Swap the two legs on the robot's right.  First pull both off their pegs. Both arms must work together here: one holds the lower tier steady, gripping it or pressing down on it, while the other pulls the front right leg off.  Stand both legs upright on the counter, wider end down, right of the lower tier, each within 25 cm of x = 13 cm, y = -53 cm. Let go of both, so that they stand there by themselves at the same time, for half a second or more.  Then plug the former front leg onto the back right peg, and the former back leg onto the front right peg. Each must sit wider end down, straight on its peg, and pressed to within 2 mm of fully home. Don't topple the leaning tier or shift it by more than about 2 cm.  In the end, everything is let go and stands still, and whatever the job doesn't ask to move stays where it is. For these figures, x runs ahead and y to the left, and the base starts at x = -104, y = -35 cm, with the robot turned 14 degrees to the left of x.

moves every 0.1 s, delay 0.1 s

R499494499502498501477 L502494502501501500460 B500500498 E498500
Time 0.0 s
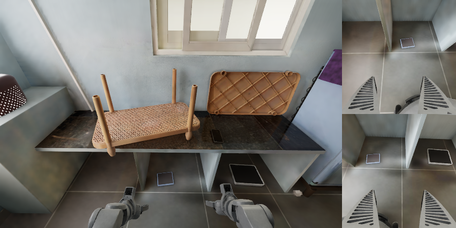C533 R564715353501586551600499500118e550610231 L448717343501589545600501496119e435610230 E500533

R497487498503496501477 L504487505503501500460
R495477495506494502491 L508476507505502499460
R492469493508491504500 L510469509506503499460
R492461490509489505500 L512461512507505499460
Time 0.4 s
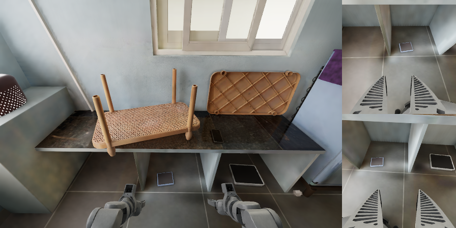C533 R561705353493581558600503509094e555609223 L450708347503586551600500494042e434609227 E500533

R494456489511488504500 L513456513508505499460
R493454488512487504500 L513453514509505499473
R491454487511486505500 L515453514509505498494
R491454487511486505500 L514453514509505499500
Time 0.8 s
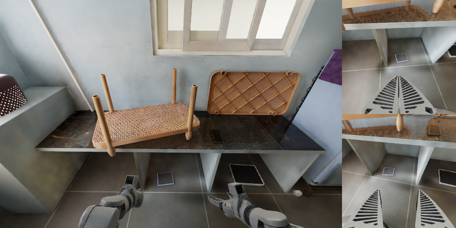C533 R557685350476569568596507527094e565604209 L455689354508578561599500487000e432608223 E500533

R490453488512486505500 L515453514509505499500
R489454488512487505500 L515453514509505498500
R489454488511487505500 L515453514509505498500
R489453488511486505500 L516453515509505499500
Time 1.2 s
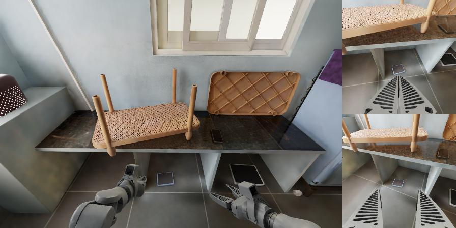C533 R554667346460556572590508544094e574599200 L460672359514571570598500481000e430607222 E500533

R489452489512486505500 L517452515509505499500
R489453489512487505500 L516452515509505498500
R490455489511487505500 L515452516509505498500
R492462491509489504500 L513458515509505499500
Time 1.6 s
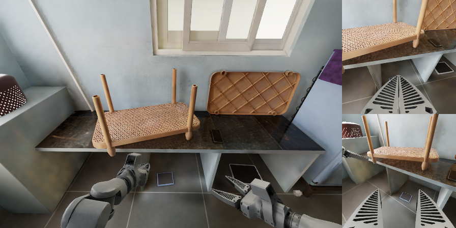C533 R549646342442540571579505561094e580595196 L466653365520561577597501475000e428607222 E500533

R494468493508491503500 L511464513508504499500
R495477495506494502500 L509474509505503499500
R497485496504496502500 L507481506503502499500
R498492497502498501500 L504491503
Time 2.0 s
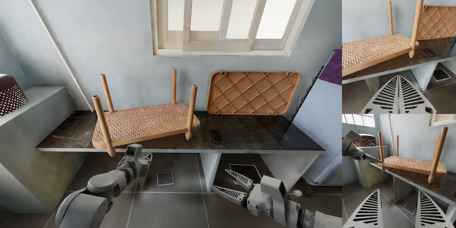C533 R546634339433531567571501570094e583594196 L470641370524554581596502470000e426607224 E500533

R500498499 L502497501
L502499500
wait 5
B505500500
B510500500
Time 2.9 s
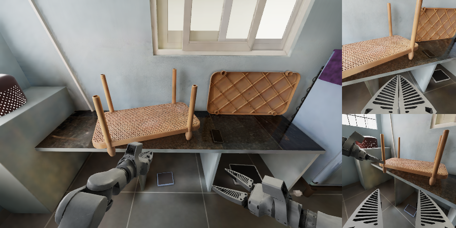C533 R546632338432529567570501571094e583594197 L470639371525553581595502470000e426607226 E500533

B515499500
B519499500
B521499500
B521499500
B521499500
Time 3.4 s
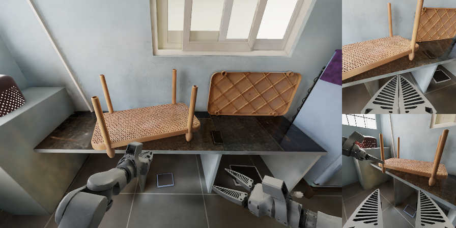C533 R551635340431529567570501572094e590596199 L476642372524553581596502470000e433609226 E500533

B521498500
B522498500
B522498500
B522498500
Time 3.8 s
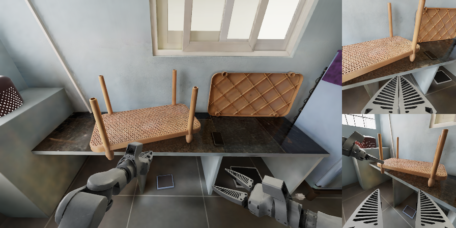C532 R545630340432529567571501571094e582592198 L470637373525553581595502470000e425605227 E500533

B522498500
B522498500
B521497500
B521497500
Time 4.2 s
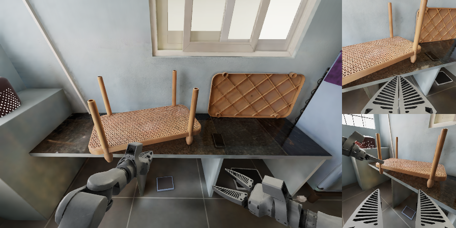C532 R547630339432529567570501571094e585591198 L472637371525553581595502470000e428604226 E500533

B522497500
B522497500
B522497500
B522497500
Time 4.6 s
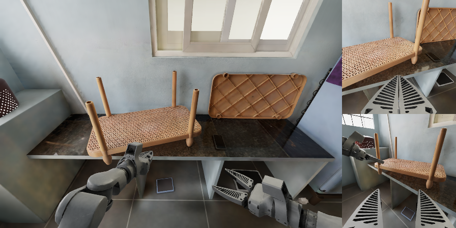C533 R548632337433529568571501570094e584594195 L473639370526553581595502469000e427607225 E500533

B522497500
B522497500
B521497500
B521497500
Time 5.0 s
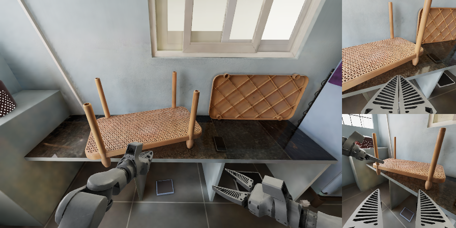C532 R550632339433529568571501570094e586593197 L475639372526553581595502469000e430606227 E500533

B521497500
B521497500
B522497500
B522497500
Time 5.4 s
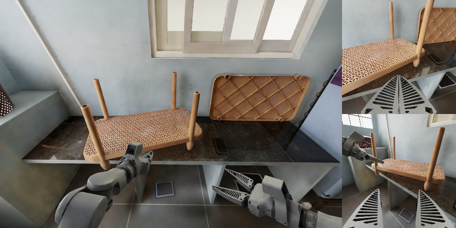C533 R552630339431529566570501572094e591591197 L476636370524553581596502471000e434604224 E500533

B522497500
B522497500
B522497500
B522497500
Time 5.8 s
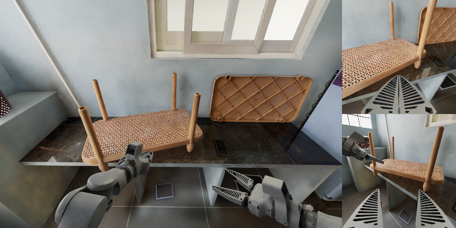C533 R549631339432529567570501571094e587593197 L474638371525553581595502470000e430606225 E500533

B522497500
B522497500
B521497500
B521497500
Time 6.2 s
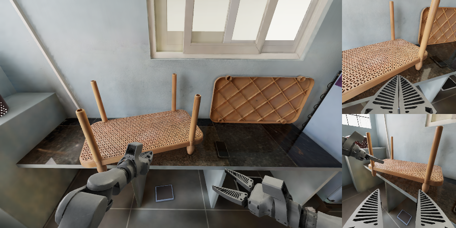C532 R545632339431529566569501572094e585594198 L469639370523553582596502471000e428607224 E500533

B521496500
B522496500
B522496500
B522497500
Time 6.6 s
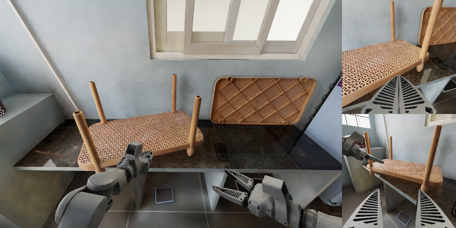C532 R555630337431529566570501572094e594592195 L479637368524553581596502471000e437605222 E500533

B522497500
B522497500
B522497500
B522497500
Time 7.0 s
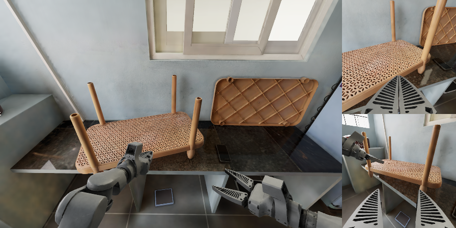C532 R549631340431529567570501572094e588593198 L474638371524553581595502470000e430606225 E500533

B521497500
B521497500
B521497500
B521497500
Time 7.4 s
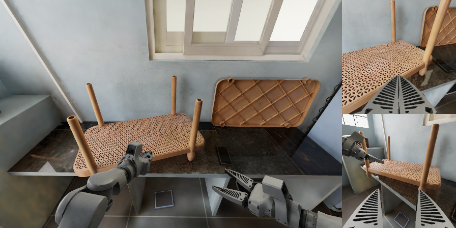C532 R550631339432529567570501571094e588593197 L475638370524553581595502470000e431606225 E500533

B522497500
B522497500
B522497500
B522497500
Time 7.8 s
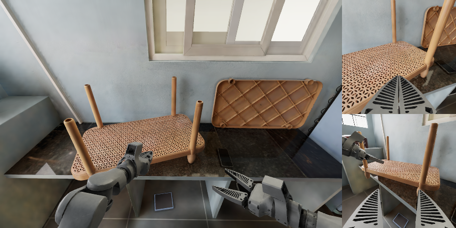C532 R553631336432529567571501571094e590592194 L478637369525553581595502469000e433605223 E500533

B522497500
B522497500
B522497500
B522497500
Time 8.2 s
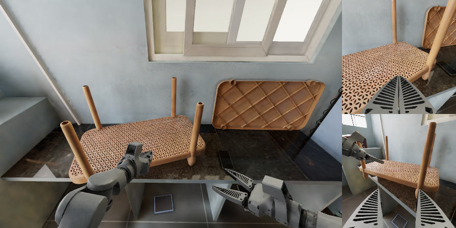C533 R551628339433529568572501570094e585589196 L476635373526553581595502468000e429602228 E500533

B521497500
B521497500
B521497500
B522497500
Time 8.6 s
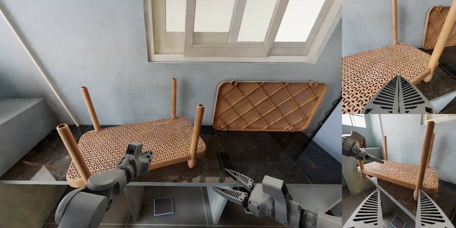C533 R548630337432529567571501571094e585592195 L473637370525553581595502469000e428605224 E500533

B522497500
B522497500
B522497500
B522496500
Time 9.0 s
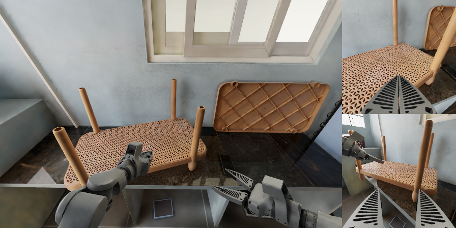C532 R549630339432529567570501571094e587592197 L473637371525553581595502470000e430605225 E500533

B522496500
B522496500
B522497500
B521497500
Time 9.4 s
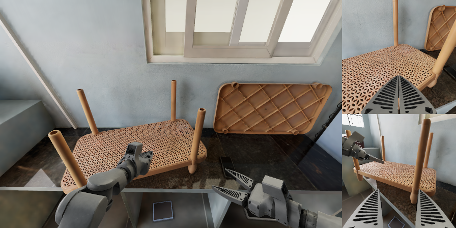C532 R550632341432529567570501571094e588594199 L475639373525553581595502470000e431606227 E500533

B521497500
B521497500
B522497500
B522497500
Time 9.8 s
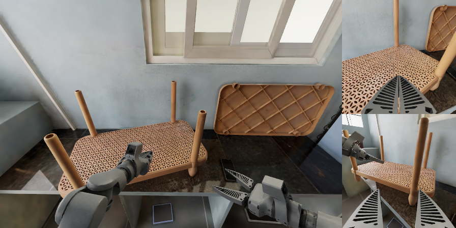C533 R548628337431529566569501572094e588590196 L472635368524553582596502471000e431603222 E500533

B522497500
B522497500
B522497500
B522497500
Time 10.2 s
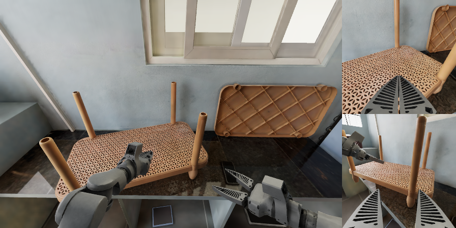C532 R551629338431529566570501572094e589591197 L475636370524553581596502471000e432604224 E500533

B522497500
B522497500
B521497500
B521497500
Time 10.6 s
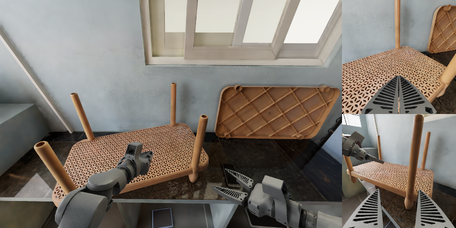C533 R550635336432529567570501571094e588597194 L475642368525553581595502470000e431610222 E500533

B521497500
B522497500
B522497500
B522497500
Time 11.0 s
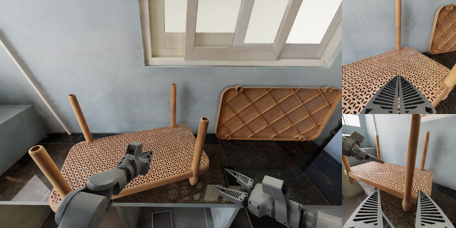C533 R549631339431529566569501572094e588593198 L473638370524553581596502471000e431606224 E500533

B522497500
B522497500
B522497500
B522497500
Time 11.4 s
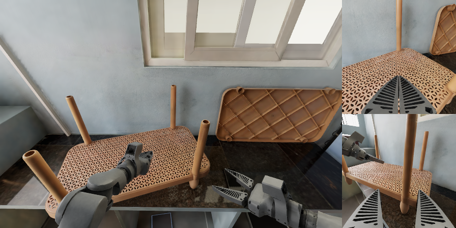C533 R550632337432529567570501571094e587593196 L474639369525553581595502470000e430606224 E500533

B521497500
B521496500
B521496500
B522496500
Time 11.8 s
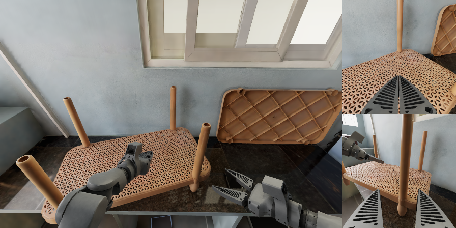C532 R548627341432529567570501571094e586589199 L473634373524553581595502470000e429602227 E500533

B522497500
B517497500
B512498500
B507498500
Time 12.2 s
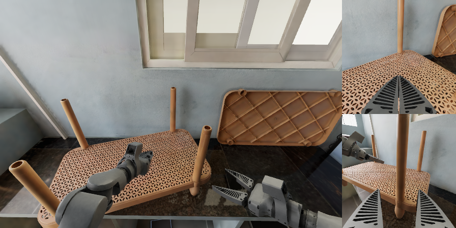C533 R549630335432529567570501571094e587592193 L473637367524553581595502470000e430605221 E500533

hold
hold
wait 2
R498500503 L504505505499501501500
R495500506 L509510509498501501500
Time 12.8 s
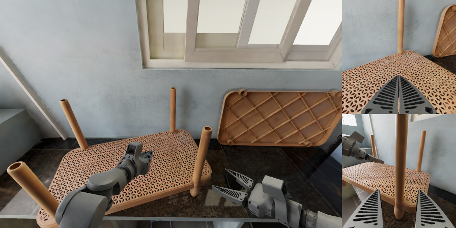C533 R545627338433529568572501570094e580589196 L472634372527553580594502467000e424602230 E500533

R491500509 L515517518495501502500
R490501512 L519522525494502503500
R488500516 L524524533493503503500
R486500518 L526527536492502504500
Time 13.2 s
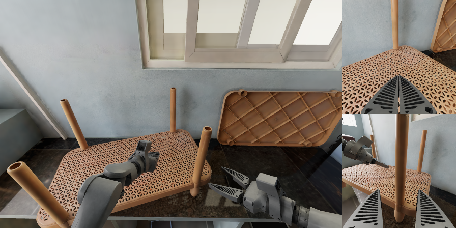C533 R541627342433529568572501570094e579591199 L481644380528561574593502463000e427603244 E500533

R485500519 L525526537493502503500
R485500519500499500500 L525525535493502503500
R485500519 L518523525495502502500
R487500519 L510519517498501501500
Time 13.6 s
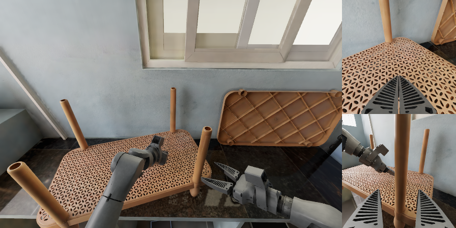C533 R535627348432529568571502570094e579594204 L490654390528569567592502460000e432603261 E500533

R488500518 L504516508
R488500516 L502512502
R489501515 L500509500
R490501514 L499509498
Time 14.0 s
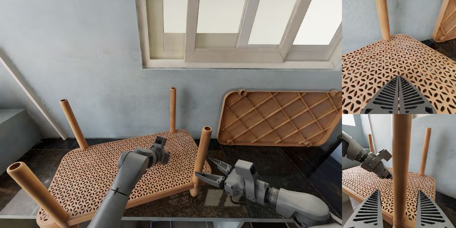C533 R530627354432529568571501571094e579597209 L492660393528570566591502459000e433602265 E500533

R491500513 L499509497
R491500511 L499509497
R493500509 L498509498
R496500507 L498510497
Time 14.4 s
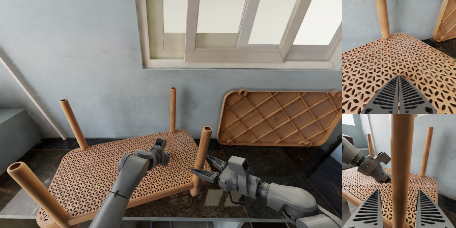C533 R526627359432529567571501571094e578598213 L492662393528569566591502459000e433602264 E500533

R498501504 L497510496
R499502502 L497509495
R500502501 L497509495
R500501501 L497509495
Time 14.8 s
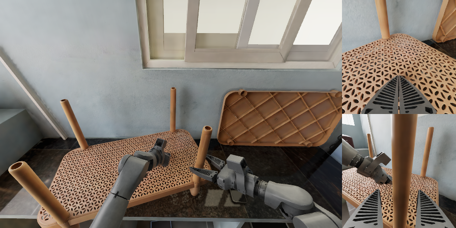C533 R526628360432529568571501570094e577599214 L492662394528569567591502459000e433602264 E500533

L497509495
L497509495
L497509495
L497509495
L497509495
L497509495
L497509495
L497509495
L497509495
R500500501500500500460 L497509495
R500500501500500500460 L496509495
R500500500500500500460 L496510495
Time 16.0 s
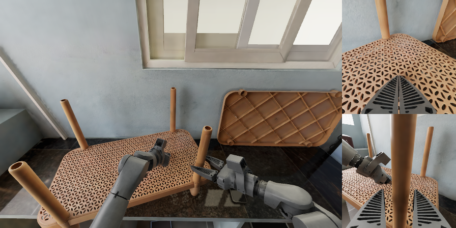C533 R526627360432529568571501570063e577599214 L492662394528569567591502459000e433602264 E500533

R500501500500500500460 L497509495
R500501499500500500460 L497509495
R500500499500500500460 L497510495
R500495500500500500460 L497509495
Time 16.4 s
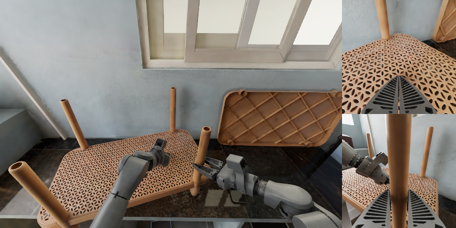C533 R526627360433529568571501570044e577599214 L492662394529569567591502459000e433602264 E500533

R500491500 L496509495
R500482500 L496509495
R500473500 L497509495
R500475499 L497509495
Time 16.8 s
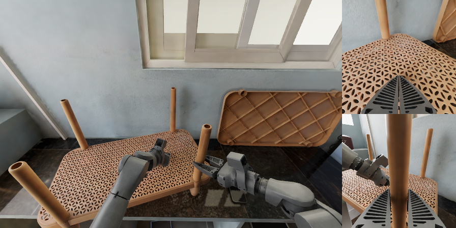C533 R526623361433530568571501570044e578599214 L492662394529569567591502459000e433602264 E500533

R500480498 L497509495
R500489499 L497509495
R499496499 L496509495
R500498499 L497509495
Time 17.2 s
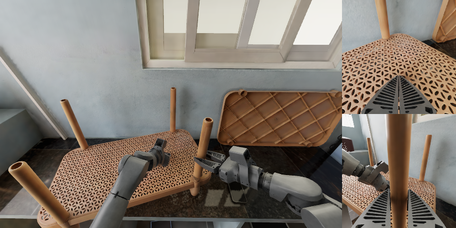C533 R526617360433530568571501570044e579599215 L492662394529569567591502459000e433602264 E500533

R500498499 L497509495
L497509495
L497509495
L497509495
L497509495
L497509495
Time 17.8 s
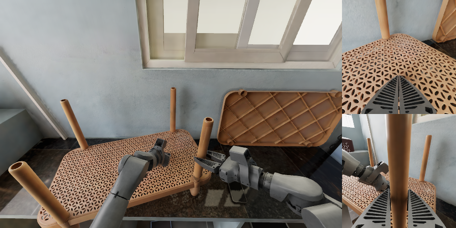C533 R526616360433529568571501570044e579599215 L492662394529569567591502459000e433602264 E500533

L497509495
L497509495
L497509495
L497509495
R507500506500501500490 L497509495
R514500512500503500490 L497509495
R525500523500506500490 L497508495
R533499531500509500490 L497508495
R541499537499511500490 L497508496
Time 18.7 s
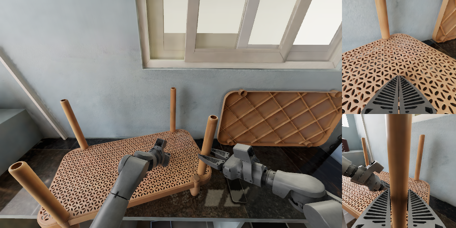C533 R536617367438530573576501564044e579600219 L492662394529569567591502459000e433602264 E500533

R544498540499511500490 L497507496
R545499542500512500490 L497507496
R545499543500512500490 L497507496
R543506544499513500490 L497507496
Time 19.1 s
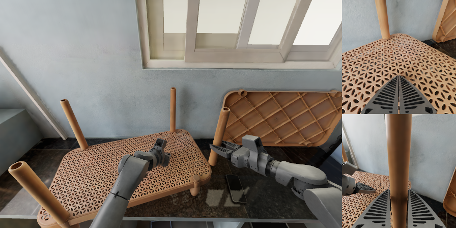C533 R555618383451531581586502551044e578602228 L492662394528569567591502459000e433602264 E500533

R541512546500515500490 L497506496
R533522546500516500490 L498506497
R528527545500516500490 L498506497
R522530544501516500490 L498505497
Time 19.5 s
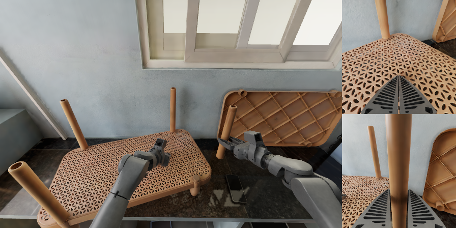C533 R571628400471533590595502530044e572604239 L492662393528569567591502459000e433602264 E500533

R518534544502516500490 L498505497
R514537543502516501490 L498505497
R513537542501515501490 L498505497
R508533533501511501490 L498504497
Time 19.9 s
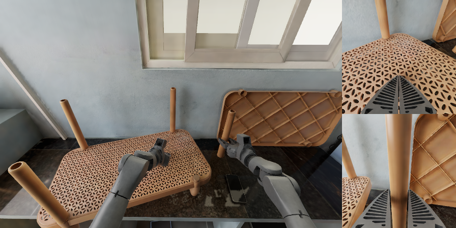C533 R580643414490533594599502510044e563605249 L492662393528569567591502459000e433602264 E500533

R505530526501508500490 L498504498
R501527516501505500490 L499504498
R497522509 L499504498
R497516504 L499503499
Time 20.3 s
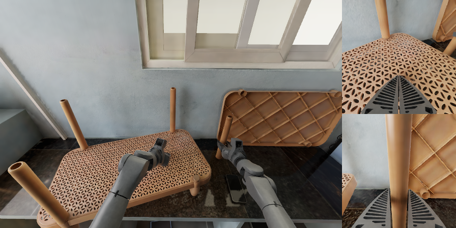C533 R583656421500533594600503499044e557603260 L492662393528569566591502459000e433602264 E500533

R497510503 L499503499
R496506504 L499502499
R496504504 L499502499
R496503502 L499502499
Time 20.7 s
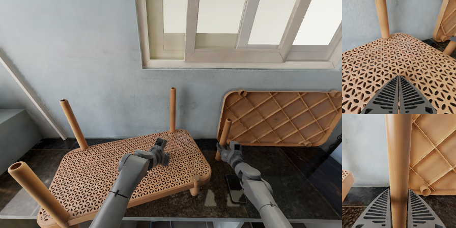C533 R584661422500532595600503499044e557602263 L492662393528570566591502459000e434602264 E500533

R496502501 L499502499
R496502500 L499502499
R496502500 L499502499
R496502500 L499502499
R496502501 L499502499
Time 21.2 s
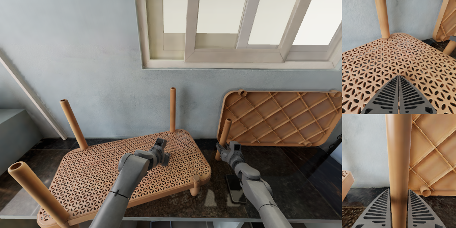C533 R584661422500532595600503499044e557602263 L492662393528570566591502459000e434602264 E500533

R497502500
R497502500
R497502500
R497502500
R497502500
R498502500
R498502500
R498502500
R498502499
R498502499
R498501500
R498501500
R498501500
R498501500
R498501500
R499501499500500500540
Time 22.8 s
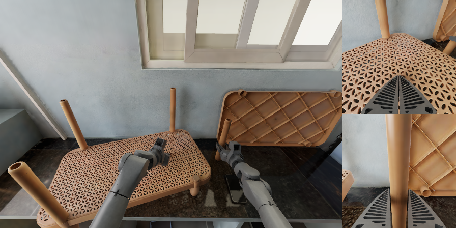C533 R583661423500532595600503499044e557602264 L492662393528570566591502459000e434602265 E500533

R499501499500500500540
R499501500500500500538
R500501500500500499512
hold
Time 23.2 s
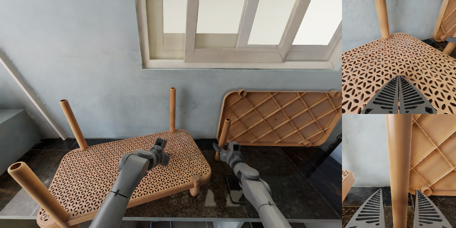C533 R582662422500532595600503499083e556602264 L492662393528570566591502459000e434602265 E500533

R502499501
R502499500
R502498501
R501498492
R501498484
R502501470
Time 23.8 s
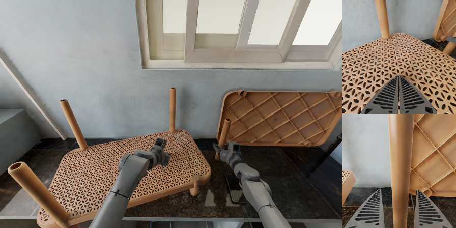C533 R582660420500531595600502500085e556603259 L492662393528570566591502459000e434602265 E500533

R502501461
R500501455
R498500454
R489489458499498501500
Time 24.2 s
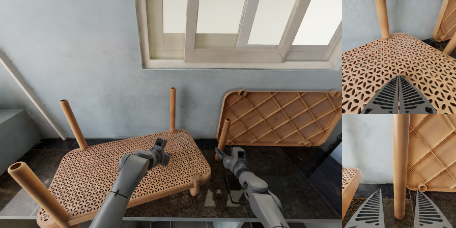C533 R582657405500531595600501500085e556605243 L492662393528570566591502459000e434602265 E500533

R481478463499497501500
R473468473499496500500
R466463481498495500500
R462462489499494499500
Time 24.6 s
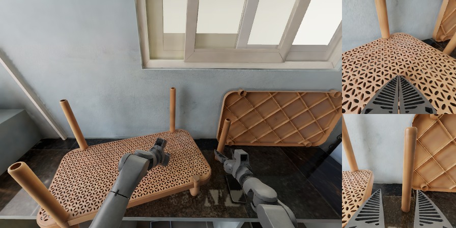C533 R573646395495531595600501504085e555605230 L492662393528570566591502459000e434602265 E500533

R460463495499494499500
R457471506499496499500
R455476516500496499500
R455483527500497500500
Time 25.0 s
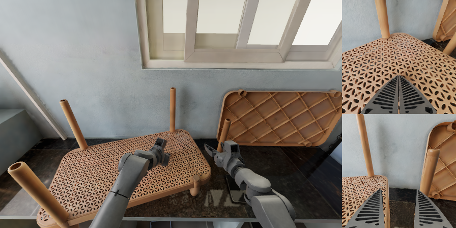C533 R555633395489532594599500512085e552605229 L492662393528570566591502459000e434602265 E500533

R456489534500498500500
R456494538500498501500
R458494539501498500500
R457495540
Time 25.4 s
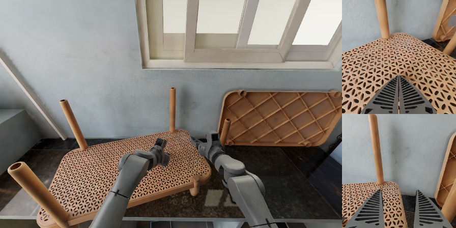C533 R534630410485533593599500516085e546604243 L492662393528570566591502459000e434602265 E500533

R456493540501498501500
R455491540
R456491540501498500500
R460491536
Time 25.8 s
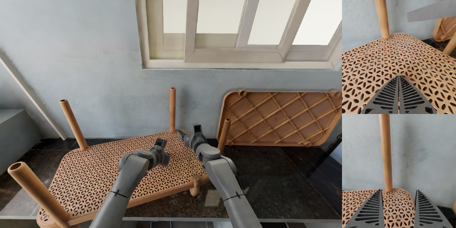C533 R519630424483533593598500518085e539602257 L492662393528570566591502459000e434602265 E500533

R466491532501498500500
R475493523
R483494516
R491496508e503498510
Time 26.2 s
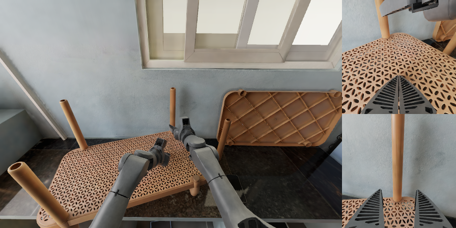C533 R507628435481532593598500520085e535597268 L492662393528570566591502459000e434602265 E500533

R496496504e506501505
R503498503
hold
hold
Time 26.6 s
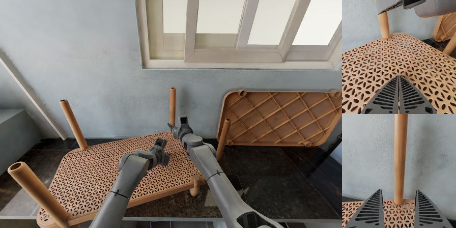C533 R506627436481532593598500520085e535596270 L492662393528570566591502459000e434602265 E500533

hold
R498500508
R497500517
R494498529
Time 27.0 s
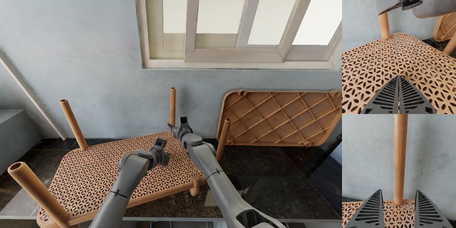C533 R505628439481532593598499520085e535593275 L492662393528570566591502459000e434602265 E500533

R492496538
R491494539
R492493537e497469541
R493494530e498470535
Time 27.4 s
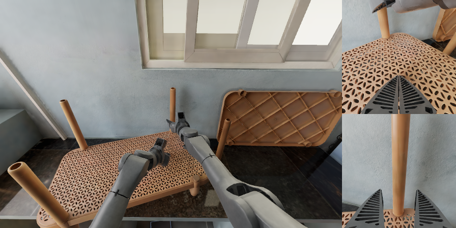C533 R502629451481533593598500520085e533585286 L492662393528570566591502459000e434602265 E500533

R499492527
R497494521
R494493518
R494493511
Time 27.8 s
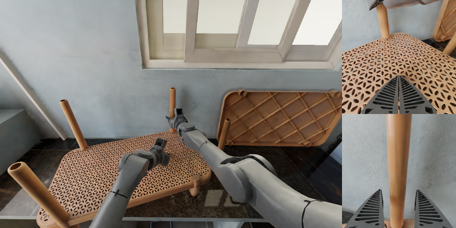C533 R502629460482533593598499520085e531573298 L492662393528570566591502459000e434602265 E500533

R495491506
R496495502
R497500501
R497500500
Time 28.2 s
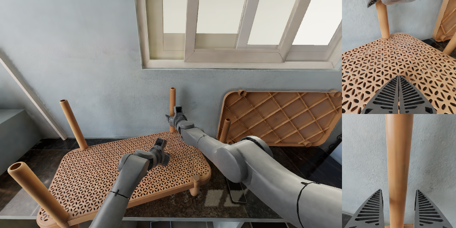C533 R502627462481532593598499520085e529564304 L492662393528570566591502459000e434602265 E500533

R498500500
hold
hold
hold
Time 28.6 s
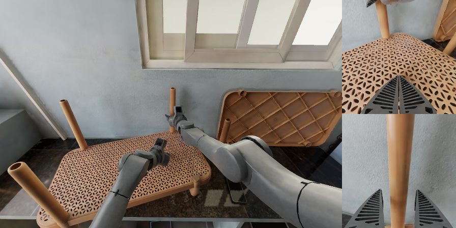C533 R501627462481532593598500520085e529564304 L492662393528570566591502459000e434602264 E500533

R500500500500500500460 L499505497
R500500500500500500460 L498510495
R500501500500500500460 L498509495
R500501500500500500460 L498508496
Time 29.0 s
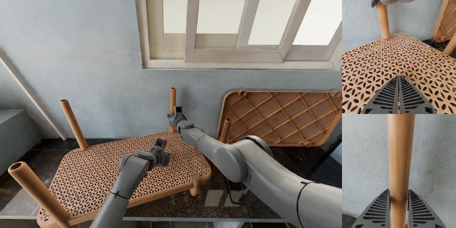C533 R501627462481532593598500520046e529564304 L492662393528569567591502459000e433602264 E500533

R500501500500500500460 L498508496
R500501500500500500460 L498508495
R500496500 L498508495
R500491500 L498508496
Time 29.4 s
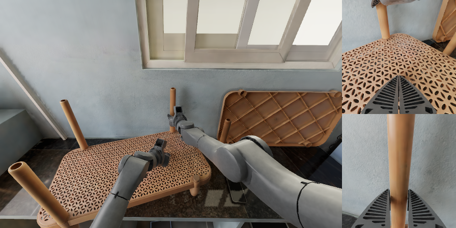C533 R501627462481532593598500520046e529565303 L492662394528569567591502459000e433602264 E500533

R500483500e512530484 L498508496
R500500500 L500500500500500500500 B500500500
R500500500500500500490 L500500500
R498494500
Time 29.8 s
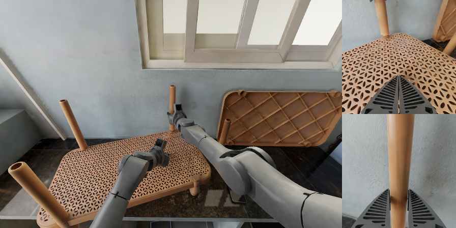C533 R500623463481531593598500520046e532571300 L492662393528569567591502459000e433602264 E500533

R498496500
R503507498
R502506499
R502505499
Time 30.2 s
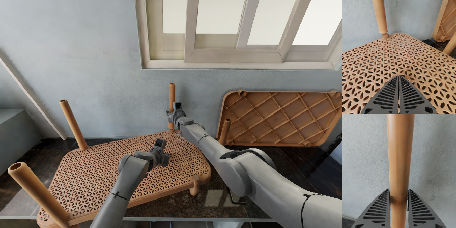C533 R499621463480530593598501521046e532572300 L492662393528569567591502459000e433602264 E500533

R502504499
hold
R501504499
R501502500
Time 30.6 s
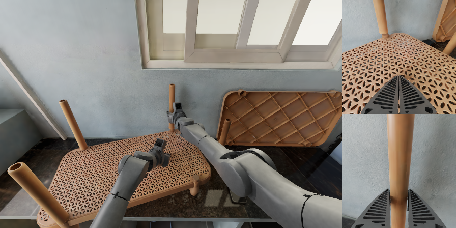C533 R500621463480530593598501521046e532572299 L492662393528569567591503459000e433602263 E500533

R501502500
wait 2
R500496500
R500490500 L500501500499500500500
R500488501 L501501500
R500490500 L501502500498500500500
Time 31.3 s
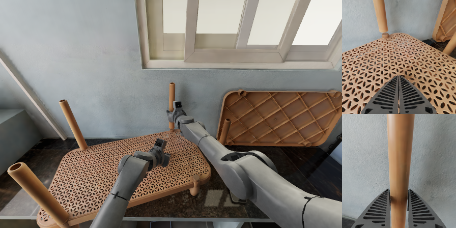C533 R500618463480531593598501521046e532574299 L492662393528569567591502459000e433602264 E500533

R500495500
hold
hold
hold
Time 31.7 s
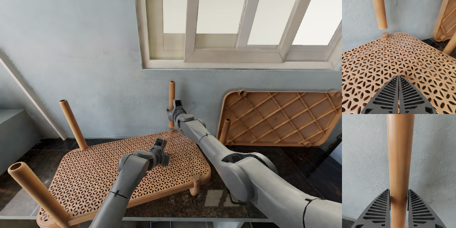C533 R500616463480531593598501521046e533575297 L492662393528570566591502459000e433602264 E500533

R506501494
R512501488
R522504476499501500490
R528504468
R535507460499502500490
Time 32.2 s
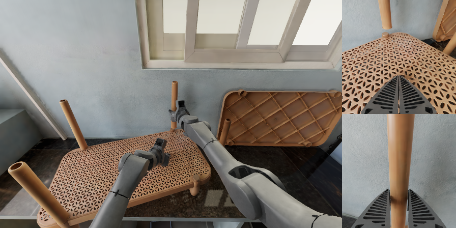C533 R506615454481531593598501520046e539586288 L492662393528570566591502459000e434602265 E500533

R539507456
R540508454499502499490
R540507454
R539507454499502500490
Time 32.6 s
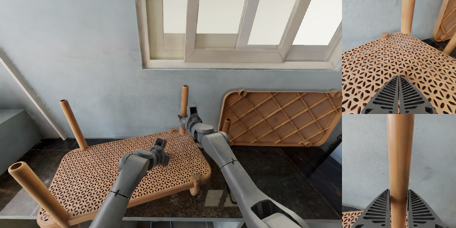C533 R520615439483531594598500518046e547597274 L492662393528570566591502459000e434602265 E500533

R539506454
R537506454498501500490
R537506454498502499490
R536505454
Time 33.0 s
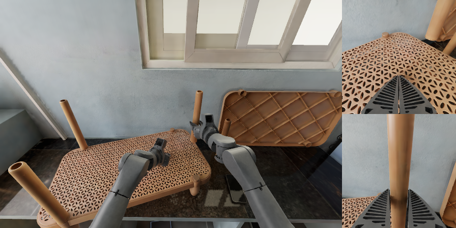C533 R536616421486532594599500515046e556604256 L492662393528570566591502459000e434602265 E500533

R536505454499501500490
R538508455499502500490
R538511456
R540516463499502500490
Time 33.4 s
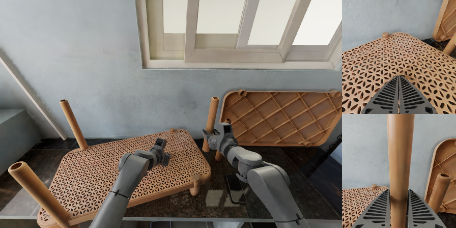C533 R552617403489533594599500512046e563606239 L492662393528570566591502459000e434602265 E500533

R542520469499504499490
R542529481500505500490
R541535491500505500490
R545537499500505500490
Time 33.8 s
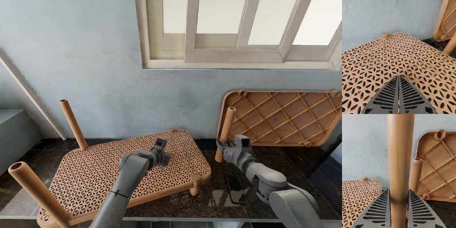C533 R569627392495533594600500506046e567604226 L492662393528570566591502459000e434602265 E500533

R547533504500506500490
R550528506500505500490
R551521508501504500490
R554515509502504500490
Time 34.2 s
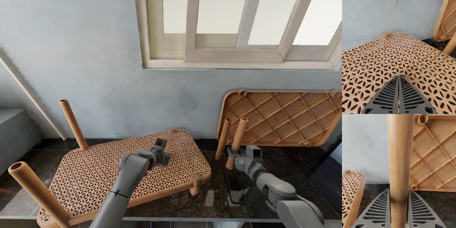C533 R589641392502535594600500498046e569604227 L492662393528570566591502459000e434602265 E500533

R554511510501504500490
R555509510501504500490
R554508510501503500490
R543514509501502500490
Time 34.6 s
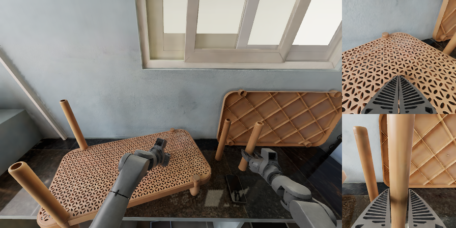C533 R612648394507535593600500492046e573604233 L492662393528570566591502459000e434602265 E500533

R534518508502502499490
R518519506
R507519504
R500514504
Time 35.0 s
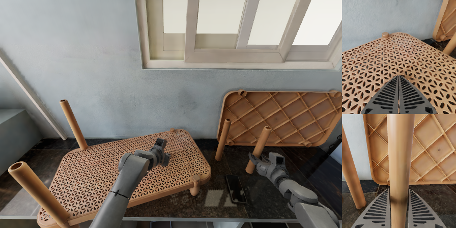C533 R624658395510534594599499490046e575604240 L492662393528570566591502459000e434602265 E500533

R499510503
R498505503
R498504503
R498502503
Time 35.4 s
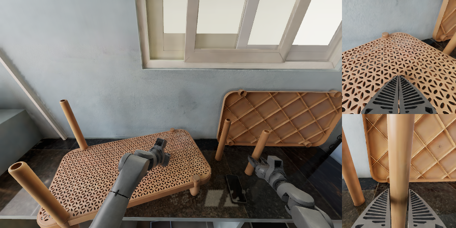C533 R624661395510533594599499490046e575604242 L492662393528570566591502459000e434602265 E500533

R497502502
R497502501
R497502501
R498502500
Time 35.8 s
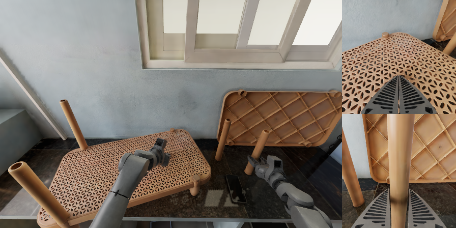C533 R624661396510533594599499490046e574604243 L492662393528570566591502459000e434602265 E500533

R498502500
R498502500
R499502500
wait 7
R499502499499500500540
R499502499499500500540
R500501499500500500536
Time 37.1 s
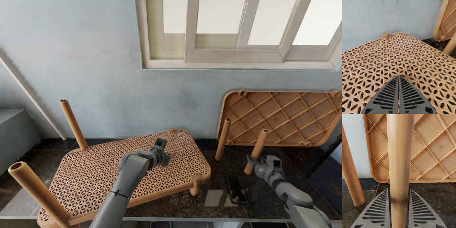C533 R623662396510533594600499490063e574604243 L492662393528570566591502459000e434602265 E500533

R502499500500500500510
R502498500
R502499500
hold
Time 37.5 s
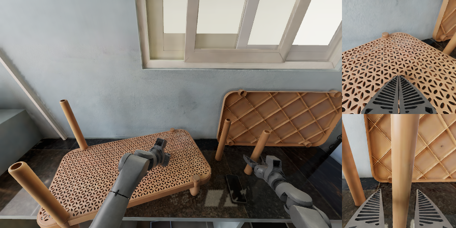C533 R623662396509533594600499491084e574604243 L492662393528570566591502459000e434602265 E500533

hold
R500500491
R499500482
R497502470
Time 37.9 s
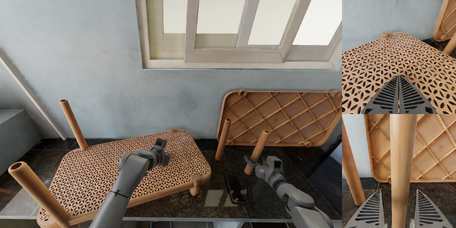C533 R623661393509533594600499491084e574604238 L492662393528570566591502459000e434602265 E500533

R496503461
R492504456
R487503455
R469502470500498501500
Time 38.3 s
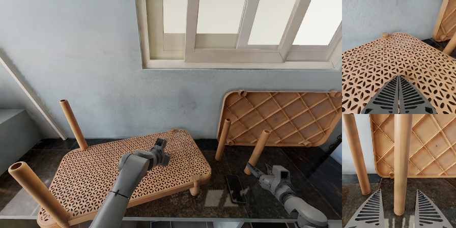C533 R620661377509534594600499491084e572603226 L492662393528570566591502459000e434602265 E500533

R453502484500496500500
R444500501501496500500
R444500511501496500500
R450498527501497500500
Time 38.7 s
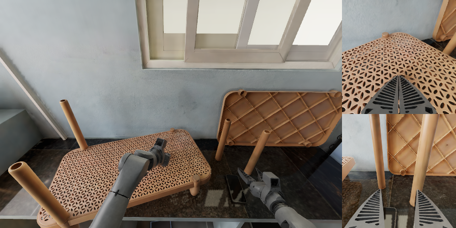C533 R601662375504534594600499496084e567602219 L492662393528570566591502459000e434602265 E500533

R456498539501498500500
R469497544
R480497544
R488496535
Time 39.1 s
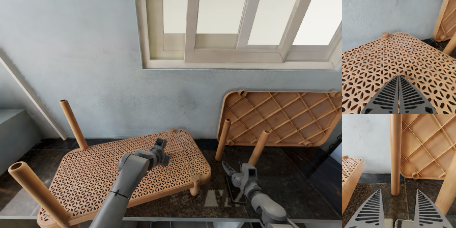C533 R586663388501533594600499499084e563605227 L492662393528570566591502459000e434602265 E500533

R491496525
R496498513
R498499506
R499500502
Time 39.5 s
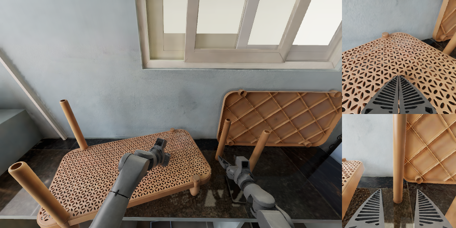C533 R583662396501533594600499499084e561606235 L492662393528570566591502459000e434602265 E500533

R499500502
R499500502
R498500502
hold
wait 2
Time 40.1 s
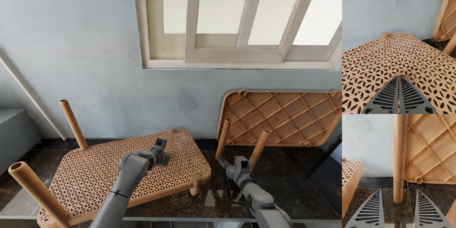C533 R583662397501533595600499499084e561606237 L492662393528570566591502459000e434602265 E500533

hold
R500500508
R500500516
R500499528
R500499536
R500498538
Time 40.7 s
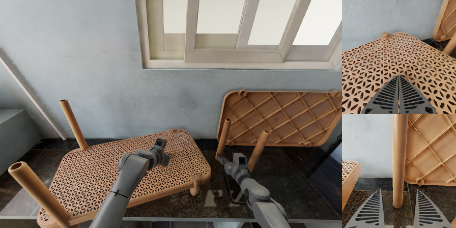C533 R583663406502534594600499498084e561605245 L492662393528570566591502459000e434602265 E500533

R500496537
R499495532
R499494527
R499495521
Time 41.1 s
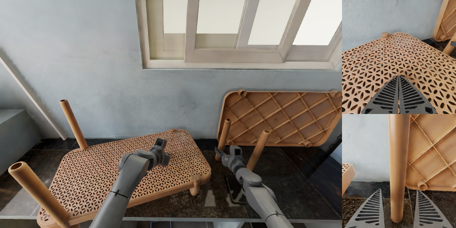C533 R584664417502534594600499498084e561604256 L492662393528570566591502459000e434602265 E500533

R499495518
R498496511
R498496505
R498498502
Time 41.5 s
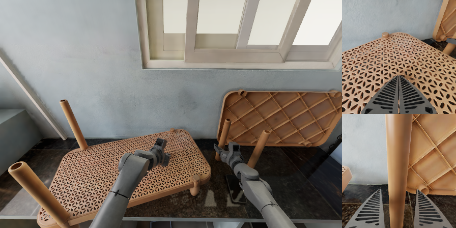C533 R584663422502533594600499498084e560603262 L492662393528570566591502459000e434602265 E500533

R498498501
R498498501
R499498501
hold
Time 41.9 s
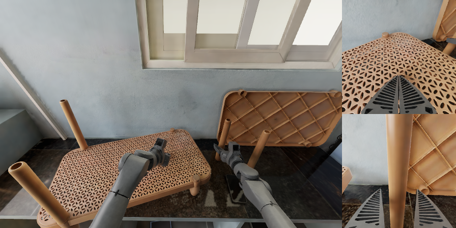C533 R584663422502533594600499498084e560603263 L492662393528570566591502459000e434602265 E500533

hold
hold
R500501500500500500460
R500501500500500500460
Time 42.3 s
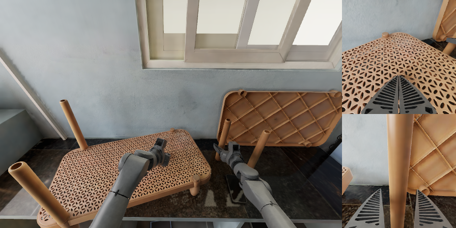C533 R584662422502533594600499499075e560603263 L492662393528570566591502459000e434602265 E500533

R500501500500500500460
R500501500500500500460
R500501500499500500460
R500501500499500500460
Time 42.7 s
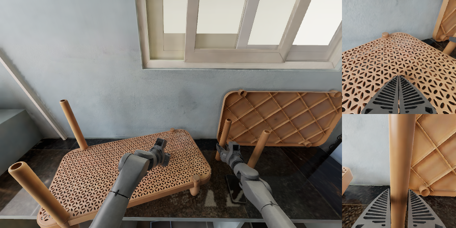C533 R584662422502533594600499499044e560603262 L492662393528570566591502459000e434602265 E500533

R500493500
R500484500
R500474499
R500467499500500500490
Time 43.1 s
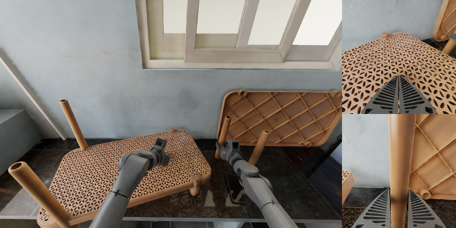C533 R582655423501533594600499500044e561603261 L492662393528570566591502459000e434602265 E500533

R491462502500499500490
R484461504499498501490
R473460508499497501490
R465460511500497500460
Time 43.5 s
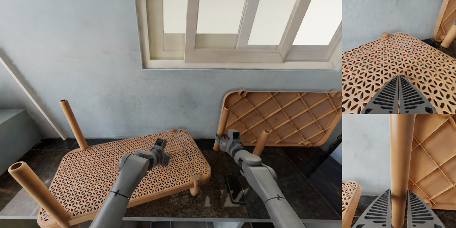C533 R576639425498533594600499503012e561603259 L492662393528570566591502459000e434602265 E500533

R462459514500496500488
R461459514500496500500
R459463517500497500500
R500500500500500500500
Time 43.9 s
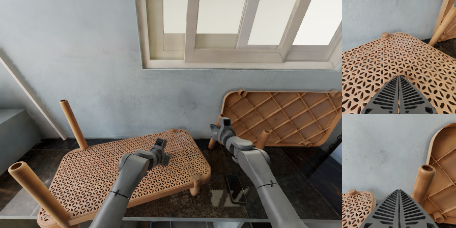C533 R559624431493533594600499508000e559603263 L492662393528570566591502459000e434602265 E500533

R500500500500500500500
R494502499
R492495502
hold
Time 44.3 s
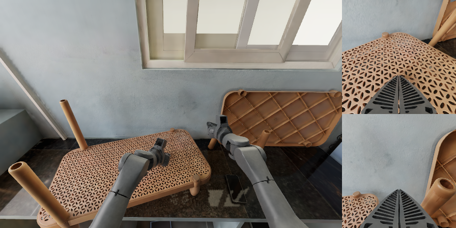C533 R558624431492533594600499509000e558602264 L492662393528570566591502459000e434602265 E500533

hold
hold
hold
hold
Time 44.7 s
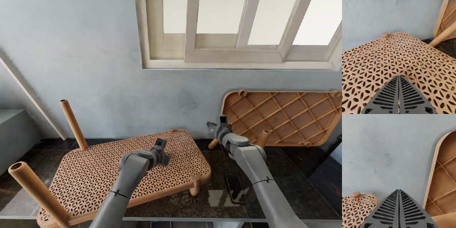C533 R558624431493533594600499508000e558602264 L492662393528570566591502459000e434602265 E500533

hold
hold
hold
hold
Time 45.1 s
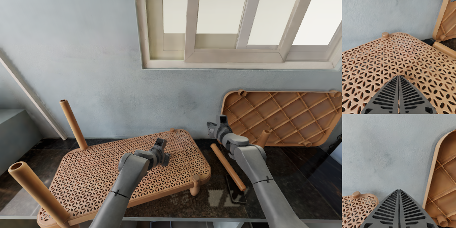C533 R558624431493533594600499508000e558602264 L492662393528570566591502459000e434602265 E500533

hold
hold
R502502500500501503540
R503503499499502506540
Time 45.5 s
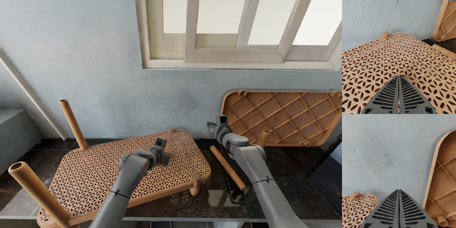C533 R559624431493533594600499508006e557602264 L492662393528570566591502459000e434602265 E500533

R503506498499505511540
R503509496498506515540
R503512494498508521540
R505513494498510524525
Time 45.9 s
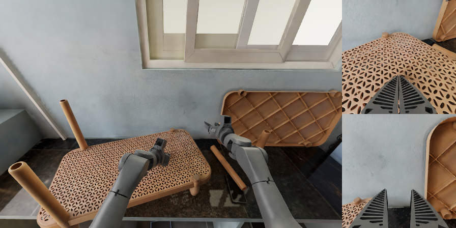C533 R563625431495533594598521498076e552602265 L492662393528570566591502459000e434602265 E500533

R505516493498510527510
R506515492497511529500
R506516491497511529500
R503516491497511529500
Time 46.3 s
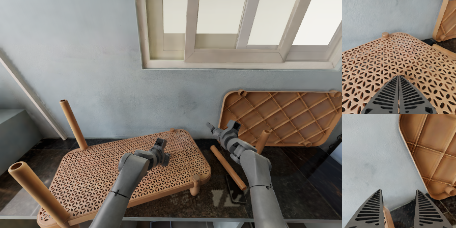C533 R568630428497533594584553485084e544600265 L492662393528570566591502459000e434602265 E500533

R504517491496511528500
R503516491496511528500e490497501
R503514492497511529500e494498500
R512517490496513527500
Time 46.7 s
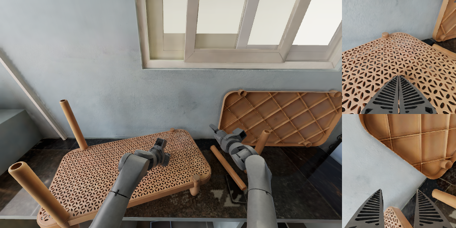C533 R572637424498535594551581471084e537598267 L492662393528570566591502459000e434602265 E500533

R510518489495513527500
R505514491496512528500e493496504
R504514491495512528500e496498502
R513518488494513527500
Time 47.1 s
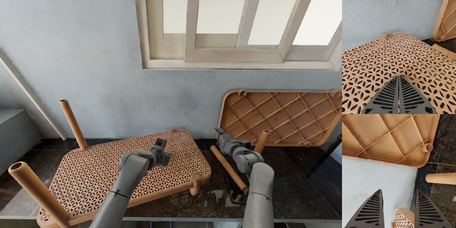C533 R576645418499540592509591460084e533596269 L492662393528570566591502459000e434602265 E500533

R512518487493514527500
R508516489493514526500
R508514491492514526500e498499502
R513518487491515526500
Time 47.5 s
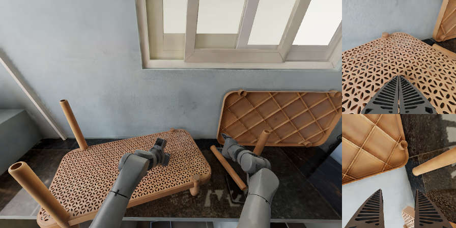C533 R580655411499549587461580454084e530593272 L492662393528570566591502459000e434602265 E500533

R515521485489516524500
R513520486488516523500
R513518487486516522500
R513519487485516522500
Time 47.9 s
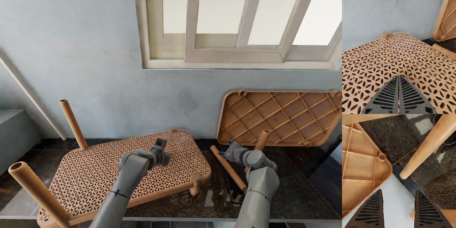C533 R584665403498563577428553455084e530591275 L492662393528570566591502459000e434602265 E500533

R513518488483517520500
R510518489481517518500e512490527
R510516490480516515500e546514507
R516519487479515512500
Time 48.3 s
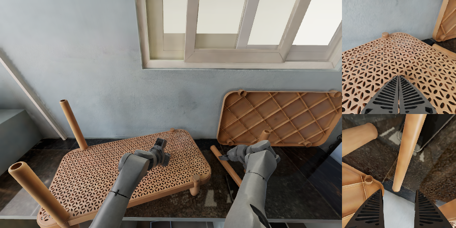C533 R584670400494577564410524463084e535588283 L492662393528570566591502459000e434602265 E500533

R527532474476513508500e571510511
R533533471475512504500e558494524
R532516484484508500500
R520505495491504500500
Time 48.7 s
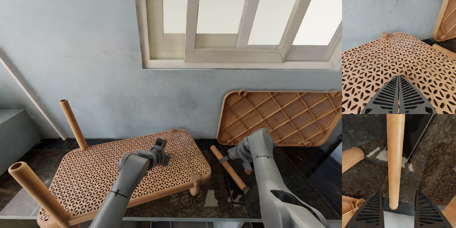C533 R588678392492592540404503473084e556590288 L492662393528570566591502459000e434602265 E500533

R506503498495502501500
R503501500
hold
R501501498
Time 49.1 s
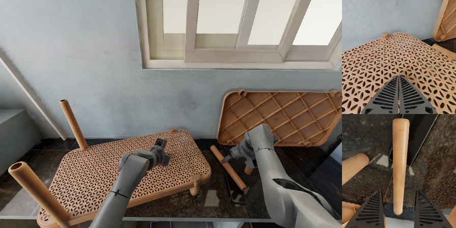C533 R589679391492593536404501474084e559587292 L492662393528570566591502459000e434602265 E500533

R501501498
R501502498
R500502499
hold
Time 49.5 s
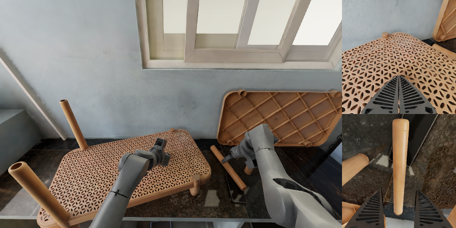C533 R589679391492593536403501474084e559587292 L492662393528570566591502459000e434602265 E500533

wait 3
R499510505
R497518509
R493522515
R492524517
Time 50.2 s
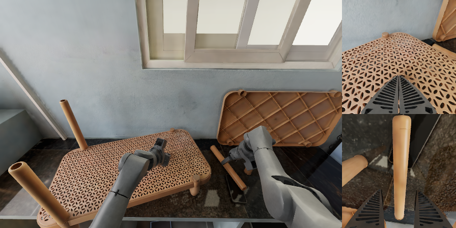C533 R590684392492593535403501475084e558584295 L492662393528570566591502459000e434602265 E500533

R492520515e502483517
R493514512
R502511509
R499510509
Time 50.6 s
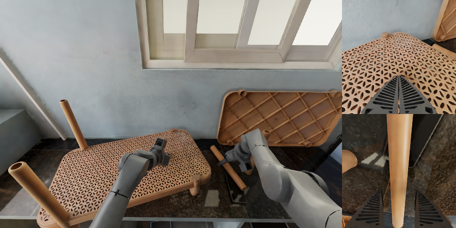C533 R588693397492593535403501475084e559578301 L492662393528570566591502459000e434602265 E500533

R498504507
R499498506
R500498504
R500498503e498503498
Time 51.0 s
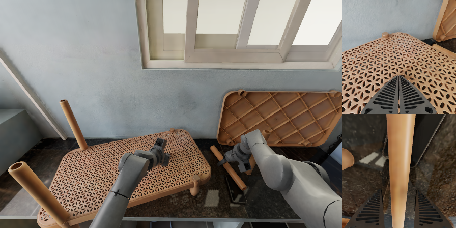C533 R588695398492593535403501474084e561573305 L492662393528570566591502459000e434602265 E500533

R499499503
hold
hold
hold
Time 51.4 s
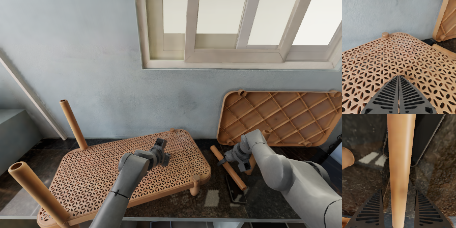C533 R588695398492593535403501475084e561573305 L492662393528570566591502459000e434602265 E500533

hold
R500499501501500500460
R500500501500500500460
R499503497499500500460
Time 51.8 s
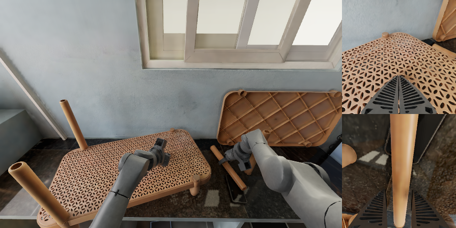C533 R588695398492593536403501475042e561574304 L492662393528570566591502459000e434602265 E500533

R499499501500500500460e498502499
R500500500500500500460
R501502497500501500460
R501492499
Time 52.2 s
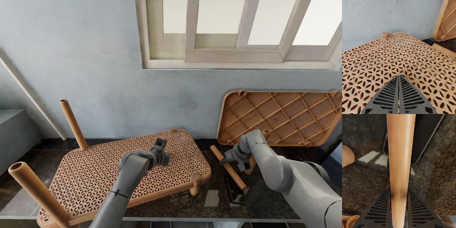C533 R588694399492593536403502475042e561574304 L492662393528570566591502459000e434602265 E500533

R499484499e495511491
R500475500
R498471500
R499475499
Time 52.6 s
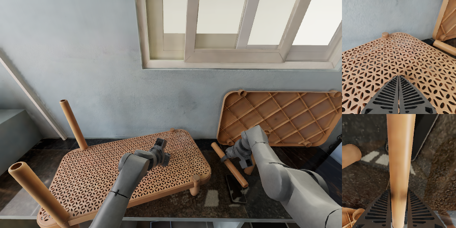C533 R588684399492593536403501475042e559579301 L492662393528570566591502459000e434602265 E500533

R500481499
R502490499
R502497500
hold
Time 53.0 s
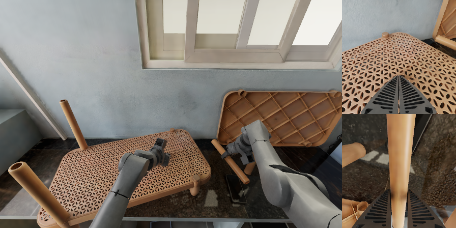C533 R587680399492593537403501475042e559581299 L492662393528570566591502459000e434602265 E500533

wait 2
R498497500501499499490
R496493500503499499490
R491489499506499499490
R486486498508498499490
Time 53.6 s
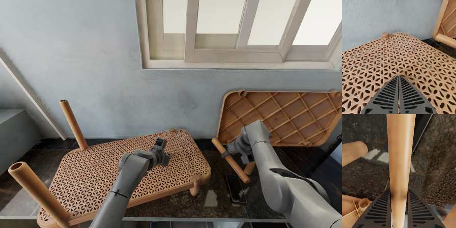C533 R587676400493591541403504474042e558585293 L492662393528570566591502459000e434602265 E500533

R480481497510496498490e499530462
R477477498512494497490e500530458
R479474498514493494490
R473470500516491492490
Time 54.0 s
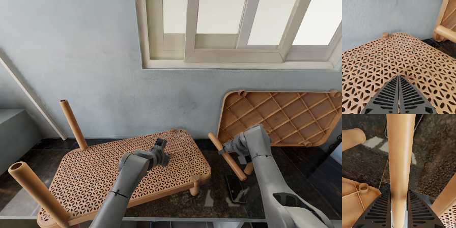C533 R579666401494583556406514469042e556595279 L492662393528570566591502459000e434602265 E500533

R468469502516488491490
R469470504516487489490e504516462
R471471506514487487490e509512468
R474473505513487486490
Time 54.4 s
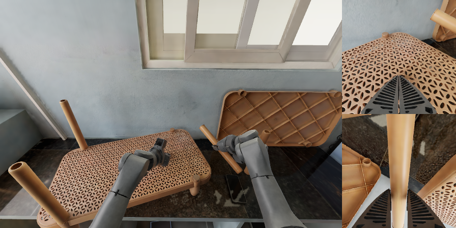C533 R568654404495571570415534460042e555601266 L492662393528570566591502459000e434602265 E500533

R476473507512487484490
R475476507511486483490
R477477510510487483490
R478478510509487483490
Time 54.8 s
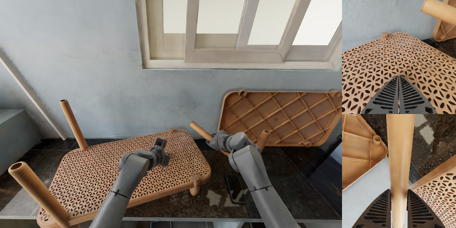C533 R558643409496560580437561452042e559604258 L492662393528570566591502459000e434602265 E500533

R478477511509487482490
R479476513509487482490
R479477514508488482490
R480478514508488481490
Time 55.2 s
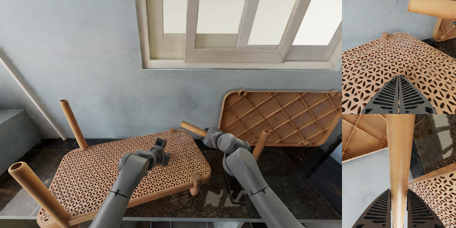C533 R549635413496552585465579450042e565603259 L492662393528570566591502459000e434602265 E500533

R480480514507488481490
R481481514507488480490
R482482515506488480490
R482483515506489480490
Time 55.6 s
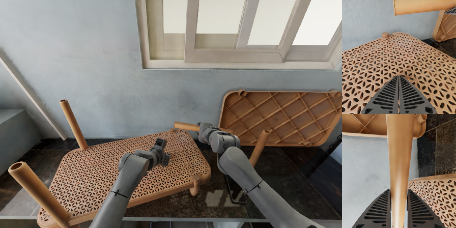C533 R542627419495546588498588453042e570601263 L492662393528570566591502459000e434602265 E500533

R483483516506489480490
R482485515505489481490
R483485516505489480490
R482486516505489480490
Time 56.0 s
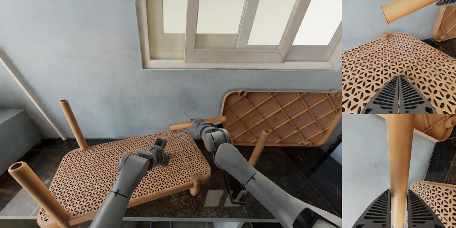C533 R534622425494542590530587461042e573598271 L492662393528570566591502459000e434602265 E500533

R483486517505489480490
R483487517504489480490
R483487518504489479490e498489522
R483487518504489479490e496489522
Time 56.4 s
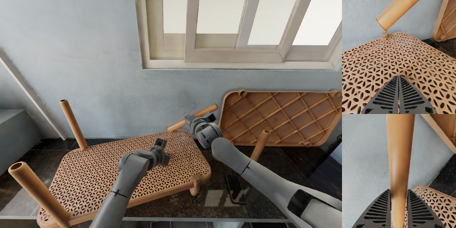C533 R528617431492540591556577471042e575594278 L492662393528570566591502459000e434602265 E500533

R479491516504489480490
R480490518504489480490
R481490520504489480490
R480489521504489480490
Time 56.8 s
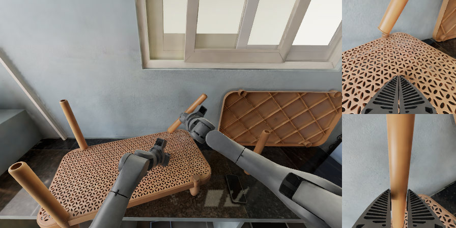C533 R521614438490539592581557484042e574589286 L492662393528570566591502459000e434602265 E500533

R480491521503489481490
R480491522504488481490
R480492523504489481490
R481494524503489481490
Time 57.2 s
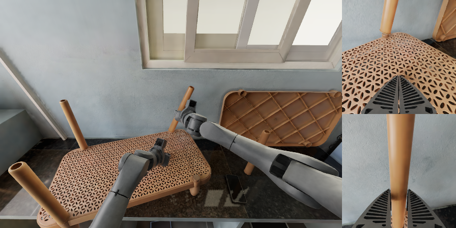C533 R513613446487539591595532500042e571582296 L492662393528570566591502459000e434602265 E500533

R481494523502490484490
R483495522502491486490e477483518
R484497519502492489490
R485501516500494491490
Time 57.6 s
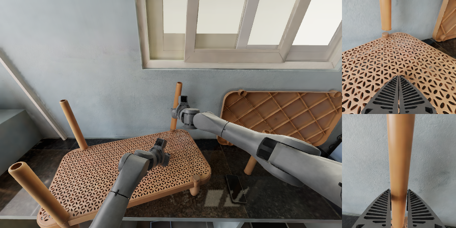C533 R505612456484540590599507515042e564574304 L492662393528570566591502459000e434602265 E500533

R489500513500495493490
R490498510501496496490
R494499505
R495498501
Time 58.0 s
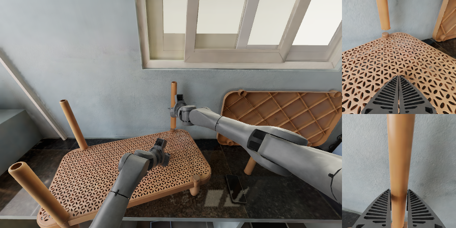C533 R503613460482541589598500519042e559570307 L492662393528570566591502459000e434602265 E500533

R496497501
R497497501
R496497500
R496498500
R498499500
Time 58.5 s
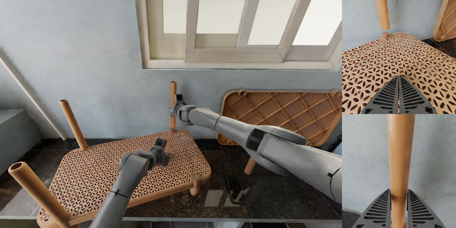C533 R502613460482541589598500519042e558570307 L492662393528570566591502459000e434602265 E500533

hold
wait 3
R499505501
R498510501
R498513501501500500490
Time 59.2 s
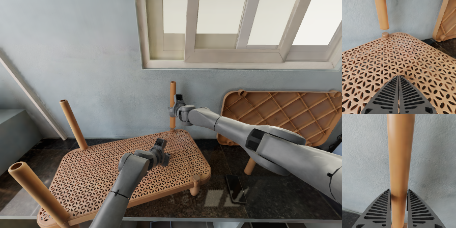C533 R502613460482540590598500520042e557570307 L492662393528570566591502459000e434602265 E500533

R499513500
R500515498
R500515498
R499515498
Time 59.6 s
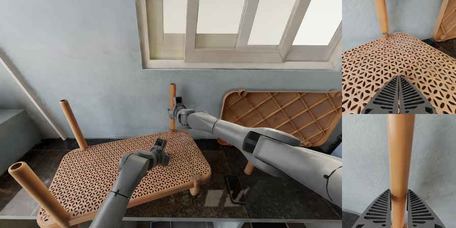C533 R501617461482539590598500520042e555572306 L492662393528570566591502459000e434602265 E500533

R500514498
R500514498
R500515498
R500514497
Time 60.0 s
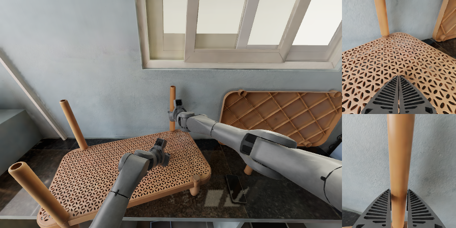C533 R501621461482539590598500520042e553572305 L492662393528570566591502459000e434602265 E500533

R500514497
R500512497
R500511496
R501510496
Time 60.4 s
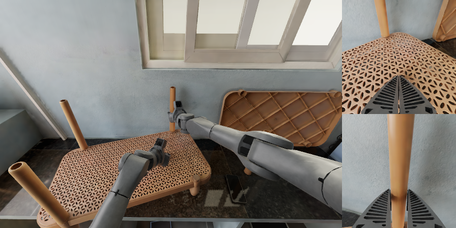C533 R501621461482538591598500520042e552573305 L492662393528570566591502459000e434602265 E500533

R501510496
R500510496
R500510496
R501508497
R500505498
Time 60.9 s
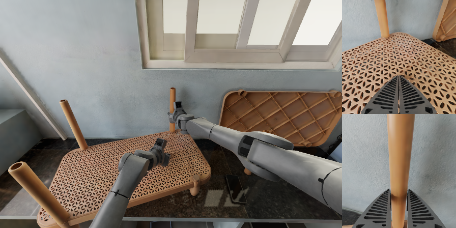C533 R501623460482539590598500520042e552573305 L492662393528570566591502459000e434602265 E500533

R500505498
R501505498
R501505498
R500505498
R500505498
R501505498
R501505498
R500505498
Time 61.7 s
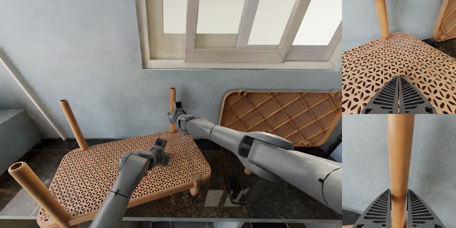C533 R501623460482538590598500520042e552573305 L492662393528570566591502459000e434602265 E500533

R500505499
R501503499499500500540
R501501500499500500540
R503501494499500500540
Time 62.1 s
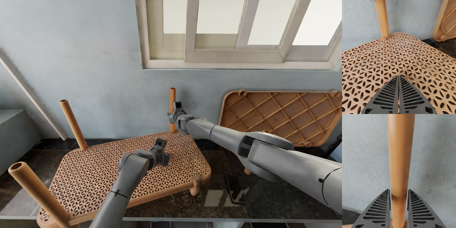C533 R501624460481539590598500520072e554574304 L492662393528570566591502459000e434602265 E500533

R504498490500500500514
R509500478500501500505
R512501468
R514502461
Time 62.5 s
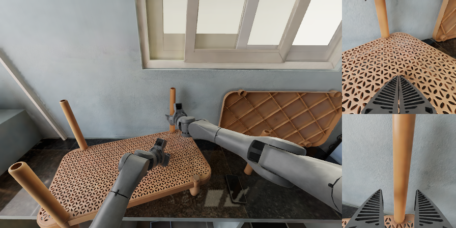C533 R502622451481539590598500520084e564578301 L492662393528570566591502459000e434602265 E500533

R516503459
R523504457
R530505456500502500500
R540507458500503500500e539516463
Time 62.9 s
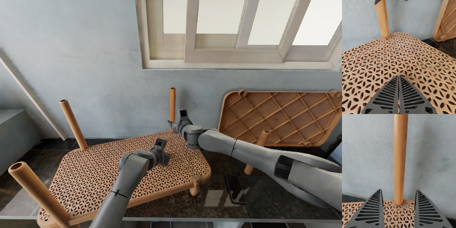C533 R507623435481539590598500520084e578583292 L492662393528570566591502459000e434602265 E500533

R546507460501504501500e538514458
R549516456501504499500
R550511458501504499500
R551506461502504500500
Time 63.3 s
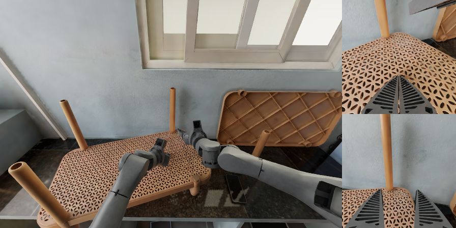C533 R523626418485538591599500516084e593586276 L492662393528570566591502459000e434602265 E500533

R551506462502505500500e534496454
R551507461502505500500e531493453
R547513456501504500500
R549511458501504500500
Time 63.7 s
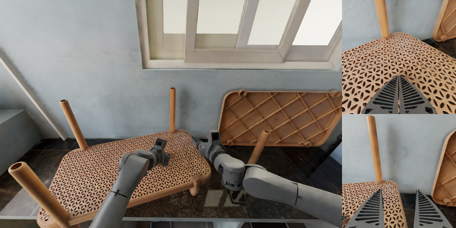C533 R543628399490535593599500510084e608582257 L492662393528570566591502459000e434602265 E500533

R551508461501504500500
R553511465502504500500
R554513469502504499500e518479465
R555518474501504499500e512483469
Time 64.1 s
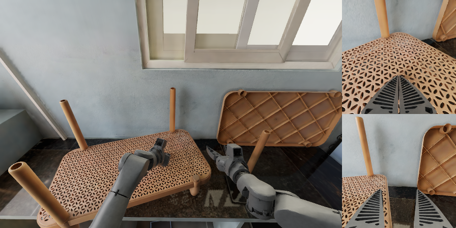C533 R564631385496532595600500505084e618573243 L492662393528570566591502459000e434602265 E500533

R554529472499504500500
R556528481500505500500
R557525489500505500500
R556527491500504500500
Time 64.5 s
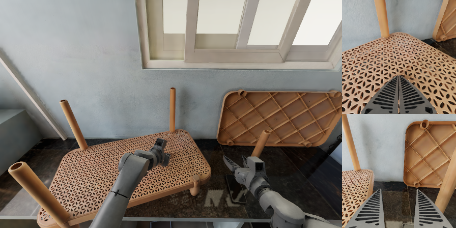C533 R585643376501533595600500499084e621569234 L492662393528570566591502459000e434602265 E500533

R556527493501504499500
R556527493500505500500e493511487
R554527493500505500500e490515486
R548531487499504500500
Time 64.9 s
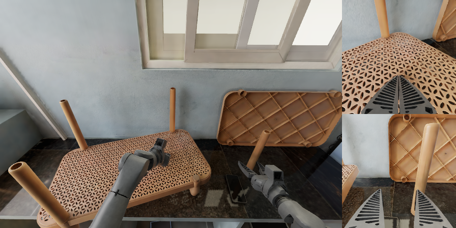C533 R605651374505532595600499495084e620570231 L492662393528570566591502459000e434602265 E500533

R543524492500504501500
R532512499501503500500
R522507500
R511501502
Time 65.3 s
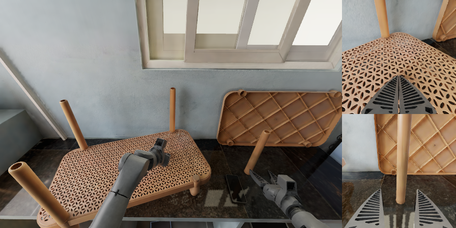C533 R619662369508534594600499492084e617574228 L492662393528570566591502459000e434602265 E500533

R505497504
R501496504
R501496504
R501496504
R502496504
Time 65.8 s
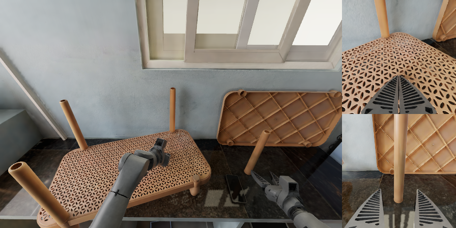C533 R621662369509533594600499491084e616575228 L492662393528570566591502459000e434602265 E500533

R501497502
R500498501
hold
hold
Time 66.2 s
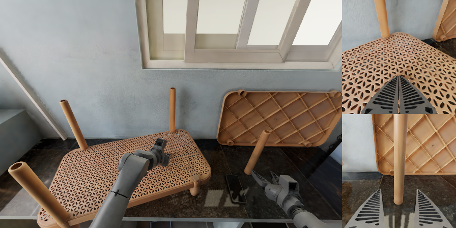C533 R621661370509533594600499491084e616575229 L492662393528570566591502459000e434602265 E500533

hold
R502500508
R503500516
R503502527
R503502535
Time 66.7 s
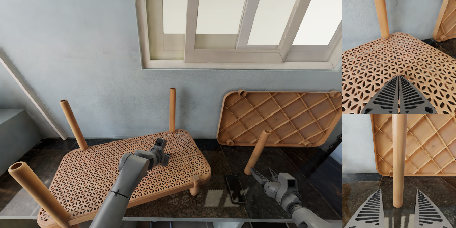C533 R622661374509532594600499491084e615577231 L492662393528570566591502459000e434602265 E500533

R503500538
R503500537
R502500530
R501501524
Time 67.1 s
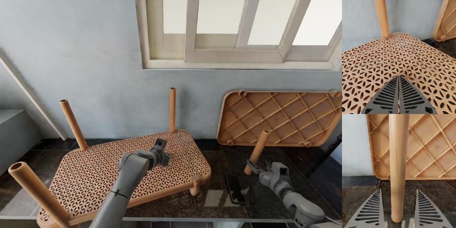C533 R624661388509532594600499491084e611582238 L492662393528570566591502459000e434602265 E500533

R500502519
R499502516
R498503509e493507505
R498503503e495505501
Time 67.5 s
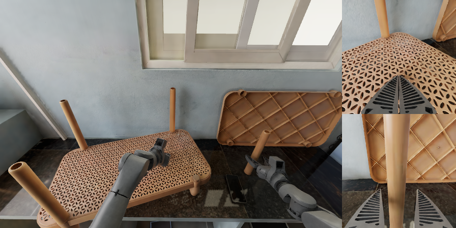C533 R625659396509531595600500490084e609585243 L492662393528570566591502459000e434602265 E500533

R497507497
R498507496
R498505498
R498504498
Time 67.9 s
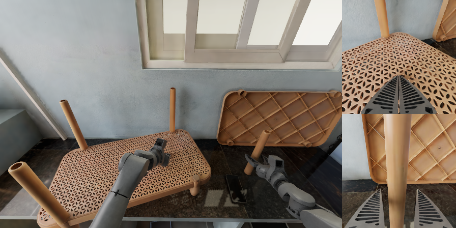C533 R625660396509532594600500490084e608586243 L492662393528570566591502459000e434602265 E500533

R499503499
R500502499
hold
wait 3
R500501500500501500460
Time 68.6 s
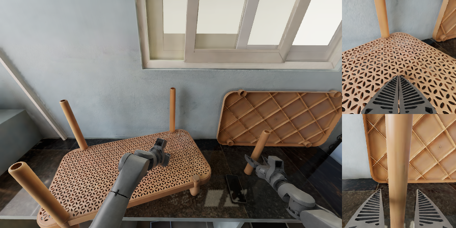C533 R625661395509532594600500491084e608586243 L492662393528570566591502459000e434602265 E500533

R500501500500501500460
R500501500500500501460
R500501500500500500460
R501501500500501500460
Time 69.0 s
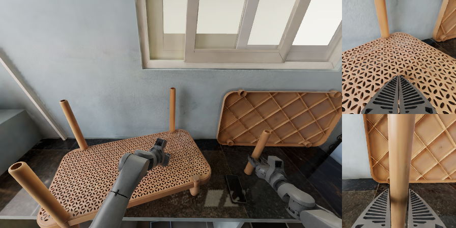C533 R624661395509532594600500491045e608586243 L492662393528570566591502459000e434602265 E500533

R501501500500501500460
R500492500
R500483500
R500471499
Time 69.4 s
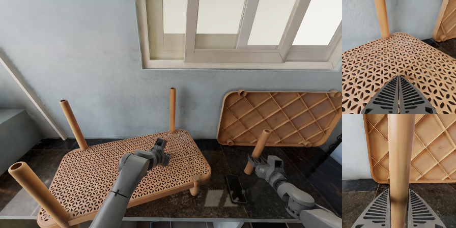C533 R624658395509532594600500490045e611583242 L492662393528570566591502459000e434602265 E500533

R497464497499499500490
R483462492499495500490
R472464487499492499490
R461470483500490499490
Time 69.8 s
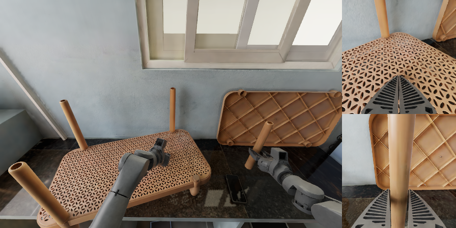C533 R619644394505533594600500494045e618573239 L492662393528570566591502459000e434602265 E500533

R455472482500489499490e514473488
R452472482500489500490e511474490
R448486474497488499490
R449483476498488499490
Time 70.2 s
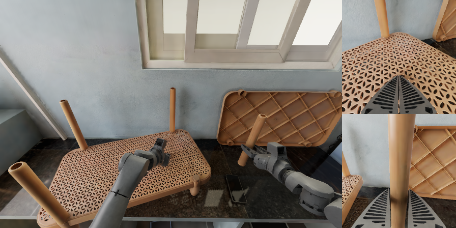C533 R600631388491532594600500509045e624561235 L492662393528570566591502459000e434602265 E500533

R451474482500489500490
R449483477499488500490
R446500466495487500490
R446506464495485500490e498501482
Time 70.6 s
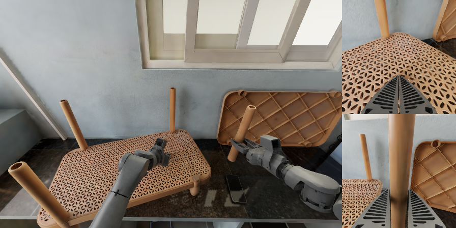C533 R576614384474529592596498528045e626552232 L492662393528570566591502459000e434602265 E500533

R444510464496483500490e496510481
R448503473498483501490
R446496479501482502490
R445497480501481501490e497513505
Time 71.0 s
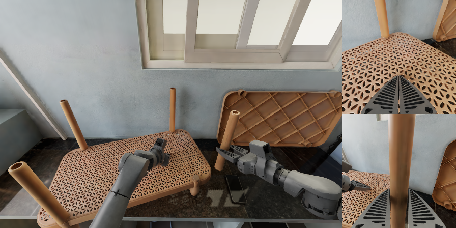C533 R552619370451533581586502551045e625555229 L492662393528570566591502459000e434602265 E500533

R445491485503480501490e493525503
R455493490503486502490
R462492496504492501490
R471494498503496501490e486530493
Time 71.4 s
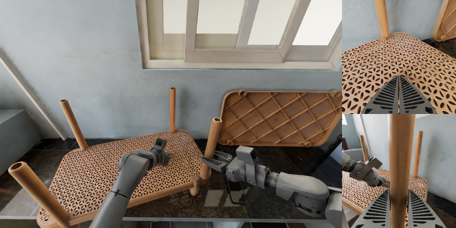C533 R531620362434531569573501569045e623562229 L492662393528570566591502459000e434602265 E500533

R480495500e485529489
R490499500
R496498500
hold
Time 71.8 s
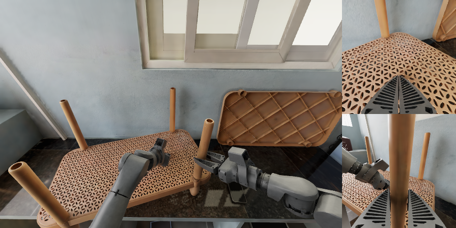C533 R527619362434530569572501569045e620569228 L492662393528570566591502459000e434602265 E500533

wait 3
R498503500500499499490
R497507499501498499490
R498510499e491514495
R500507502e490515494
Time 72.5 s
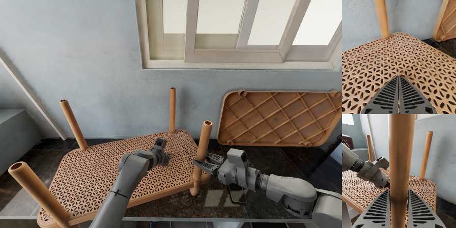C533 R525622361432530567570499571045e619570227 L492662393528570566591502459000e434602265 E500533

R501508502
R501509502
R500509501
R500509500
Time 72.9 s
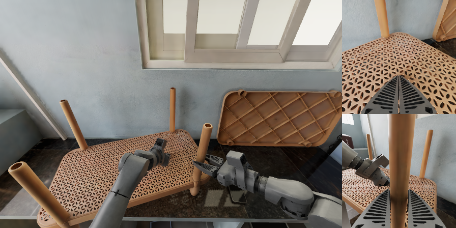C533 R526625362433530568571500571045e616574226 L492662393528570566591502459000e434602265 E500533

R500508500
R500508500
R501510500
R501512499
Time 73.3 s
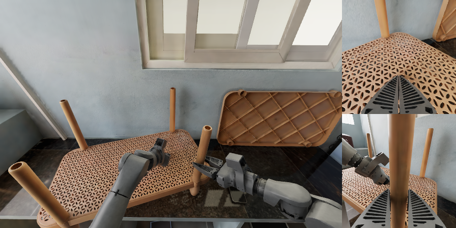C533 R526627362432529568571499571045e615576226 L492662393528570566591502459000e434602265 E500533

R501508499
R502508499
R502508498
R502508498
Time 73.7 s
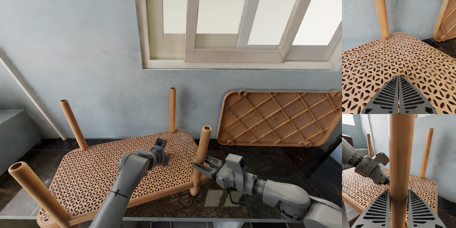C533 R525627362432528568571499571045e614577226 L492662393528570566591502459000e434602265 E500533

R502508499
R502508499
R502508498
R502508498
R502508498
R502508498
R502508498
R502508498
R502508498
R502506499499501499540 L500495500
R501503499499501499540 L500490500
R501501498498500499537 L500483500
R502498499499500500511 L501479500
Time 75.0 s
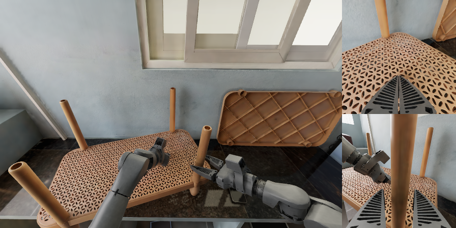C533 R526627362433529568571499571083e615576225 L492659392527571565591502460000e434602265 E500533

R509501491 L501478498502500499500
R516502483 L501478496503499499500
R524503472 L500481491504499498500
R530505465 L499482489504499498500
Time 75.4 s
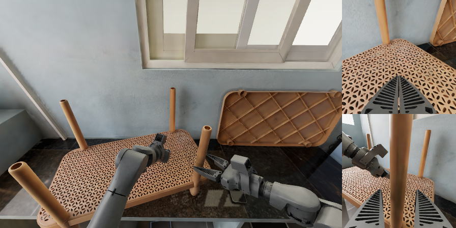C533 R532625357433528569571498570085e617571220 L492650391529568568592501460000e434603262 E500533

R530507460499502501500e499481462 L498483486505499498500
R530505459500503503500e491488454 L498483484506498498500
R531502459500505505500 L497485484506498498500
R532498463501507505500 L498485484506499498500
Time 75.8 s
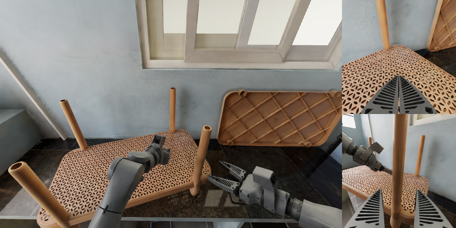C533 R545623343435524572574498568085e616563207 L493643385530561573592501461000e433604252 E500533

R524499471501505503500 L498488488505499499500
R517500479501504502500 L497492491503499499500
R509500489 L498496495
R504501496 L498498499
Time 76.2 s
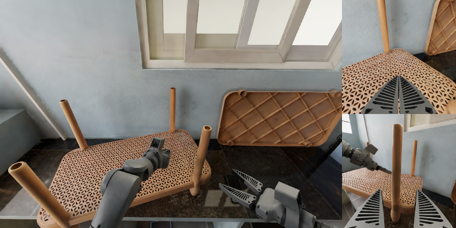C533 R551622335438521576577500563085e613560198 L492640381530558576593501462000e432605245 E500533

L499499501
L499498501
L499498501
L499499501
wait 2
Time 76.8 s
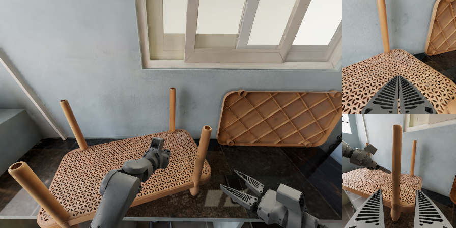C533 R552622335438521576578500563085e613560197 L492640381530557576593501462000e432605245 E500533

hold
hold
hold
hold
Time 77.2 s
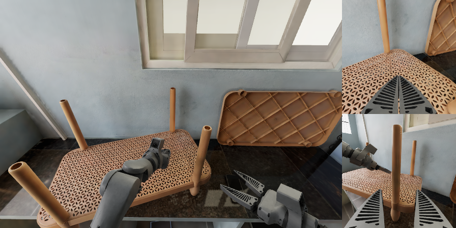C533 R552622335438521576578500563085e613560197 L492640381530557576593501462000e432605245 E500533

hold
hold
hold
hold
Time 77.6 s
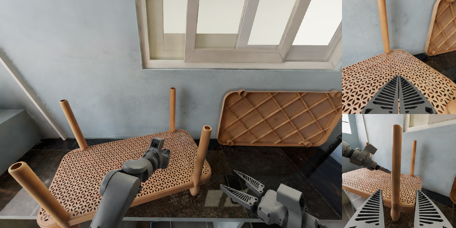C533 R552622335438521576578500563085e613560197 L492640381530557576593501462000e432605245 E500533

hold
hold
hold
hold
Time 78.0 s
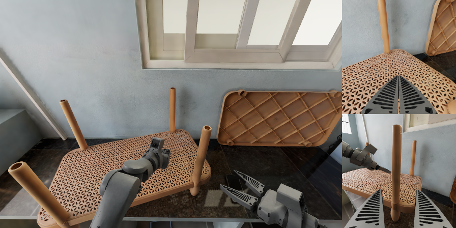C533 R552622335438521576578500563085e613560197 L492640381530557576593501462000e432605245 E500533

done
